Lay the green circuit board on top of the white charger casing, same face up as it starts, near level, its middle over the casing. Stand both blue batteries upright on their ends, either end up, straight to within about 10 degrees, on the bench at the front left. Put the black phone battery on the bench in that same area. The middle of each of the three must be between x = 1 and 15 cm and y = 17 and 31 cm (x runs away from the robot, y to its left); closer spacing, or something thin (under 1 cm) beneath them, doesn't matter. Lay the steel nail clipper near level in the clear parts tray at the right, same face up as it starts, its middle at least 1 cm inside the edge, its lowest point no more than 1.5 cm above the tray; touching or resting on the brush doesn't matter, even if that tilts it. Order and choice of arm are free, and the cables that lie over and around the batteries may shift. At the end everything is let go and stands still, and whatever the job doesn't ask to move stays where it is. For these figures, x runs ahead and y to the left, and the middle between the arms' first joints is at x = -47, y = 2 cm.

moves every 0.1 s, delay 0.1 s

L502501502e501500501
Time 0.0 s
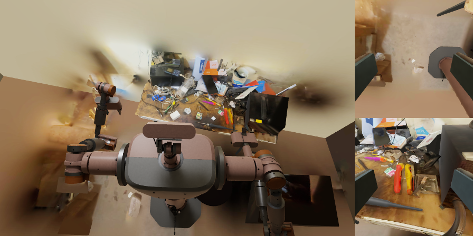C562 R597791393503535594600500496078e603766240 L386791415497600499600503499078e379771356

L508503510502502499500e502499502
L518506518503505498500e505499504
L528510526504506497500e509498506
L538512533506508496500e511497508
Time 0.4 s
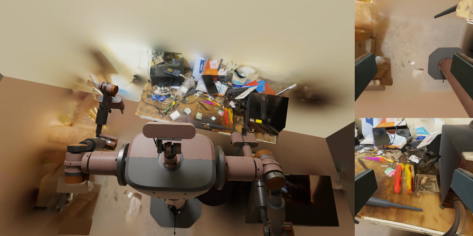C562 R597791393503535594600500496078e603766240 L391794419499600502600501494078e380771357

L548514538507510495500e513496509
L557515540508512495500e516495510
L565515542509513495500e518494511
L573515541510514494500e519493512
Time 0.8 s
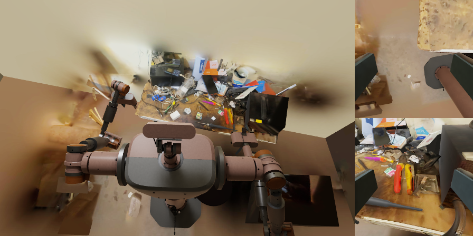C562 R597791393503535594600500496078e603766240 L413800435508599512597495477078e386769360

L578514539511514493500e520493512
L582513535511514493500e521492512
L584511531511515493500e522490513
L585509526512515493500e523489512
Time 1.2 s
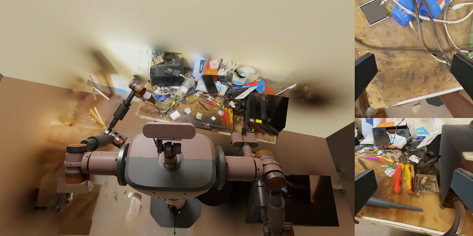C562 R597791393503535594600500496078e603766240 L443805448520595522591491458078e394767364

L584508522512513494500e523489511
L581506517511513494500e523488511
L577504512511513494500e522488510
L570502509511512494500e520489508
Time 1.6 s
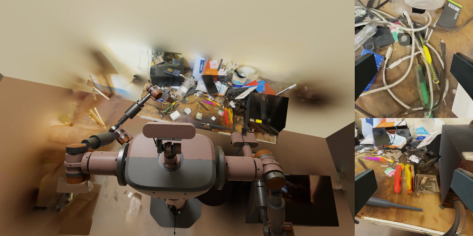C562 R597791393503535594600500496078e603766240 L483809456537587533577491436078e405761369

L563501507511511495500e519489507
L556500505510509495500e517490506
L548499503509508496500e515491505
L539498502508507497500e512492504
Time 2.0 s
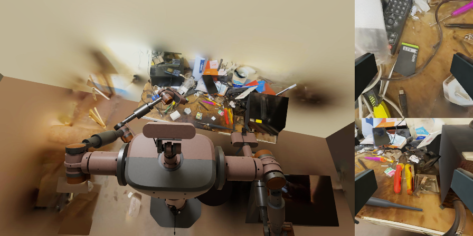C562 R597791393503535594600500496078e603766240 L509809458549578538565496424078e412757372

L530498501507505497500e509494503
L521498501505504498500e506496502
L511499501503502499500e504497501
L503499501e501499501
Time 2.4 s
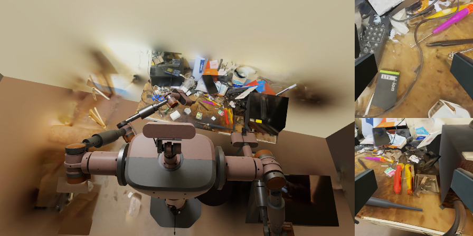C562 R597791393503535594600500496078e603766240 L520809457555573541559501419078e416755373

hold
hold
hold
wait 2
L500505504500499499460
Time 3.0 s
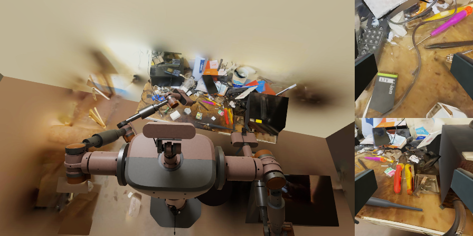C562 R597791393503535594600500496078e603766240 L521809457555573541559501419078e417754373

L500510507500498499460
L499509505500498500460
L499509504500498500471
L500511506500498499486
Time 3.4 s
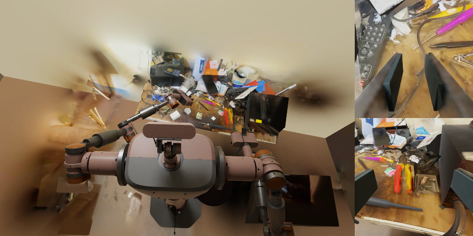C562 R597791393503535594600500496078e603766240 L521812459555572543560501420017e418754373

L499509505e501495504
L499509505500498500500e501495504
L499511507
L499509504500499500500
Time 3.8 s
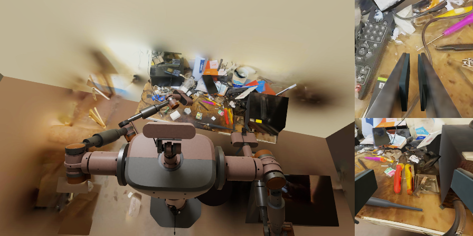C562 R597791393503535594600500496078e603766240 L521815462555571544563500422008e420753373

L499509503
L500511503500498500500
L499512502
L499511501
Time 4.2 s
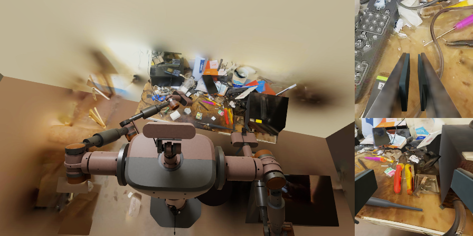C562 R597791393503535594600500496078e603766240 L521820463554571545565500424008e421752374

L500506494
L501502488
L501499490
L500500489
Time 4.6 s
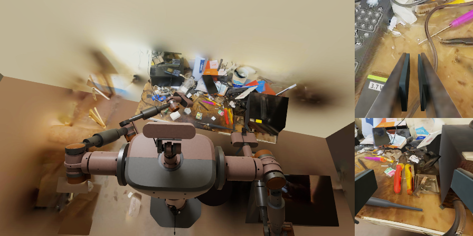C562 R597791393503535594600500496078e603766240 L522820461554571546565500424008e420753373

L500501487e496516487
L501501489e499514488
L499496498
L496491505
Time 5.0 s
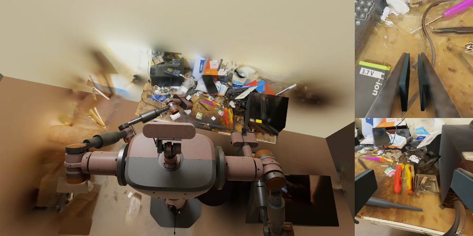C562 R597791393503535594600500496078e603766240 L521821457553571546564501424008e418757370

L495490507
L493494510
L491498511
L490500511
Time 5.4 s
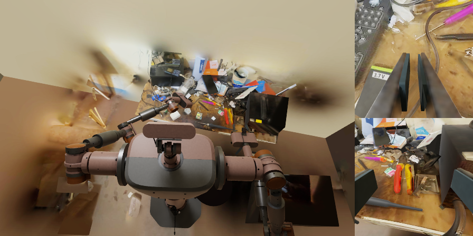C562 R597791393503535594600500496078e603766240 L519818459554571545564500423008e417756372

L493500508
L493500508
L492501510
L490501511
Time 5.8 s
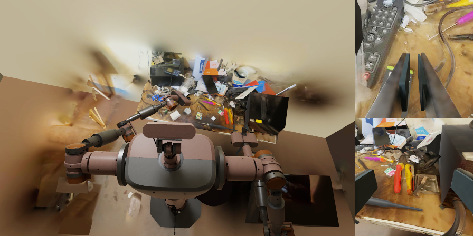C562 R597791393503535594600500496078e603766240 L517818463554571545564500423008e416754374

L493501507
L497506503
L499511501
L499508501
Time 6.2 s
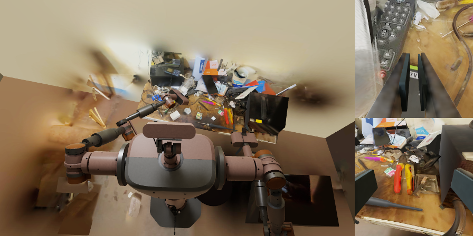C562 R597791393503535594600500496078e603766240 L514820466554571546564501423008e416753375

L500504500
L502502495
L504501491
L505501489
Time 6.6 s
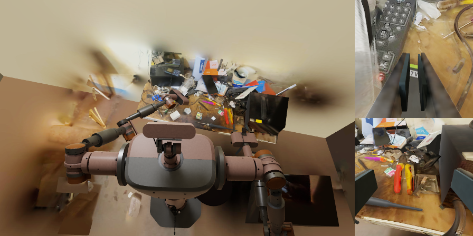C562 R597791393503535594600500496078e603766240 L515820466554571546565501424008e417753374

L505501489
L505501490
L505501490
L503501494
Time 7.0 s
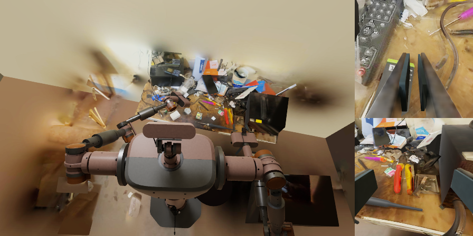C562 R597791393503535594600500496078e603766240 L517820462554571546565500424008e416755372

L501501497
L501501499
L500496499
L500490499
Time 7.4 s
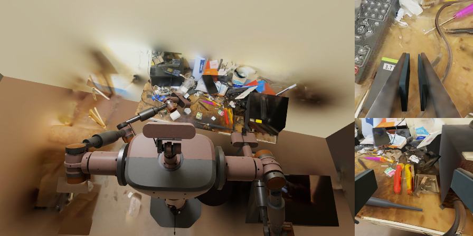C562 R597791393503535594600500496078e603766240 L517820460554571546564500424008e416756372

L501488499
L500488500
L499492501500503500539
L498497502500505501539
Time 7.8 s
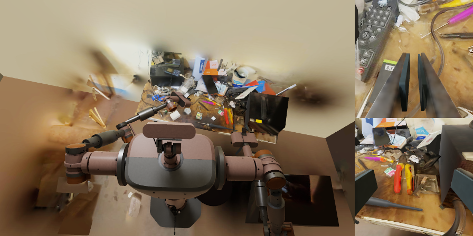C562 R597791393503535594600500496078e603766240 L517817460554571545564500423017e415756372

L498499503499504501519
L498499503499503501500
L498498503500503501500
L498498502500503501500
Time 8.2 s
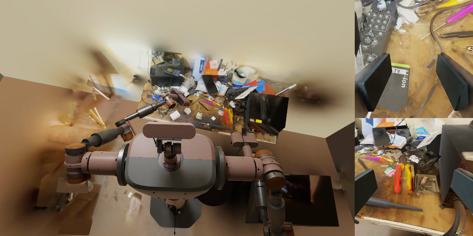C562 R597791393503535594600500496078e603766240 L517816460556572541559501419047e414753375

L498499501
L498499501500502500500
L499500501500504501500
L498499502499503501500
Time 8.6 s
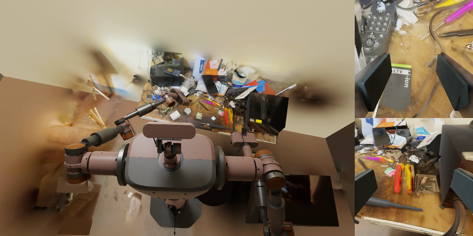C562 R597791393503535594600500496078e603766240 L516815461556573539556501417047e414752376

L498499502499502501500e504497501
L498499502500503501500e504498501
L499499502499503500500
L499499502499503500500
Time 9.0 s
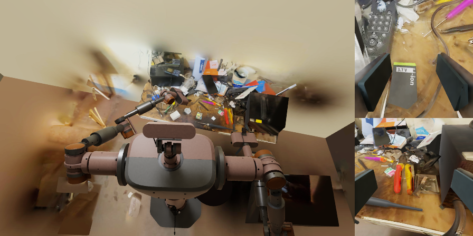C562 R597791393503535594600500496078e603766240 L515815462557574536551502414047e414750378

L498498502500502501500
hold
hold
hold
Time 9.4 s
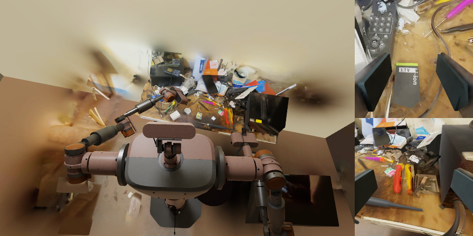C562 R597791393503535594600500496078e603766240 L515815462557575534549502413047e414748379

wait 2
L495501497500501500460
L490502494500502500460
L491500495500502499473
L490502496500506499500
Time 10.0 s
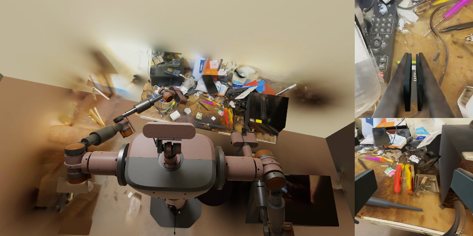C562 R597791393503535594600500496078e603766240 L513814461558574533547503412002e412749379

L488503498501511498500
L489502500501509498500
L488502501501508498500
L487502500501510498500
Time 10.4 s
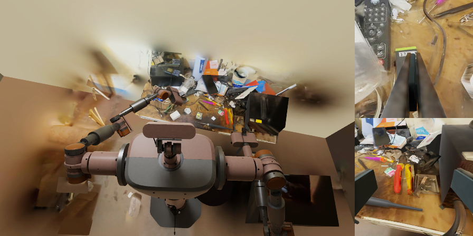C562 R597791393503535594600500496078e603766240 L509816460564573526534504406000e407749380

L488501500500508497500
L488504501500507498500
L489506501500508498500
L493509502499504499500
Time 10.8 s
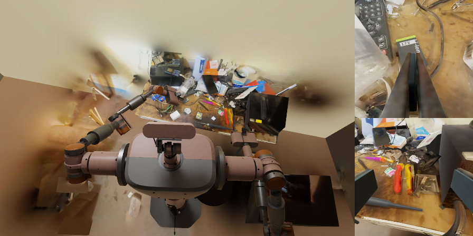C562 R597791393503535594600500496078e603766240 L504817460568571519521505402000e405748381

L497511503e507490506
L500507502e503492505
L499505501
L504502500
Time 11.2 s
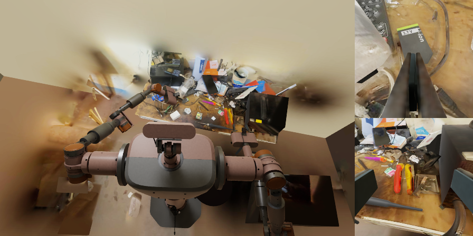C562 R597791393503535594600500496078e603766240 L502821461570570515518503402000e408744383

L509501500
L512500499
L513500498
L512500497
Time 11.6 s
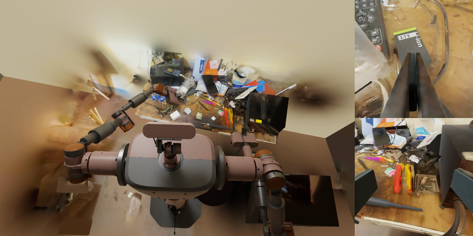C562 R597791393503535594600500496078e603766240 L505821460570570515518504402000e412742383

L511500497
L507494498
L502488500e489498504
L501486500e487497504
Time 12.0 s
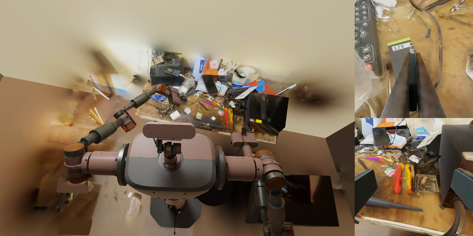C562 R597791393503535594600500496078e603766240 L510819459570570515518503402000e414741383

L499492500
L503496502500496501540
L506497503499491501540
L507498502500491501532
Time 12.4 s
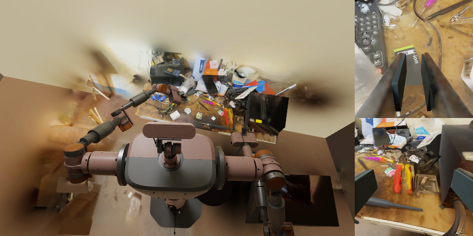C562 R597791393503535594600500496078e603766240 L510815460569570518524502403027e410741384

L505499500501494501508
L505500500501495502500e503511493
L505500502500494501500e508511492
L505500502500494501500
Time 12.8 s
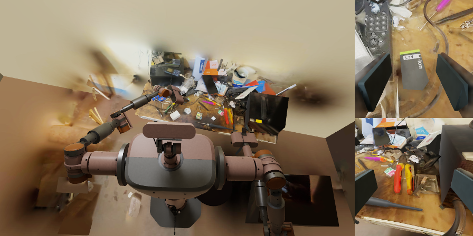C562 R597791393503535594600500496078e603766240 L512815462564572526534503406047e409744383

L506500500499495501500
L505500501500496501500
L504500501500496501500e508506494
L503500500e508507493
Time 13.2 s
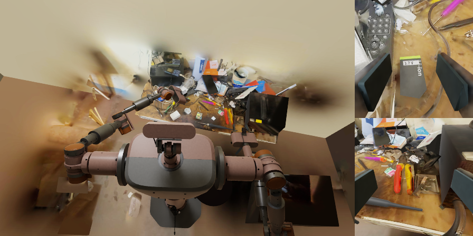C562 R597791393503535594600500496078e603766240 L514815462561573531542503409047e411745382

L504500500499497500500
L504500501499496500500
L503500501500497500500
L502500500500497500500
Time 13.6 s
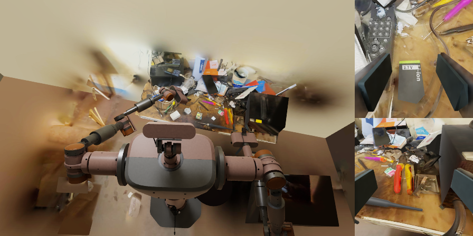C562 R597791393503535594600500496078e603766240 L515814463559573533546502411047e414747380

L502501500
L503500500500498501500
L503500500499497501500
L503500501500498500500
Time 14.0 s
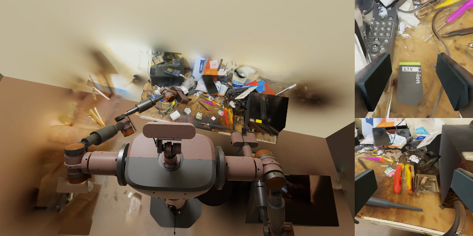C562 R597791393503535594600500496078e603766240 L516814463558574535550502413047e415747379

L503500501500498500500
L502500501500497501500
L502500500e506504496
L502500500500498500500
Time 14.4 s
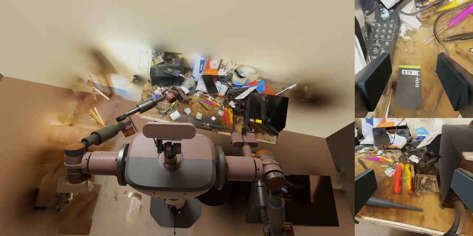C562 R597791393503535594600500496078e603766240 L517814464556574537553503415047e417747379

L503501500499497500500
L502501500
hold
hold
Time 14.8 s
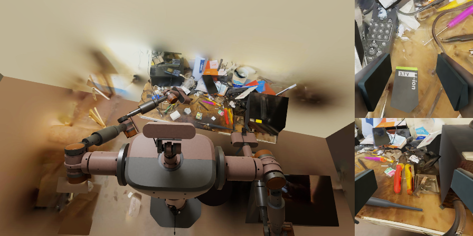C562 R597791393503535594600500496078e603766240 L518814463555575538555502416047e419748378

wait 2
L499502499
L498503500501501500500
L497504500
L498503499501501499500
L498503499
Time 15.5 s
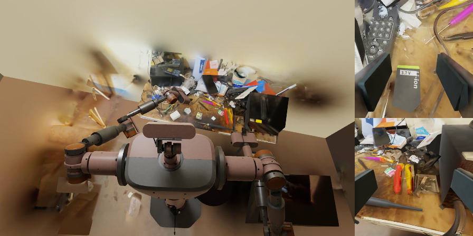C562 R597791393503535594600500496078e603766240 L518815463555574538554503416047e418748378

L498503500501501500500
L499503500
L499502500
L499502500
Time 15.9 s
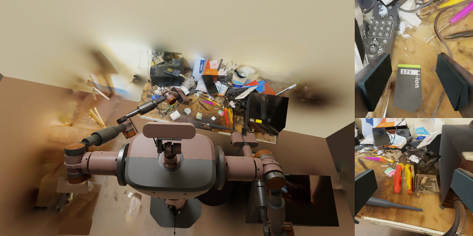C562 R597791393503535594600500496078e603766240 L517816463556573538553504415047e417749377

L499502499
L499502499
L499503500
L500502500
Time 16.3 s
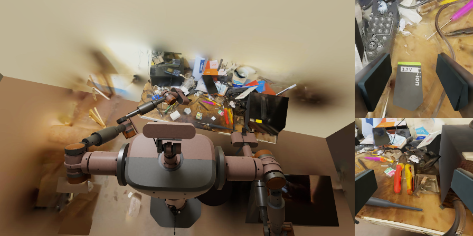C562 R597791393503535594600500496078e603766240 L517817463556573538553504415047e417749377

L500503499
L500503500
L500503500
L500503499
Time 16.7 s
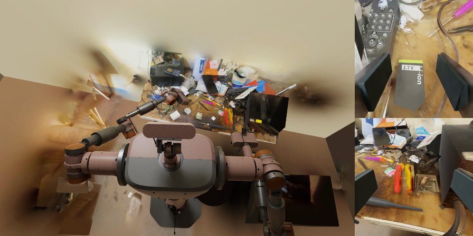C562 R597791393503535594600500496078e603766240 L516818464556574538553504415047e417749377

L501502499
hold
hold
hold
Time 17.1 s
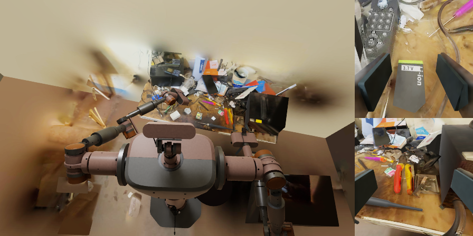C562 R597791393503535594600500496078e603766240 L516818464556573539553504415047e417749377

hold
L500505500
L499510500
L499510500
L500507500
L500504500
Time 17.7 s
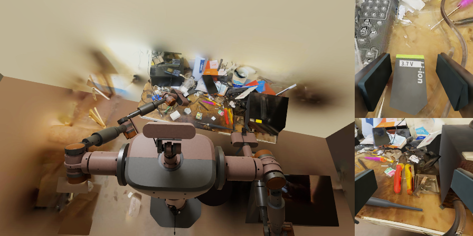C562 R597791393503535594600500496078e603766240 L516822464556574539553504415047e418749377

L500502500
L500501500501501500495
L500501499501501500495
L499501500500500500490
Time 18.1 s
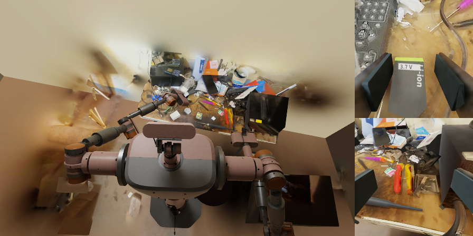C562 R597791393503535594600500496078e603766240 L517822464557573539552505415043e419749376

L500500500500500500490
L500500500500500500490
L500500500500500500490
L500500500500500500490
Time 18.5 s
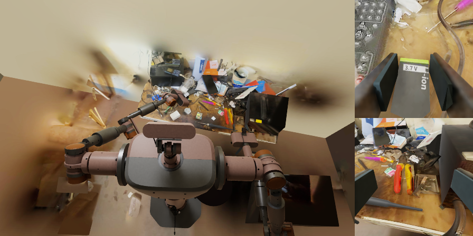C562 R597791393503535594600500496078e603766240 L517822463557573538552504415032e419750376

L500500500500500500495
L500500500500500500495
L503495501502500497495
L507490503504500494505
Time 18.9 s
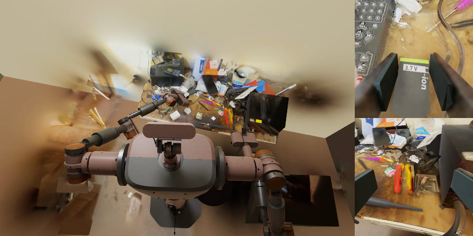C562 R597791393503535594600500496078e603766240 L517822463557572539552504415032e419750376

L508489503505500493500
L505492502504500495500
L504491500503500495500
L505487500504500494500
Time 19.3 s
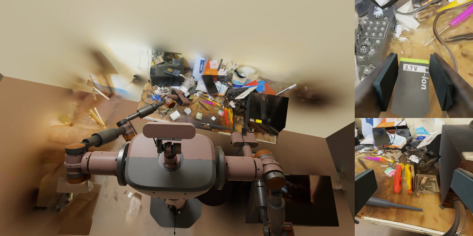C562 R597791393503535594600500496078e603766240 L520818464563565542553504415032e416753374

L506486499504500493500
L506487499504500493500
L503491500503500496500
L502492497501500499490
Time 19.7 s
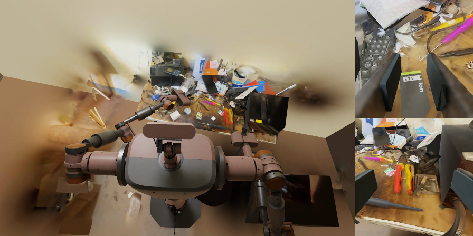C562 R597791393503535594600500496078e603766240 L522813464569557546553504415026e413757372

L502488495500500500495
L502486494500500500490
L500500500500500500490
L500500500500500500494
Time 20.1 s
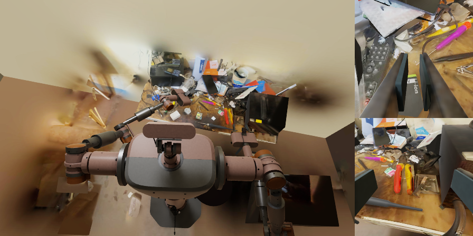C562 R597791393503535594600500496078e603766240 L523809462569556546553504415010e412758371

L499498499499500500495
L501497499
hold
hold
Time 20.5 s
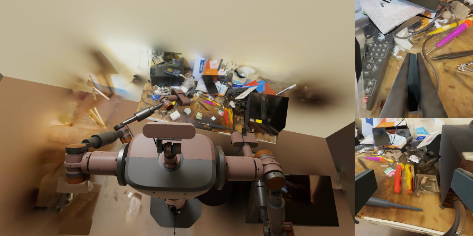C562 R597791393503535594600500496078e603766240 L522810462569557546553503415000e411758371

hold
L499502500498499502540
L498505500497498504540
L499505500497498505528
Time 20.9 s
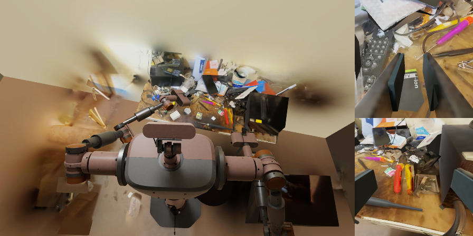C562 R597791393503535594600500496078e603766240 L521811461567559545554503416029e412758371

L500504501497498504507
L499503501497498503500
L499503500497499503500e503492507
L499503500497499503500e502491507
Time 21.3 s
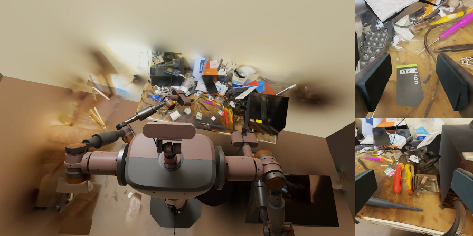C562 R597791393503535594600500496078e603766240 L521813462562565544556502417046e415756372

L499503501498499503500
L499503501498499503500
L500502500498499502500
L500501500
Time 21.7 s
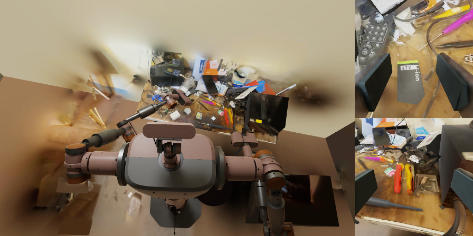C562 R597791393503535594600500496078e603766240 L521814462559569543557502418046e417754374

L499502500499499502500
L499502500
L500502500498499502500
L499502500498499502500
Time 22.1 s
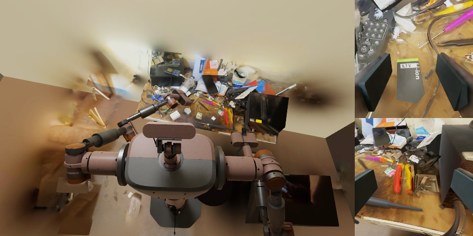C562 R597791393503535594600500496078e603766240 L520815462557570542558502419046e418753374

L500501501498499502500
L500502500
L499502500499499501500
L499502500498499502500
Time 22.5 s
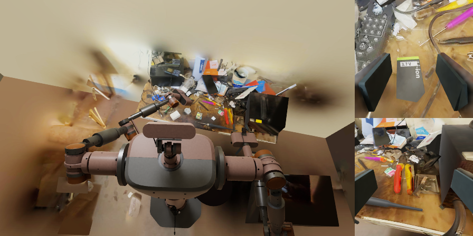C562 R597791393503535594600500496078e603766240 L520816462554573541559501420046e420751375

L499502500498499502500
L500501501
hold
hold
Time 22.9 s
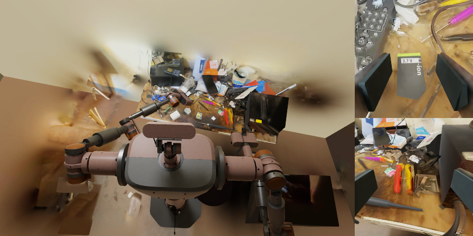C562 R597791393503535594600500496078e603766240 L519817462552575540560501420046e421750375

hold
hold
L500502500500498501500
L499504501500497501500
L499505501500497500500
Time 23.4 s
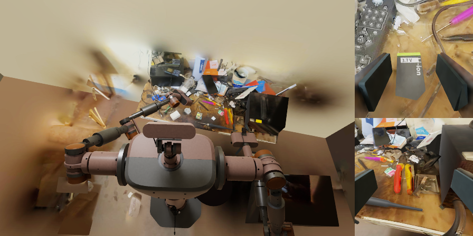C562 R597791393503535594600500496078e603766240 L519818462551576541562501422046e421749376

L500504501
L500504501500499500500
L499504500500498501500
L499504500
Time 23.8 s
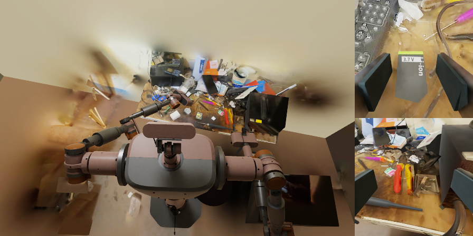C562 R597791393503535594600500496078e603766240 L519820462549576543565500424046e422749376

L500503500
L500503501500499500500
L500502501
L499502500
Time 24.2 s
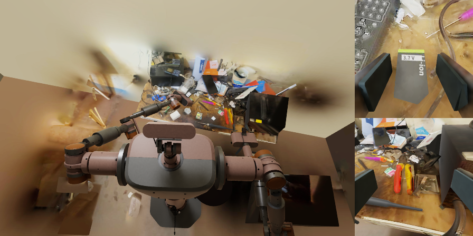C562 R597791393503535594600500496078e603766240 L519821462548576544566501425046e422748376

L500502500
L500503500
L500503500
L500502500
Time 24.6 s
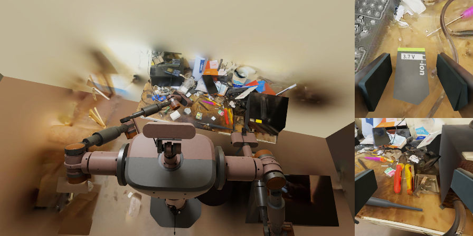C562 R597791393503535594600500496078e603766240 L519822462548576544566501425046e422747377

L499502500
L499503500
L500503500
L500503500
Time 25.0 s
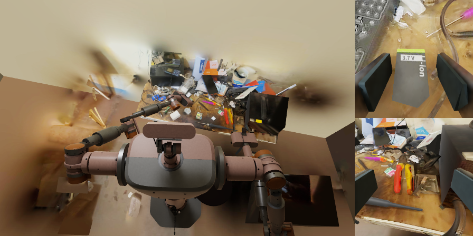C562 R597791393503535594600500496078e603766240 L520822463549575544566501425046e422747377

L499503500
L499502500
hold
hold
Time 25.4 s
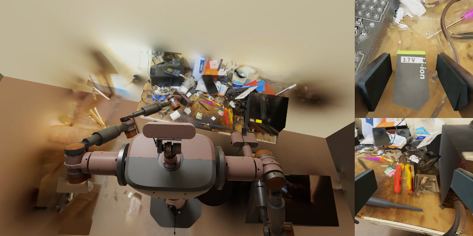C562 R597791393503535594600500496078e603766240 L520822463549575544566501425046e422746377

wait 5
L499500499
L499500499500500500494
L500500500500500500494
L500501500500500500488
L500501499500500500488
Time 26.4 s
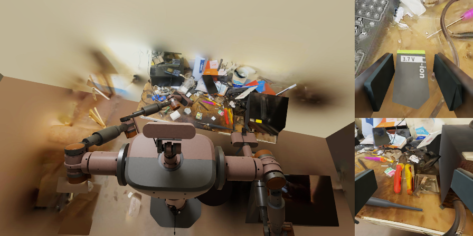C562 R597791393503535594600500496078e603766240 L520822463549575544566501425037e422746378

L500500500500500500488
L500500500500500500488
L500501499500500500494
L500500499500500500494
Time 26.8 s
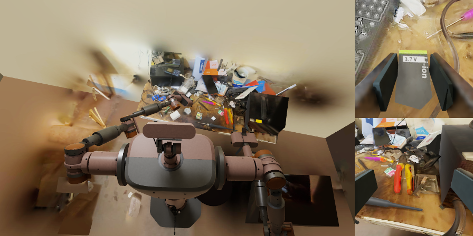C562 R597791393503535594600500496078e603766240 L520822463549575544566501425032e422746378

L500500500500500500494
L500501500500500500504
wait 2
L500495499
L501488499
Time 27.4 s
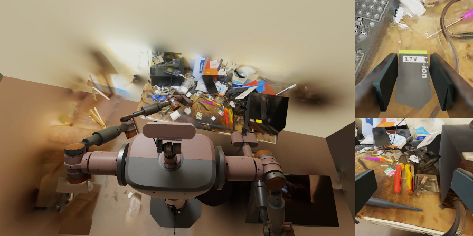C562 R597791393503535594600500496078e603766240 L520822463549575544566501425032e422747377

L502487500
L502487499502500498500e499513491
L502486499503500497500e496520487
L502485498503499495500
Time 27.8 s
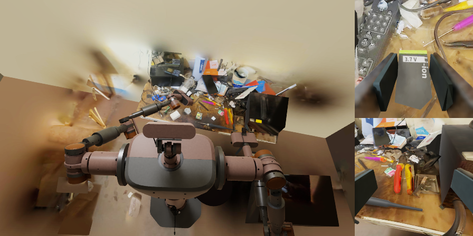C562 R597791393503535594600500496078e603766240 L520816462550574545566502425032e420749376

L502486497503500496500
L501491498502501498500
L501491497502500497500
L502488496503500496500e494513490
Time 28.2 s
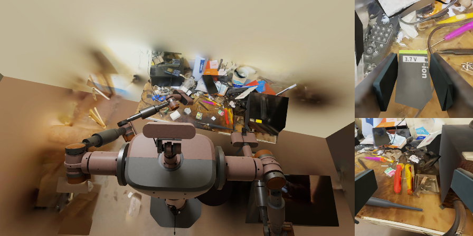C562 R597791393503535594600500496078e603766240 L521811461553570548566501425032e417753374

L502487495504500497500e494514489
L501486495503500497500
L502486494503500496500
L501491496502500497500
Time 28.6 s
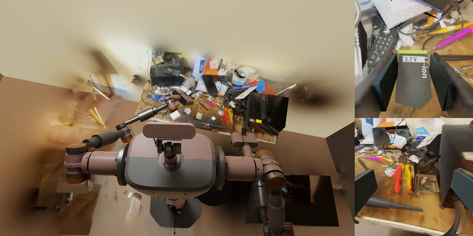C562 R597791393503535594600500496078e603766240 L522806459557565551566501425032e414758371

L500498498
hold
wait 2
L494501500e496501500
L478506501499500501500e482504500
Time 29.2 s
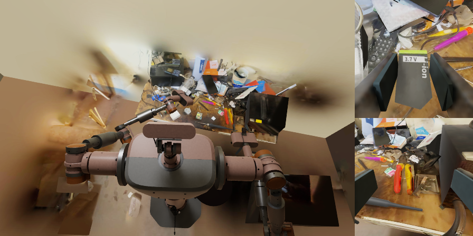C562 R597791393503535594600500496078e603766240 L521805459558563552566501425032e411760370

L457511500498501502500e464507499
L438514497498502503500e446509497
L424514491497503503500e433507494
L417511484497505504500e424503490
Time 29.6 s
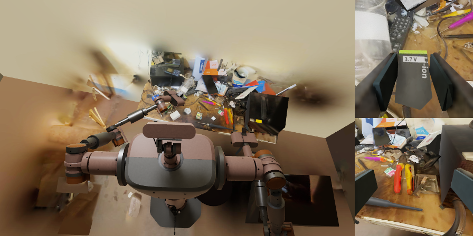C562 R597791393503535594600500496078e603766240 L502809458558566548564501423032e395762369

L416505476497507504500e421496486
L417500468497508504500e420490482
L424495462496508504500e424484480
L434492460497509505500e433480480
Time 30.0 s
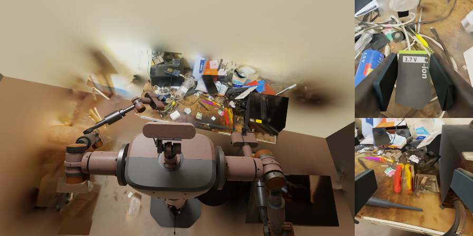C562 R597791393503535594600500496078e603766240 L469810448559571539554501416032e364760365

L447491462498509504500e445479481
L462491468498507503500e459482485
L478494480499504502500e476488491
L491498492e490495496
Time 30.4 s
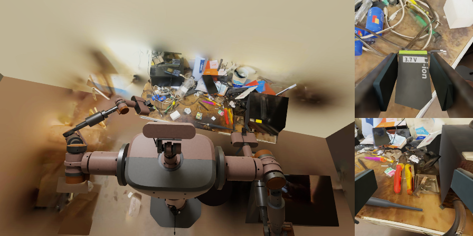C562 R597791393503535594600500496078e603766240 L449807434558575530544501410032e343753359

L498500498
hold
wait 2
L500506500
L501512500
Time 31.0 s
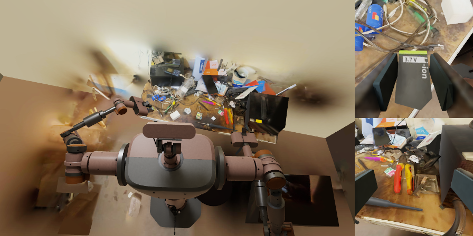C562 R597791393503535594600500496078e603766240 L448807433559576530544501410032e341752358

L501515499
L501515499e509515491
L500510499e509514491
L501510500
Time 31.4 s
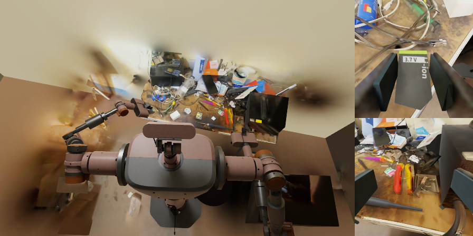C562 R597791393503535594600500496078e603766240 L448812432559576529543501410032e343756356

L501513500
L501515499
L500515499499500499500
L500510500
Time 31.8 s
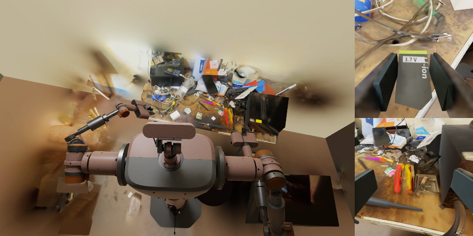C562 R597791393503535594600500496078e603766240 L449817433559575529543501410032e345759354

L500508500e506508495
L500508500e507509494
L500507500
L500506500
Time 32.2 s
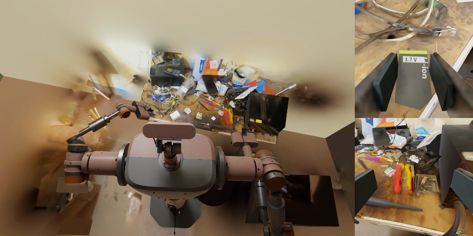C562 R597791393503535594600500496078e603766240 L449821432559575529543500410032e347761352

L500504500
L500502500
L500501500500500500516
L500501500500500500516
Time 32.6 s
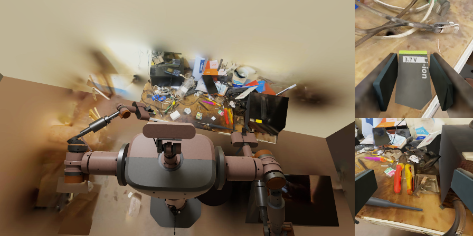C562 R597791393503535594600500496078e603766240 L449822432559575528543500410037e347761352

L500501500500500500506
hold
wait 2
L499494499
L499488499
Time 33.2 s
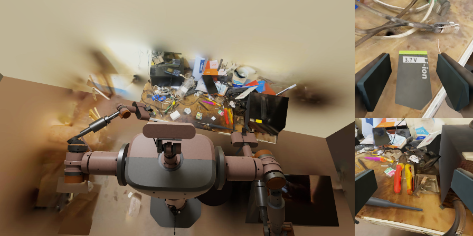C562 R597791393503535594600500496078e603766240 L449822432560575528543500410048e347761352

L501485500
L499486500
L499485500
L499485500
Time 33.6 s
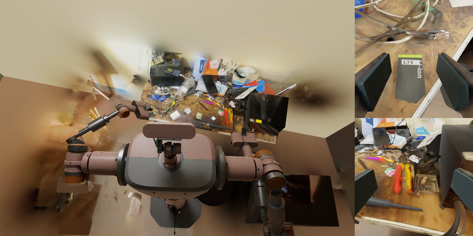C562 R597791393503535594600500496078e603766240 L449817431560575528543499410048e346760352

L499485501
L500486501
L500492500
L500497500
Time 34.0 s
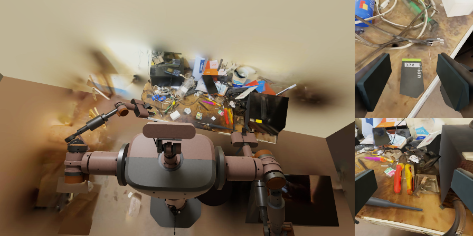C562 R597791393503535594600500496078e603766240 L449812432560575528543500410048e345759353

hold
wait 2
L500500503e501500501
L498502510501501498500e503500502
L496504520501501496500e504500504
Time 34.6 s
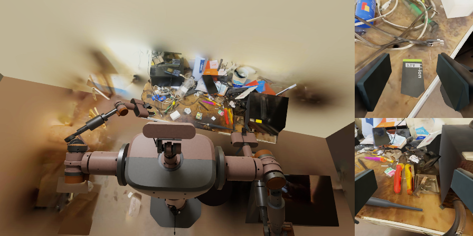C562 R597791393503535594600500496078e603766240 L448812432560575528543500410048e345758354

L493505529501500494500e506500506
L490504536503499492500e507500507
L487501541504497491500e507500507
L485500542504495491500e508499507
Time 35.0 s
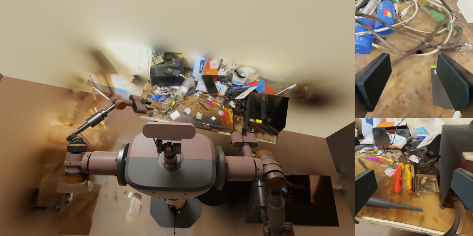C562 R597791393503535594600500496078e603766240 L445814445567568530541500409048e347758356

L484498538504494492500e507499507
L485498531504495494500e505499505
L490499519502497497500e504500503
L497499508e502500501
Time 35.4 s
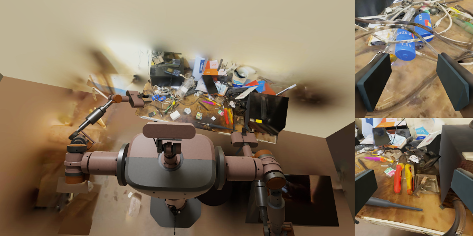C562 R597791393503535594600500496078e603766240 L440813459571559538547500412048e350758358

L500500502
hold
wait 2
L503504503501499500500
L507508505501497499500
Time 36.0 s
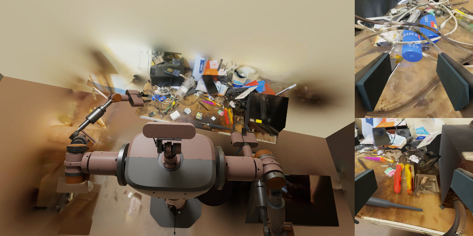C562 R597791393503535594600500496078e603766240 L440813461571558539548500412048e351758359

L509510505500497499500
L509510506500497500500
L505506503
L506506503
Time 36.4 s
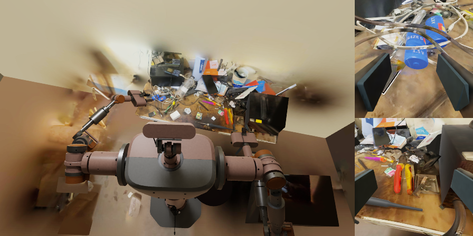C562 R597791393503535594600500496078e603766240 L443815464570557543552501414048e354760359

L508509505
L508509505
L507507504
L507506504
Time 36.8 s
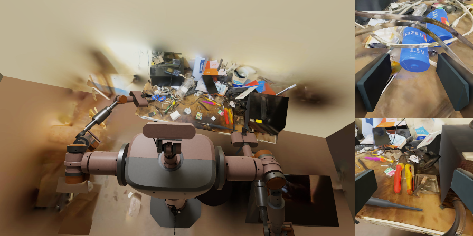C562 R597791393503535594600500496078e603766240 L446820465570558543552501415048e358761360

L504504502500500500492
L501501501500500500492
L500500501500500500484
L500500500500500500484
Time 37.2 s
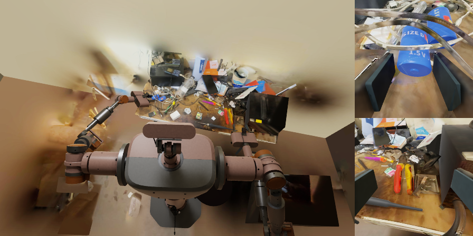C562 R597791393503535594600500496078e603766240 L447821465570558543552501415040e360762361

L500500500500500500484
L500500500500500500492
L500500500500500500492
L495499497500500500492
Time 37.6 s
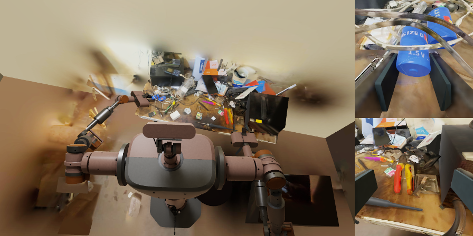C562 R597791393503535594600500496078e603766240 L447821465570558543552501415031e360762361

L490499493
L489498492
L487500492
L492499496
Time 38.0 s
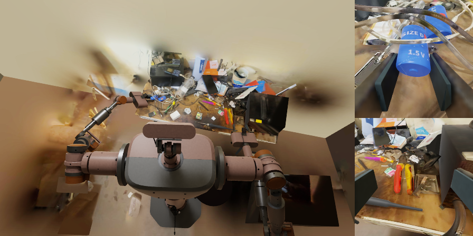C562 R597791393503535594600500496078e603766240 L444820463570557543551501414031e357761359

L493497495
L491496493
L489496492
L488495493
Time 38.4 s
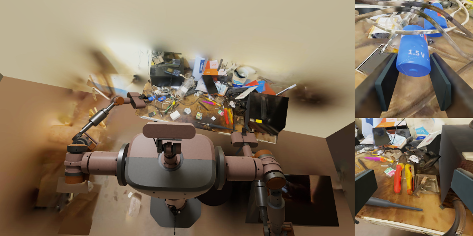C562 R597791393503535594600500496078e603766240 L440819461570557543551501414031e353761357

L488495493
L492497495
L494494494498500502490
L495490492497500504490
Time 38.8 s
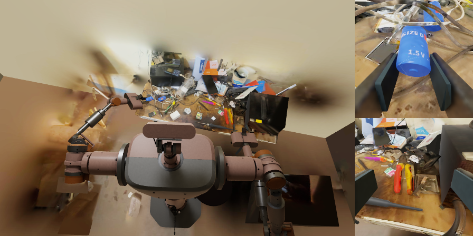C562 R597791393503535594600500496078e603766240 L436817459570558542552500415031e348760354

L495489492498501505490
L496490493498501504490
L499489494496500507490
L501489494494500510490
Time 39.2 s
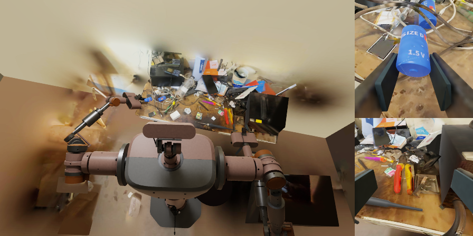C562 R597791393503535594600500496078e603766240 L434814455565565539552499415031e344757355

L501488495496501511490
L502488494495501510490
L503487493494501510490
L503487493494501510490
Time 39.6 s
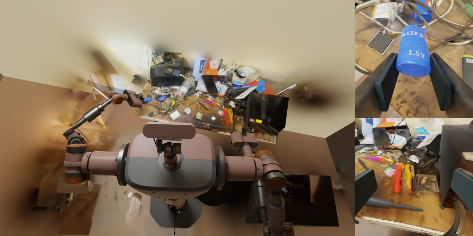C562 R597791393503535594600500496078e603766240 L433810452554577533553500415031e344752361

L502491497497501506490
L502496501
L500500501
hold
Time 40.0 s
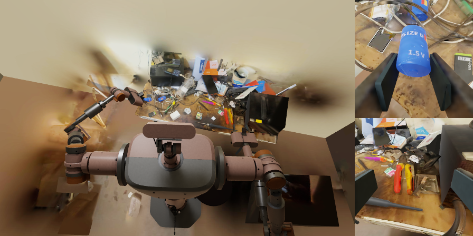C562 R597791393503535594600500496078e603766240 L434807451549582530552500414031e346749365

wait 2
L500500500490482493490
L500500500479463486490
L500499500476459484490
L502500499476460484490
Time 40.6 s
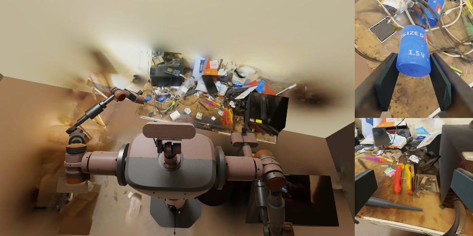C562 R597791393503535594600500496078e603766240 L434806451548582530577477441031e349752364

L501500500477459484490
L501500500477459484490
L501500499476460484490
L501500500476459484490
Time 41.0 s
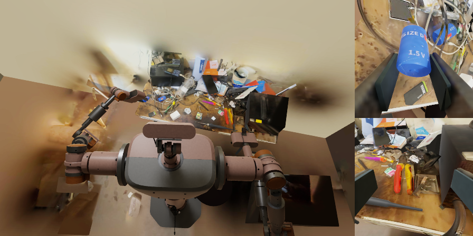C562 R597791393503535594600500496078e603766240 L434806451548583530584447511031e355759361

L500500500476459484490
L501500500476460484490
L501500500476459484490
L501500500476459484490
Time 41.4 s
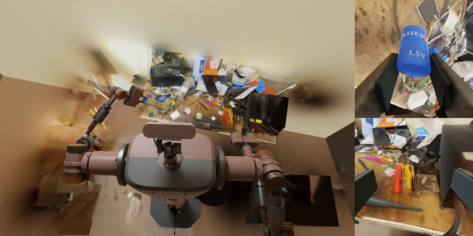C562 R597791393503535594600500496078e603766240 L434806452548583529542449575031e365766358

L501500500477459484490
L501500500476459484490
L501500499476459484490
L502500500476459484490
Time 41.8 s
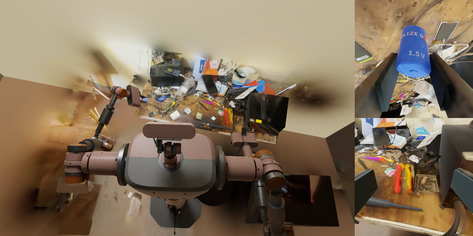C562 R597791393503535594600500496078e603766240 L434806452548583529476481595031e376771355

L506501496487477491490
L510501491498496498490
L509502489
L510502489
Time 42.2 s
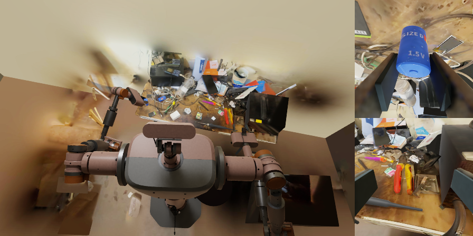C562 R597791393503535594600500496078e603766240 L436806450549582529449500586031e385774353

L508502492
L507504493
L508506492
L510506490
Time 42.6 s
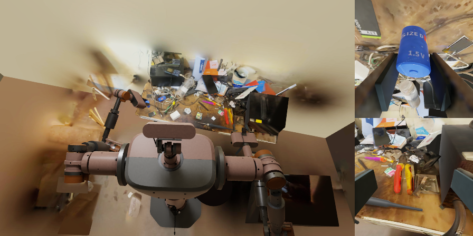C562 R597791393503535594600500496078e603766240 L439807446549583529449500586031e386776350

L508505491
L504507496
L501509499
L500508499
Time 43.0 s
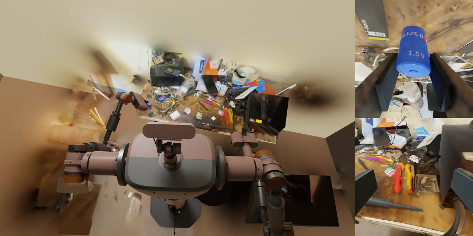C562 R597791393503535594600500496078e603766240 L442810444549582529449500586031e388778347

L500506499
L500504500
L500502500
L500501500500500500522
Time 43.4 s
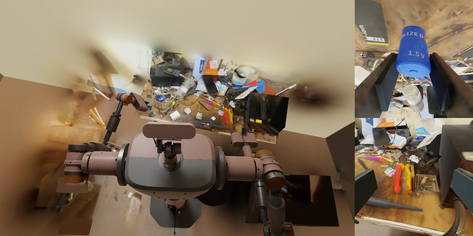C562 R597791393503535594600500496078e603766240 L442812444549582529449500586031e388778346

L500501500500500500522
L500501500500500500510
hold
hold
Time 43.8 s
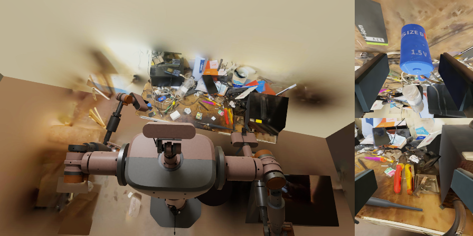C562 R597791393503535594600500496078e603766240 L442812444549582529449500586052e388778346

hold
L500495499
L500488499
L500485500
L500488500
L500488501
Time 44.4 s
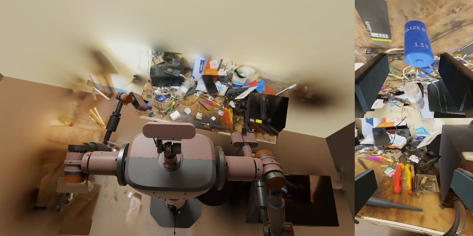C562 R597791393503535594600500496078e603766240 L442809443549583528449500586052e388778347

L500486501
L500484501
L501488501
L501494501
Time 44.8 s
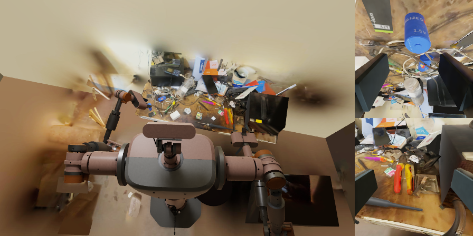C562 R597791393503535594600500496078e603766240 L442804443548583529449500586052e388777349

hold
hold
hold
L502501503e501498504
L510504510498501501500e505493513
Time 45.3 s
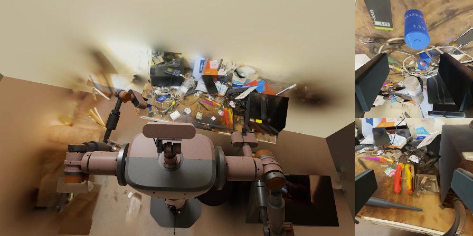C562 R597791393503535594600500496078e603766240 L442803444548583529449500586052e389776350

L520508519496502503500e511485525
L526509527495502504500e515478534
L528510529495502506500e517473538
L526509529496502508500e518469538
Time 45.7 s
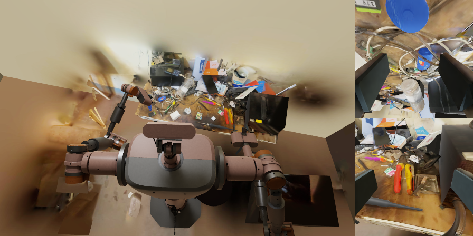C562 R597791393503535594600500496078e603766240 L450806452545586523451503587052e394769360

L522509527496502508500e518467536
L516506523496502508500e517468531
L509502518498501507500e513474524
L505501511499500505500e507484513
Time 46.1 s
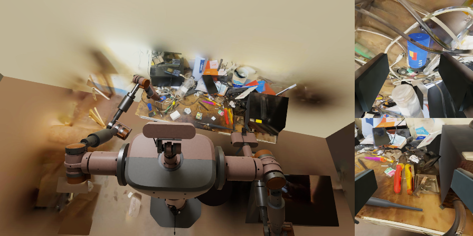C562 R597791393503535594600500496078e603766240 L459809462536592517453502588052e401758373

L502501504e503494505
hold
hold
hold
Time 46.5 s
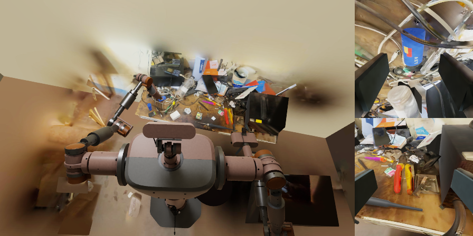C562 R597791393503535594600500496078e603766240 L460809464533593517453501588052e403754376

hold
L502505501
L504511502
L505513501500501500500
L504511501
L504511501
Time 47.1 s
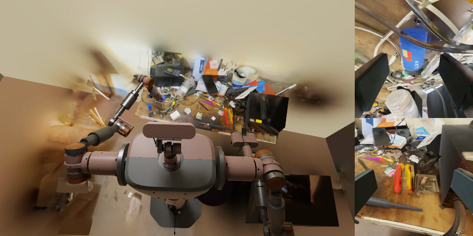C562 R597791393503535594600500496078e603766240 L461813464533593517453501588052e404753376

L505512502e497497503
L505513502e496497503
L504508501
L501507501
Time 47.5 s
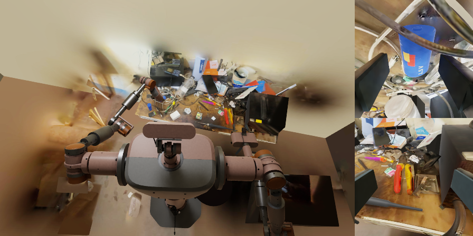C562 R597791393503535594600500496078e603766240 L464818465533593517454501589052e404752377

L503508502
L504509501
L504509501
L502505501500500500492e496498502
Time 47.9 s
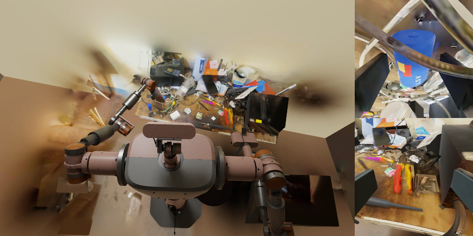C562 R597791393503535594600500496078e603766240 L464821466533593517453501588052e405752378

L500501500500500500492e494499502
L499501500501500500484
L499501500500500500484
L500500501500500500484
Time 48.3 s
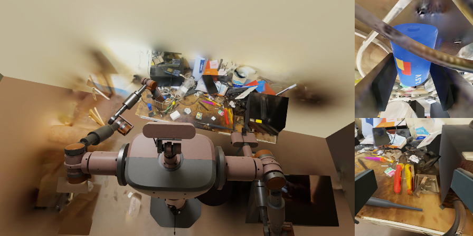C562 R597791393503535594600500496078e603766240 L465821466533593517453500588033e404751378

L500500500500500500484
L500501499500500500492
L500500500500500500492
L502495501500500500492
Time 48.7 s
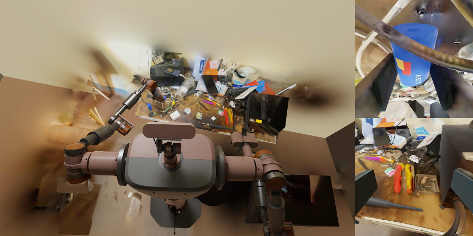C562 R597791393503535594600500496078e603766240 L465821466533593517453500588033e404751379

L504490502
L505488503
L506486504
L503486501
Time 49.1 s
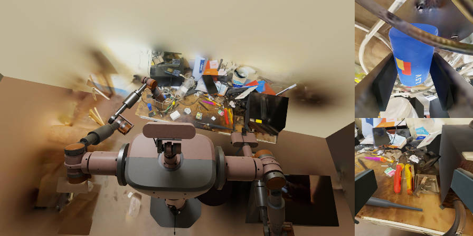C562 R597791393503535594600500496078e603766240 L466818467533593517453500588033e405750379

L500486499
L499485499
L499486498e492497503
L499486499e492497503
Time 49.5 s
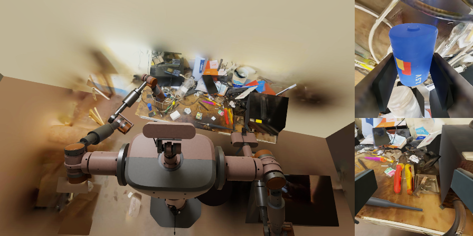C562 R597791393503535594600500496078e603766240 L467812466533593517453500588033e404749380

L498485499
L499486499
L497488496
L494490493
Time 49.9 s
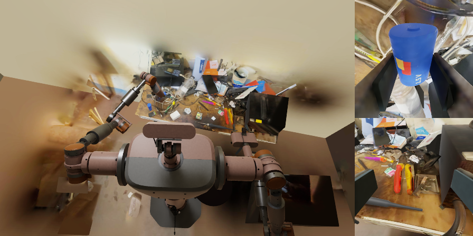C562 R597791393503535594600500496078e603766240 L466806466533593517453500588033e402748381

L492491492
L492492491
L493491491
L493491492
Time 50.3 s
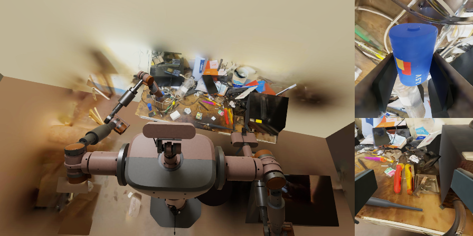C562 R597791393503535594600500496078e603766240 L463802463533593518453500589033e399750380

L493491492e500509493
L495494494e504508493
L497498498
hold
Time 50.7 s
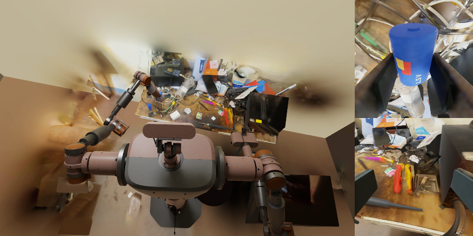C562 R597791393503535594600500496078e603766240 L460799460533593518453500588033e397753378

hold
hold
L500500499507521504490
L500500500514542508490
L499502499516547510490
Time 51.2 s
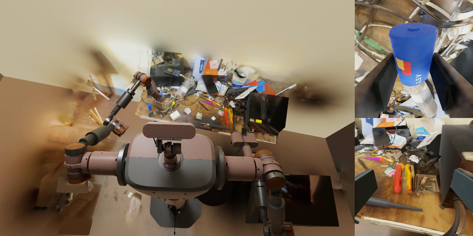C562 R597791393503535594600500496078e603766240 L461800459533593517475492597033e396752378

L498500501517546510490
L499500500516545510490
L499500500516545510490e481483510
L499500500516546510490e482483509
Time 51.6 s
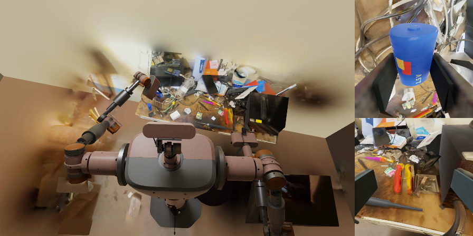C562 R597791393503535594600500496078e603766240 L461800459533593517547469583033e388747382

L498500501516547510490
L498500501516546509490
L498500501516545509490
L499500500516545510490
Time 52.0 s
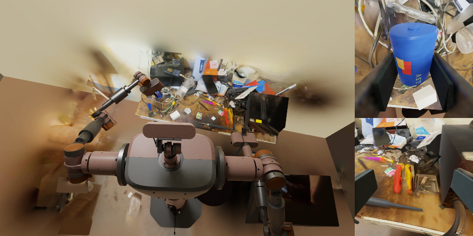C562 R597791393503535594600500496078e603766240 L461800459533593517591464520033e382741385

L499499500516546510490
L499500500516546510490e499498501
L499500501516546509490e501502499
L499500501516546509490
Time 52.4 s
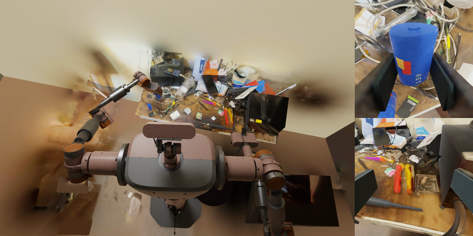C562 R597791393503535594600500496078e603766240 L460799459532593517582482446033e380738387

L500500500516545509490
L495501496511523503490
L490500493506501496490e481526481
L489500491506497494490e480533475
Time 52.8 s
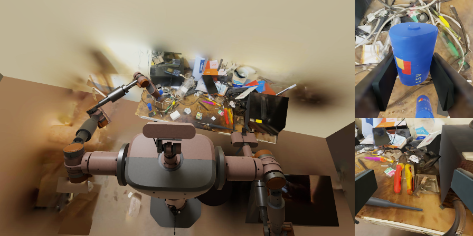C562 R597791393503535594600500496078e603766240 L459799459534592520548501412033e376738386

L488502491505496493490
L492501493504498495490
L491501493504498496490
L489501492504497495490
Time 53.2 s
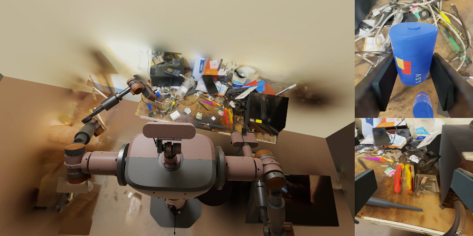C562 R597791393503535594600500496078e603766240 L455799456541587528552503414033e367748377

L490500491505497494490
L488501491505496494490
L492501493504498495490
L491502493504498495490
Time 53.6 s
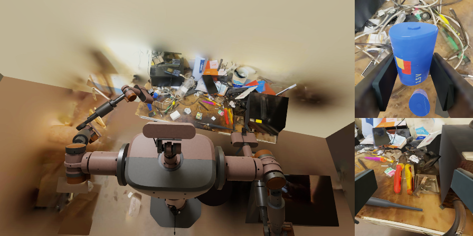C562 R597791393503535594600500496078e603766240 L451799452547581535556504417033e359753369

L489501492505497494490
L488501490505496494490
L488501490505496494490
L492501493503498496490
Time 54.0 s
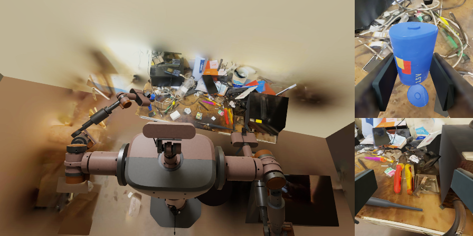C562 R597791393503535594600500496078e603766240 L447799450552574543560504420033e352758360

L491502493503498496490
L490500492505497494490
L489501491505496494490
L488502491505496494490
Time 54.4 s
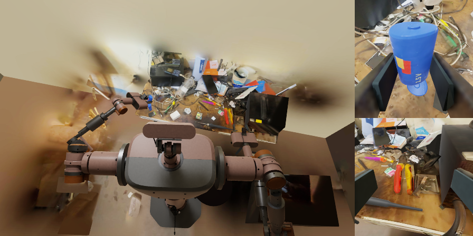C562 R597791393503535594600500496078e603766240 L443799447556567549563504423033e347762350

L491501493504498495490
L491501493503498495490
L490501492504497494490
L489502490505496494490
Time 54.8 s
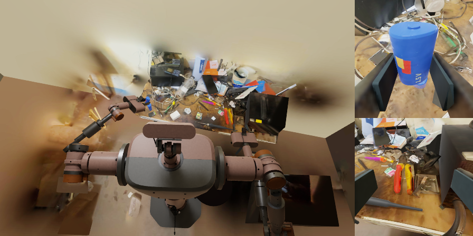C562 R597791393503535594600500496078e603766240 L440799444559559555567503426033e343765340

L488502490505496494490
L492501493504498496490
L492503494504497495490
L491505493506496493490
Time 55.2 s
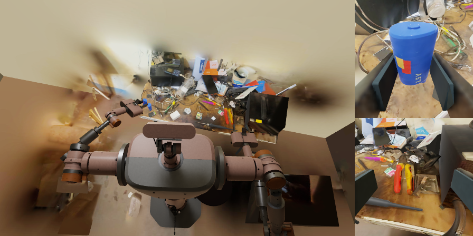C562 R597791393503535594600500496078e603766240 L436800441561550562570502429033e340768329

L489507491507496492490
L492506493504497494490
L495510495501498498490
L497512497
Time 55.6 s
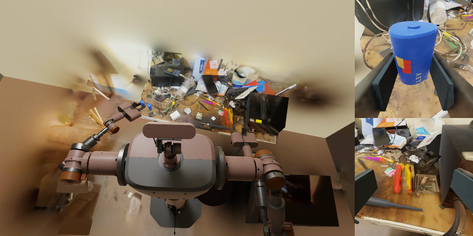C562 R597791393503535594600500496078e603766240 L432802439562539568574501433033e340770319

L497514497
L497515497
L497515497
L499514498
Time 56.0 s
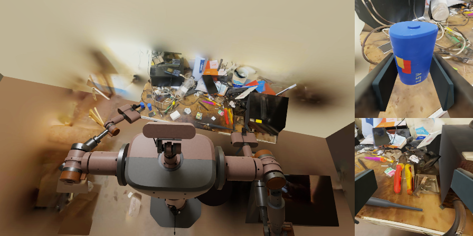C562 R597791393503535594600500496078e603766240 L431806438561538569574501433033e340771317

L500515499
L500515499
L500515499e498498503
L501515500
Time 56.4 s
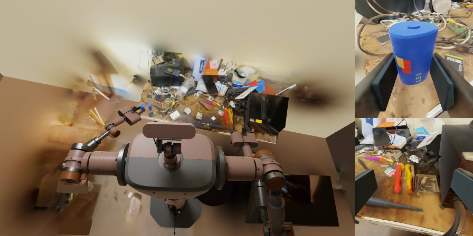C562 R597791393503535594600500496078e603766240 L430813437561539569574501433033e340771317

L501512499
L500508500
L500508500
L500507500
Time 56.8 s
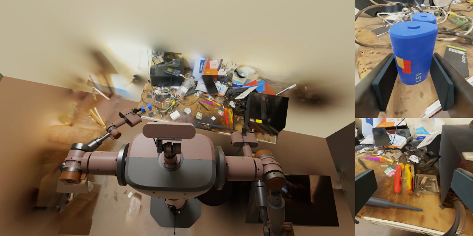C562 R597791393503535594600500496078e603766240 L430818437561539569574501433033e340771318

L500505500
L500504501
L500503500
L500502500500500499523
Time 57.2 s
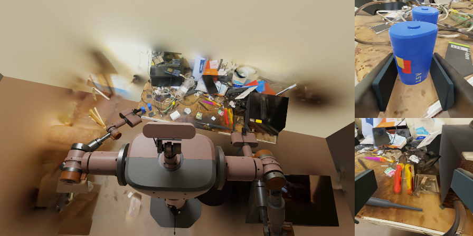C562 R597791393503535594600500496078e603766240 L430819437561539569574501433033e340771318

L500501500500500499523
L500502499500500500511
hold
hold
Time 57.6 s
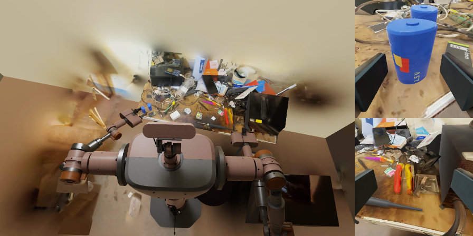C562 R597791393503535594600500496078e603766240 L431819437562538569574500433055e340771318

hold
L497496497
L494492494
L493490492
L495493494
L496492495
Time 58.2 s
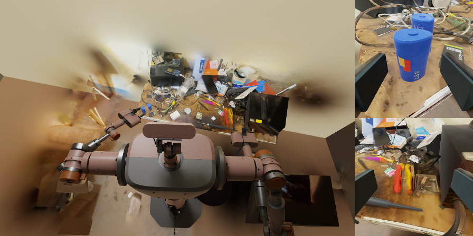C562 R597791393503535594600500496078e603766240 L429816435562538569574501433055e338770316

L495490494
L495489493
L496491495
L497490497
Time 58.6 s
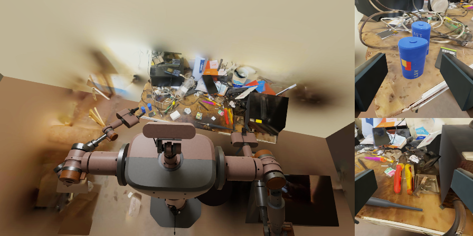C562 R597791393503535594600500496078e603766240 L427812433562538569574501433055e336768314

L498488498
L498486498
L498486497
L498485497
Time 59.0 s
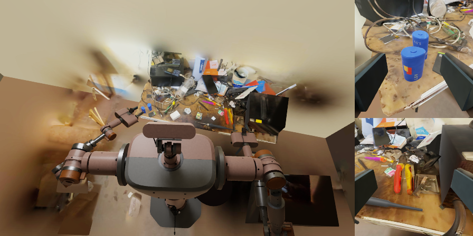C562 R597791393503535594600500496078e603766240 L426807432562538569574501433055e334767312

L499488498
L500494499
L500499500
hold
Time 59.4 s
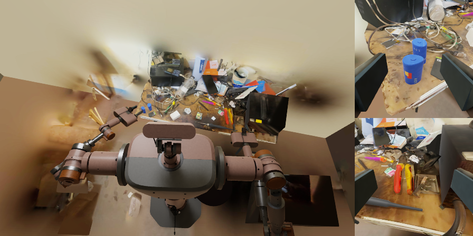C562 R597791393503535594600500496078e603766240 L426803431562538569574501433055e333767311

hold
R487503507493501501481
R475507514487503502481
R478502514490503502495
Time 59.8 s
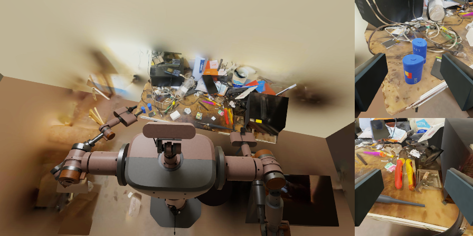C562 R594793394504543590600500495062e598770244 L426803431562538569574501433055e333767311

R477500516490503502500
R472504517487503502500
R477502514490502502500
R477501515490502502500
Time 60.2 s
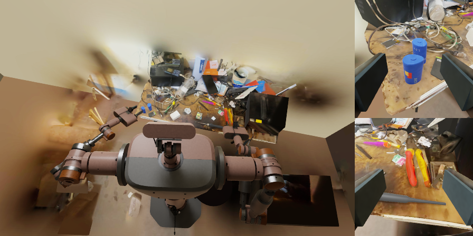C562 R584795400506558582600502491059e580780262 L426803431562538569574501433055e333767311

R472504517487503502500
R477501515490502502500e489511547
R475502515490502503500e498509550
R473505517487502501500
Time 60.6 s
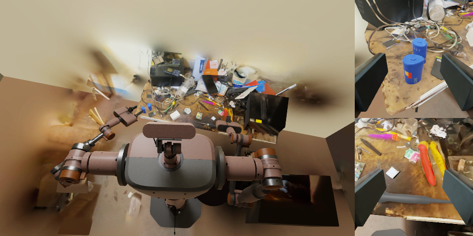C562 R575797406507571570599504487059e569785282 L426803431562538569574501433055e333767311

R476503514490502501500
R476501515490502502500e497501550
R471505516486503502500e501498561
R479502515490501500500
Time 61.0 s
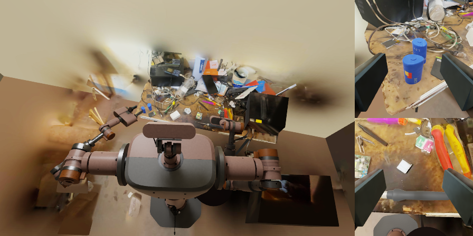C562 R565800411507583555598504481059e566785302 L426803431562538569574501433055e333767311

R478501516490501501500
R472505515486503502500e493487553
R477503513489502502500e505490545
R478501516490501501500
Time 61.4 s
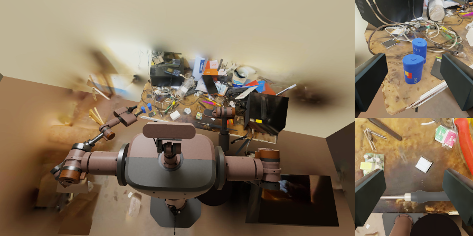C562 R554802417506591540597504478059e563782322 L426803431562538569574501433055e333767311

R473505517486503501500
R478504513489501501500e500484539
R479503512490501502500e506483538
R480507512488502501500
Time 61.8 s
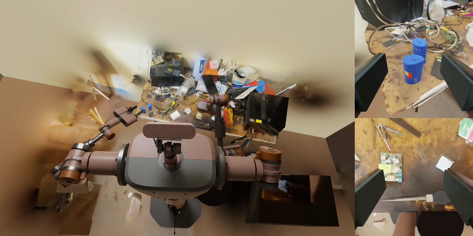C562 R545804423505597524597502474059e562775338 L426803431562538569574501433055e333767311

R484506509490502500500
R487507506495500501500e506491518
R489509505e513497511
R492509504
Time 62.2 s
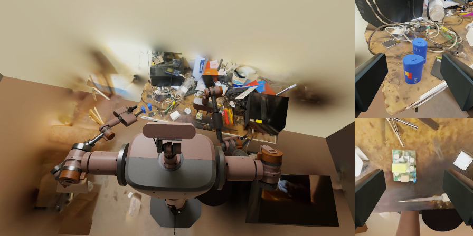C562 R539807426503599513596501472059e562770348 L426803431562538569574501433055e333767311

R494508502
R495506502
R495506501e513499507
R496505501e516499509
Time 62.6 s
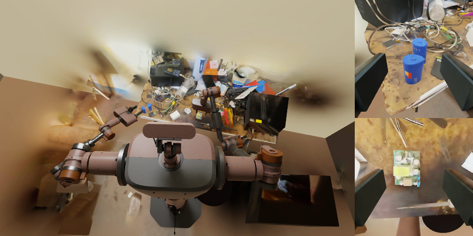C562 R536811427503599512596500472059e564770349 L426803431562538569574501433055e333767311

R497505502
R497505502
R497504501
R499502501e508499505
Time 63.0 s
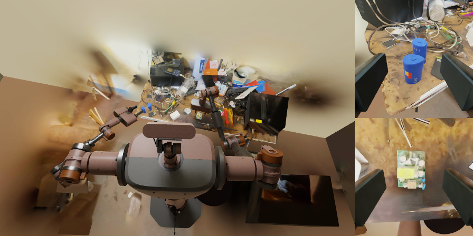C562 R535813428504599512596500472059e567769351 L426803431562538569574501433055e333767311

Re509499505
hold
hold
hold
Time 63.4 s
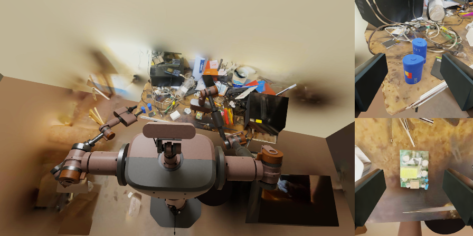C562 R534813428503599512596500473059e569769352 L426803431562538569574501433055e333767311

hold
R500509501
R501519502501500499500
R501521501
R500521499e510503500
R500514499e512500503
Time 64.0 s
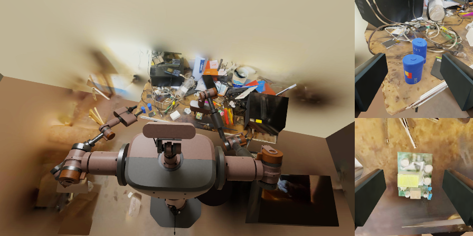C562 R534819428504599513596500472059e570770350 L426803431562538569574501433055e333767311

R502508499
R501504501
R500502500
R500501500500500500495
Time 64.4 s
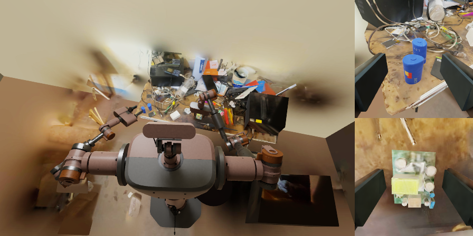C562 R535823428504599513596499473059e572771351 L426803431562538569574501433055e333767311

R499500500500500500495e505498504
R500500500500500500492e505498504
R501500501500499500492
R500500500500499500492
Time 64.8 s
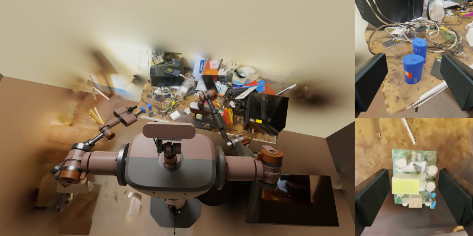C562 R535823428504599513596499472049e574770351 L426803431562538569574501433055e333767311

R500500500500500500492
R500500500500500500492
R500500500500500500492
R500500500500500500492
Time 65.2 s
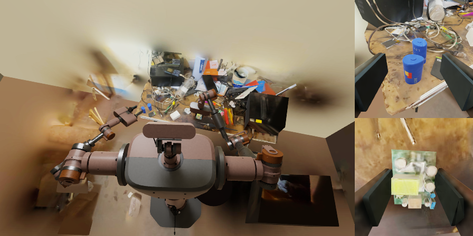C562 R535823428504599513596499472042e574770351 L426803431562538569574501433055e333767311

R500500500500500500495
R500500500500500500506
R500490500
R500480500
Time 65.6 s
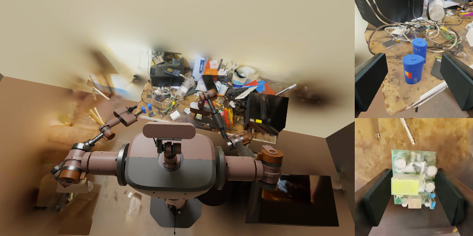C562 R535823428504599513596499472042e574770352 L426803431562538569574501433055e333767311

R499468501
R499460501
R499474502
R499492502e504496506
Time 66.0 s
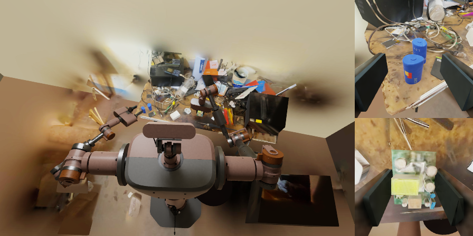C562 R535811428505599513596499472042e574768355 L426803431562538569574501433055e333767311

Re505498503
hold
hold
hold
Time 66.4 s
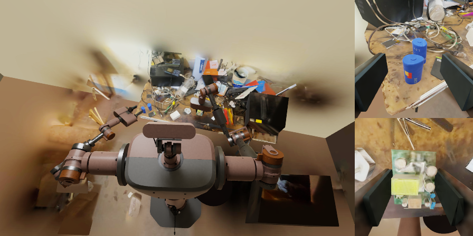C562 R535809428504599513596499473042e574766357 L426803431562538569574501433055e333767311

hold
R485496499
R471493498
R467492498
R466495498500496500500
R465498498500492500500e488488510
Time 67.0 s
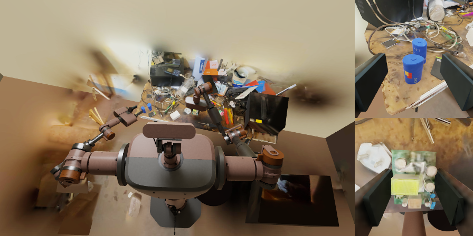C562 R525807428504599513596499473042e568764358 L426803431562538569574501433055e333767311

R467499498500491500500e491488511
R468499498500491500500
R466500498500490500500
R467501498500490500500
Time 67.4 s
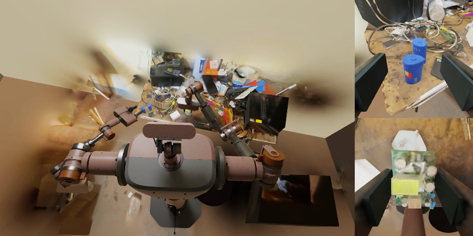C562 R511807428503599513599499485042e562759362 L426803431562538569574501433055e333767311

R467501498500491500500
R464501498500490500500e483484508
R466501498500490500500e487482510
R475509499500492499500
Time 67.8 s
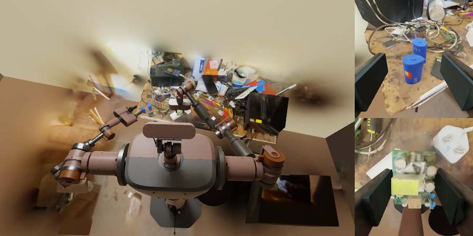C562 R496808428500599513600500499042e555754364 L426803431562538569574501433055e333767311

R481519499500494499500
R491517499500497500500
R499511500
R500508500
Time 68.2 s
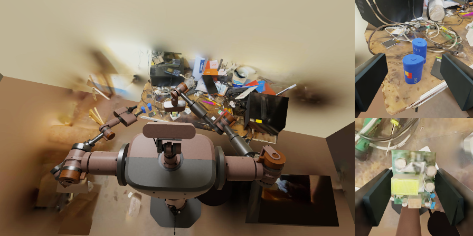C562 R489813428499599514600500507042e554749368 L426803431562538569574501433055e333767311

R500506500
R500504500
R500502500
R500501500500500500519
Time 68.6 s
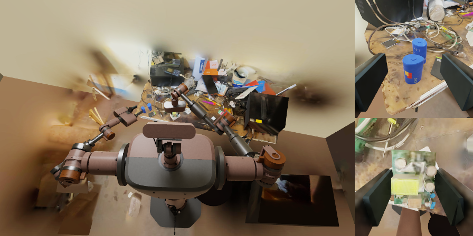C562 R489815428499599514600500507042e554749367 L426803431562538569574501433055e333767311

R500501500500500500519
R500500499500500499506
hold
hold
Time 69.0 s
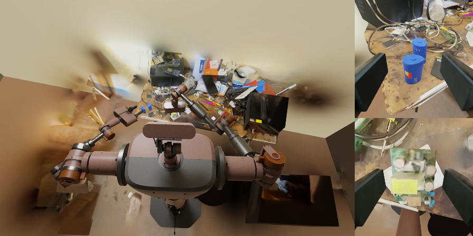C562 R490816428500599514600499507060e554749368 L426803431562538569574501433055e333767311

hold
R500487500
R500474500
R505467503
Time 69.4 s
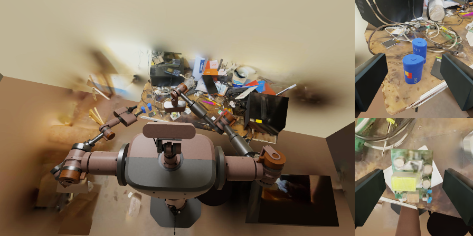C562 R490812428501599514600498507060e555748369 L426803431562538569574501433055e333767311

R509465504
R506479503
R501494502e500502498
Re498504497
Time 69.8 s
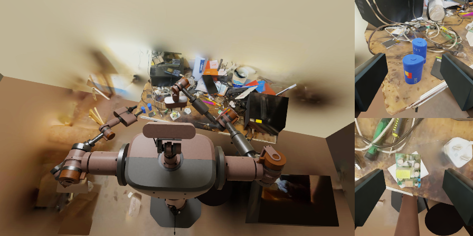C562 R492801429500599514600499507060e557745371 L426803431562538569574501433055e333767311

hold
hold
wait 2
R506500502500492499500
R512501504499483498500
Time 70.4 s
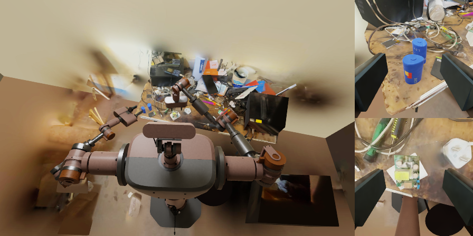C562 R492801429500599514600499509060e557746371 L426803431562538569574501433055e333767311

R514502505499482498500
R515502506499483498500
R515502506499482498500
R515501506499482497500
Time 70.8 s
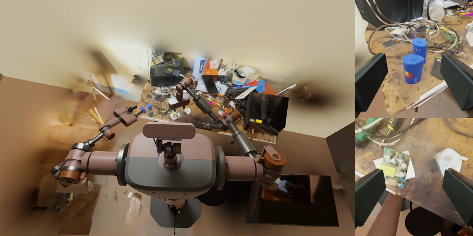C562 R498803430499599512593496537060e561746373 L426803431562538569574501433055e333767311

R515501506499482497500e508502501
R515502506499482498500e507503500
R514502505499483498500
R515502506499483498500
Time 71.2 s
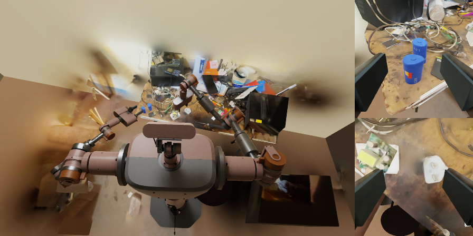C562 R503803433500599510578494562060e565746374 L426803431562538569574501433055e333767311

R515502505499482498500
R515501506500482497500
R515502506499482497500
R514502506499482497500e504502500
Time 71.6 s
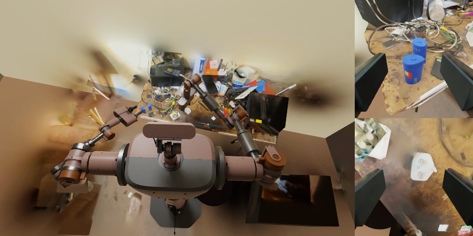C562 R509804434501600508557493582060e570745375 L426803431562538569574501433055e333767311

R515502506499482498500e504504498
R514501505499483498500
R514501505499483498500
R514502505499482498500
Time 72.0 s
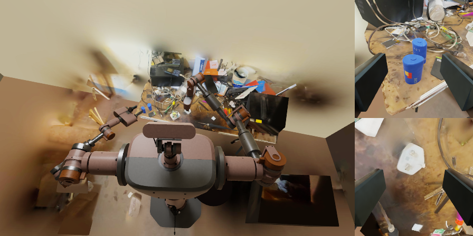C562 R515804436502600507532492595060e573746376 L426803431562538569574501433055e333767311

R515502506499482497500
R515502506499482497500e504502500
R515502506499483497500e504503498
R514502505499483498500
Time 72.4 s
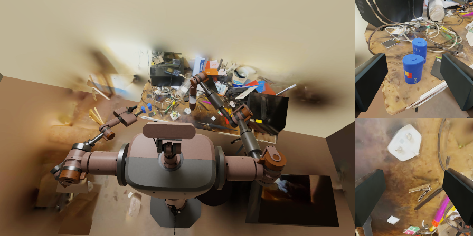C562 R521805439503600507506493600060e575745377 L426803431562538569574501433055e333767311

R514501505499482498500
R515502505499482498500
R515502506500482497500
R515502506500483497500e503504498
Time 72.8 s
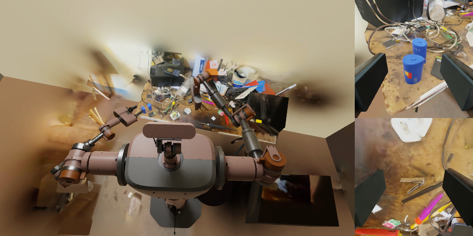C562 R527806440505600505475496597060e579745377 L426803431562538569574501433055e333767311

R513502505499482498500e501505497
R511502503498482498500
R510503503499483497500
R510504504499483497500
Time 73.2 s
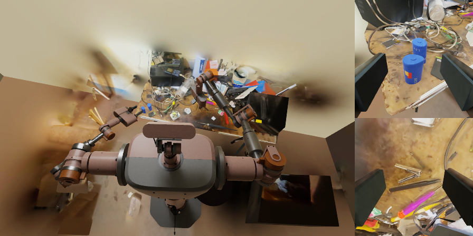C562 R532807442507600506448498586060e581745377 L426803431562538569574501433055e333767311

R510506504500490499500
R510509504500497500500e500508494
R509509504e497509494
R506508502
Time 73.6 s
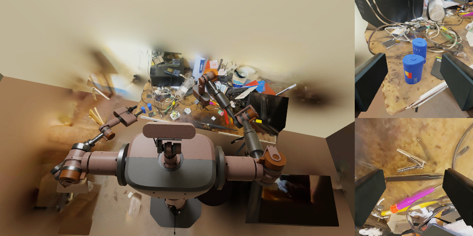C562 R538809444508599507437500578060e583746376 L426803431562538569574501433055e333767311

R504506501
R505505501
R505504502
R504505502500499500500
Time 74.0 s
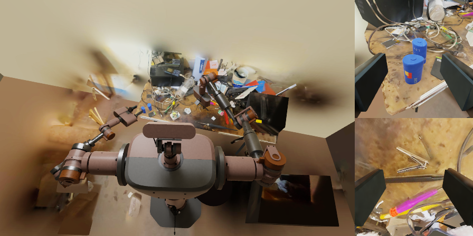C562 R539812444508599506437500578060e582748375 L426803431562538569574501433055e333767311

R504505502e496506495
R503503500e495506495
hold
hold
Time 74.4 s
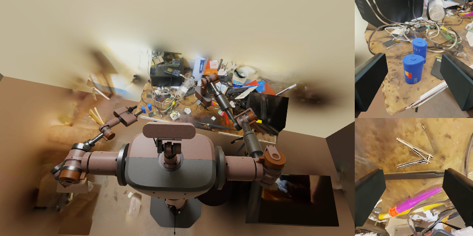C562 R541813445508599507437500578060e582749374 L426803431562538569574501433055e333767311

hold
hold
R497509499
R495518499500500499500
R497520498
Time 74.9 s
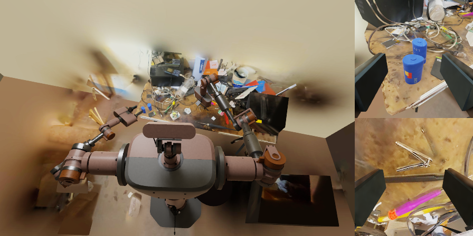C562 R540815445508599506437500578060e581750374 L426803431562538569574501433055e333767311

R499519499
R500513499
R500508499
R500505500e494504496
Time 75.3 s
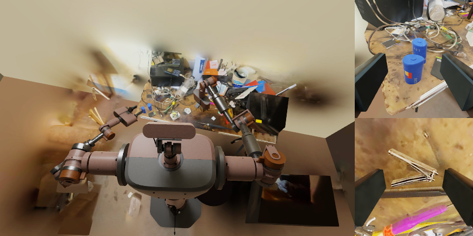C562 R539822445509599506437501578060e580751372 L426803431562538569574501433055e333767311

R500503500e494504496
R499501499500500500495
R499500500500500500495
R500500500500500500494
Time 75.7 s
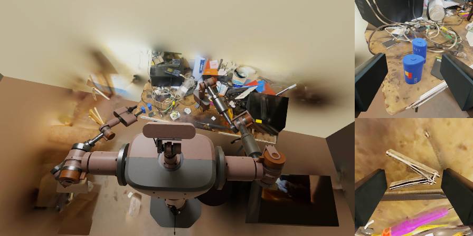C562 R539823445509599506437501578056e578752371 L426803431562538569574501433055e333767311

R500500500500500500494
R500500500500500500494
R500500500500500500494
R501500500500500500494
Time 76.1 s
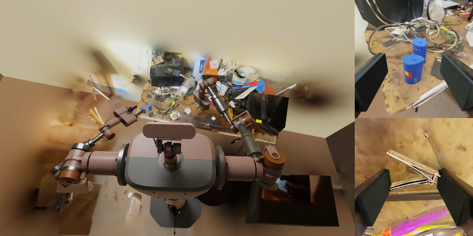C562 R539823445509599506437501578048e578752371 L426803431562538569574501433055e333767311

R500500500500500500494
R500500500500500500495
R500501500500500500507
R500491500
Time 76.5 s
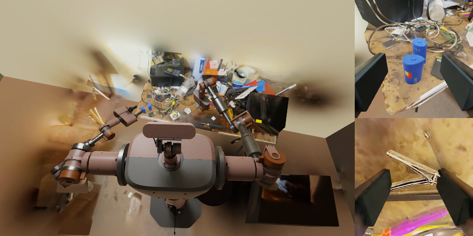C562 R539823444509599506437501577047e578752371 L426803431562538569574501433055e333767311

R500480500
R501468501
R500460501
R500475501
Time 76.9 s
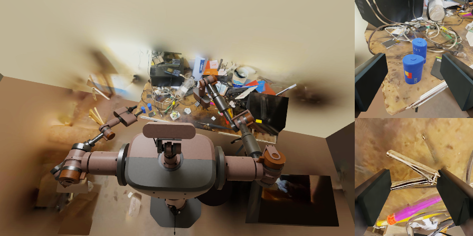C562 R539814444509599506436501577047e579751373 L426803431562538569574501433055e333767311

R500493502
hold
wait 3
R514500494500505499500
R528499489501510498500
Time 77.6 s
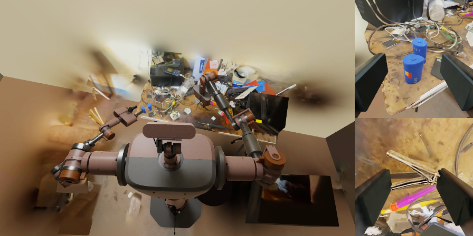C562 R539809444509599507437501578047e580749374 L426803431562538569574501433055e333767311

R531500489501510498500
R531499489500509498500
R533499488500510498500
R531499489501510498500e514514487
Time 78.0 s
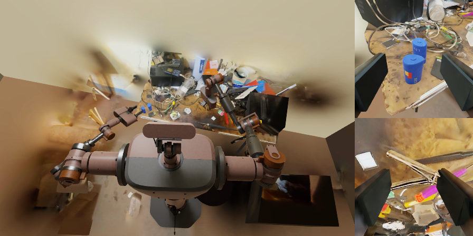C562 R552809439513599506449502586047e588754370 L426803431562538569574501433055e333767311

R531499488501510498500e513514486
R533500487501511498500
R530499488501510498500
R531499489500510498500
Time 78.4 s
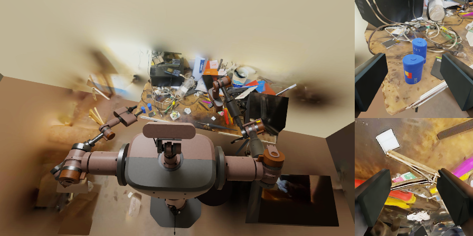C562 R565808434517598505464502593047e595759365 L426803431562538569574501433055e333767311

R533499488500511498500
R532500489501510498500
R531499489501510498500
R533499487501511498500
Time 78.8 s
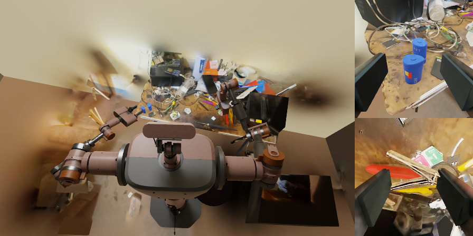C562 R578808428520598502478502598047e603762360 L426803431562538569574501433055e333767311

R531499488501510498500
R532499488500510498500
R532499488500511498500
R529499490501510498500
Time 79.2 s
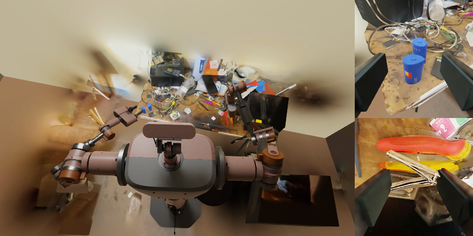C562 R591808423523597499494502600047e610764356 L426803431562538569574501433055e333767311

R518500494501505499500
R515500494500504500500
R515499494500505499500
R514499495500505499500
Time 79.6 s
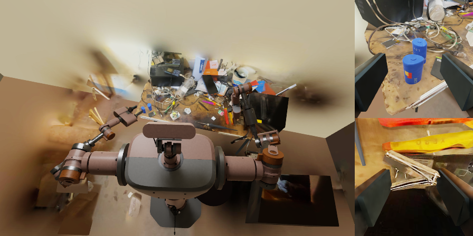C562 R599807419525597498503501600047e614765353 L426803431562538569574501433055e333767311

R512500496500504499500
R510500496501503499500
R507500497501503500500
R507500497
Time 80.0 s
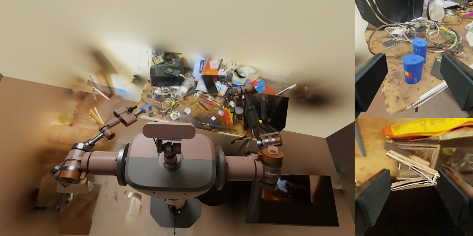C562 R603807418526597497509501600047e617765351 L426803431562538569574501433055e333767311

R507499497500502500500
R506499498
R506500498500502499500
R504500499
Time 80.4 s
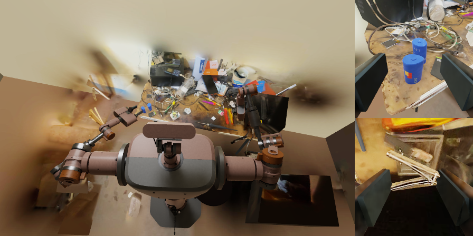C562 R606807417526597496512500599047e618765350 L426803431562538569574501433055e333767311

hold
hold
hold
R506510499
R512519499500501501500
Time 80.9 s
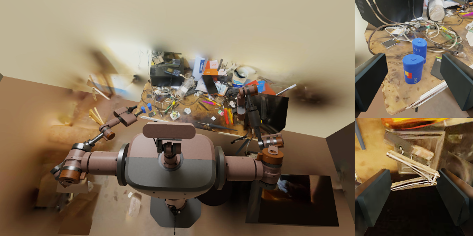C562 R607808416526596496513500599047e619765349 L426803431562538569574501433055e333767311

R513523498
R511524498
R505518499
R502512499
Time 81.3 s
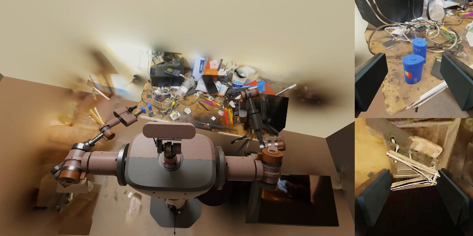C562 R612816415526597496514501599047e620767345 L426803431562538569574501433055e333767311

R500508500
R500505500
R500503500
R500502500
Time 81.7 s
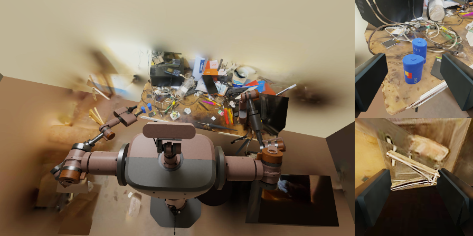C562 R612819415526597496515501599047e620768344 L426803431562538569574501433055e333767311

R500501500500500500514
R500501500500500500514
hold
hold
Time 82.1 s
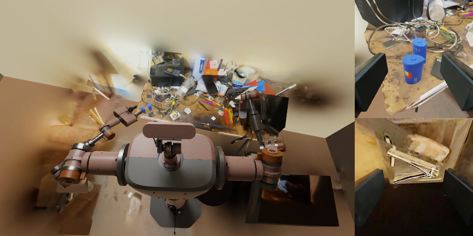C562 R612820416526597496515501599060e620768344 L426803431562538569574501433055e333767311

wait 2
R497489500
R495478500
R493471500
R491468500
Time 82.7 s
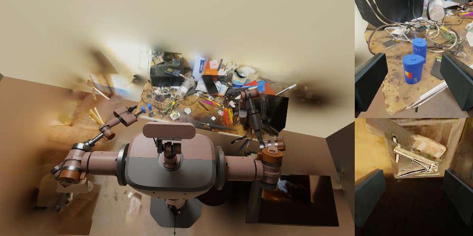C562 R611815415526596495514501599060e620767346 L426803431562538569574501433055e333767311

R488465498
R485463497
R491478499
R497493501
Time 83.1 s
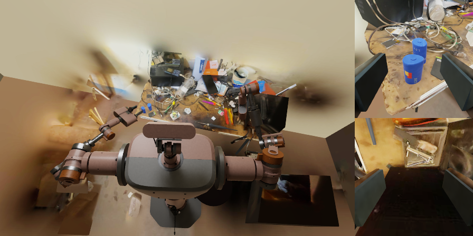C562 R606801414526596495514501599060e619764350 L426803431562538569574501433055e333767311

hold
hold
hold
hold
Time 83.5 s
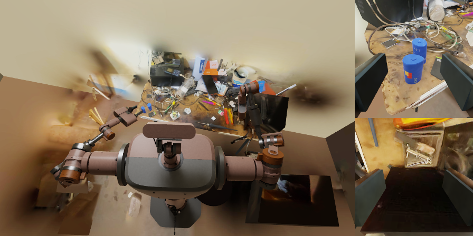C562 R606800414526597496514501599060e618764351 L426803431562538569574501433055e333767311

hold
hold
hold
hold
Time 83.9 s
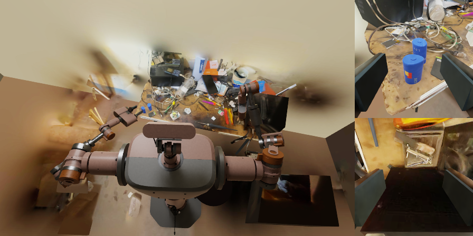C562 R606800414526597496514501599060e618764351 L426803431562538569574501433055e333767311

hold
hold
hold
hold
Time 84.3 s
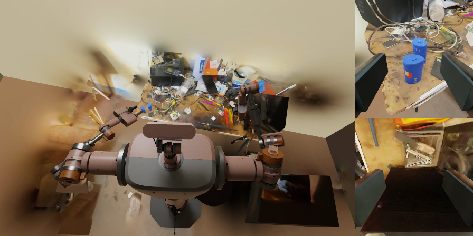C562 R606800414526597496514501599060e618764351 L426803431562538569574501433055e333767311

done
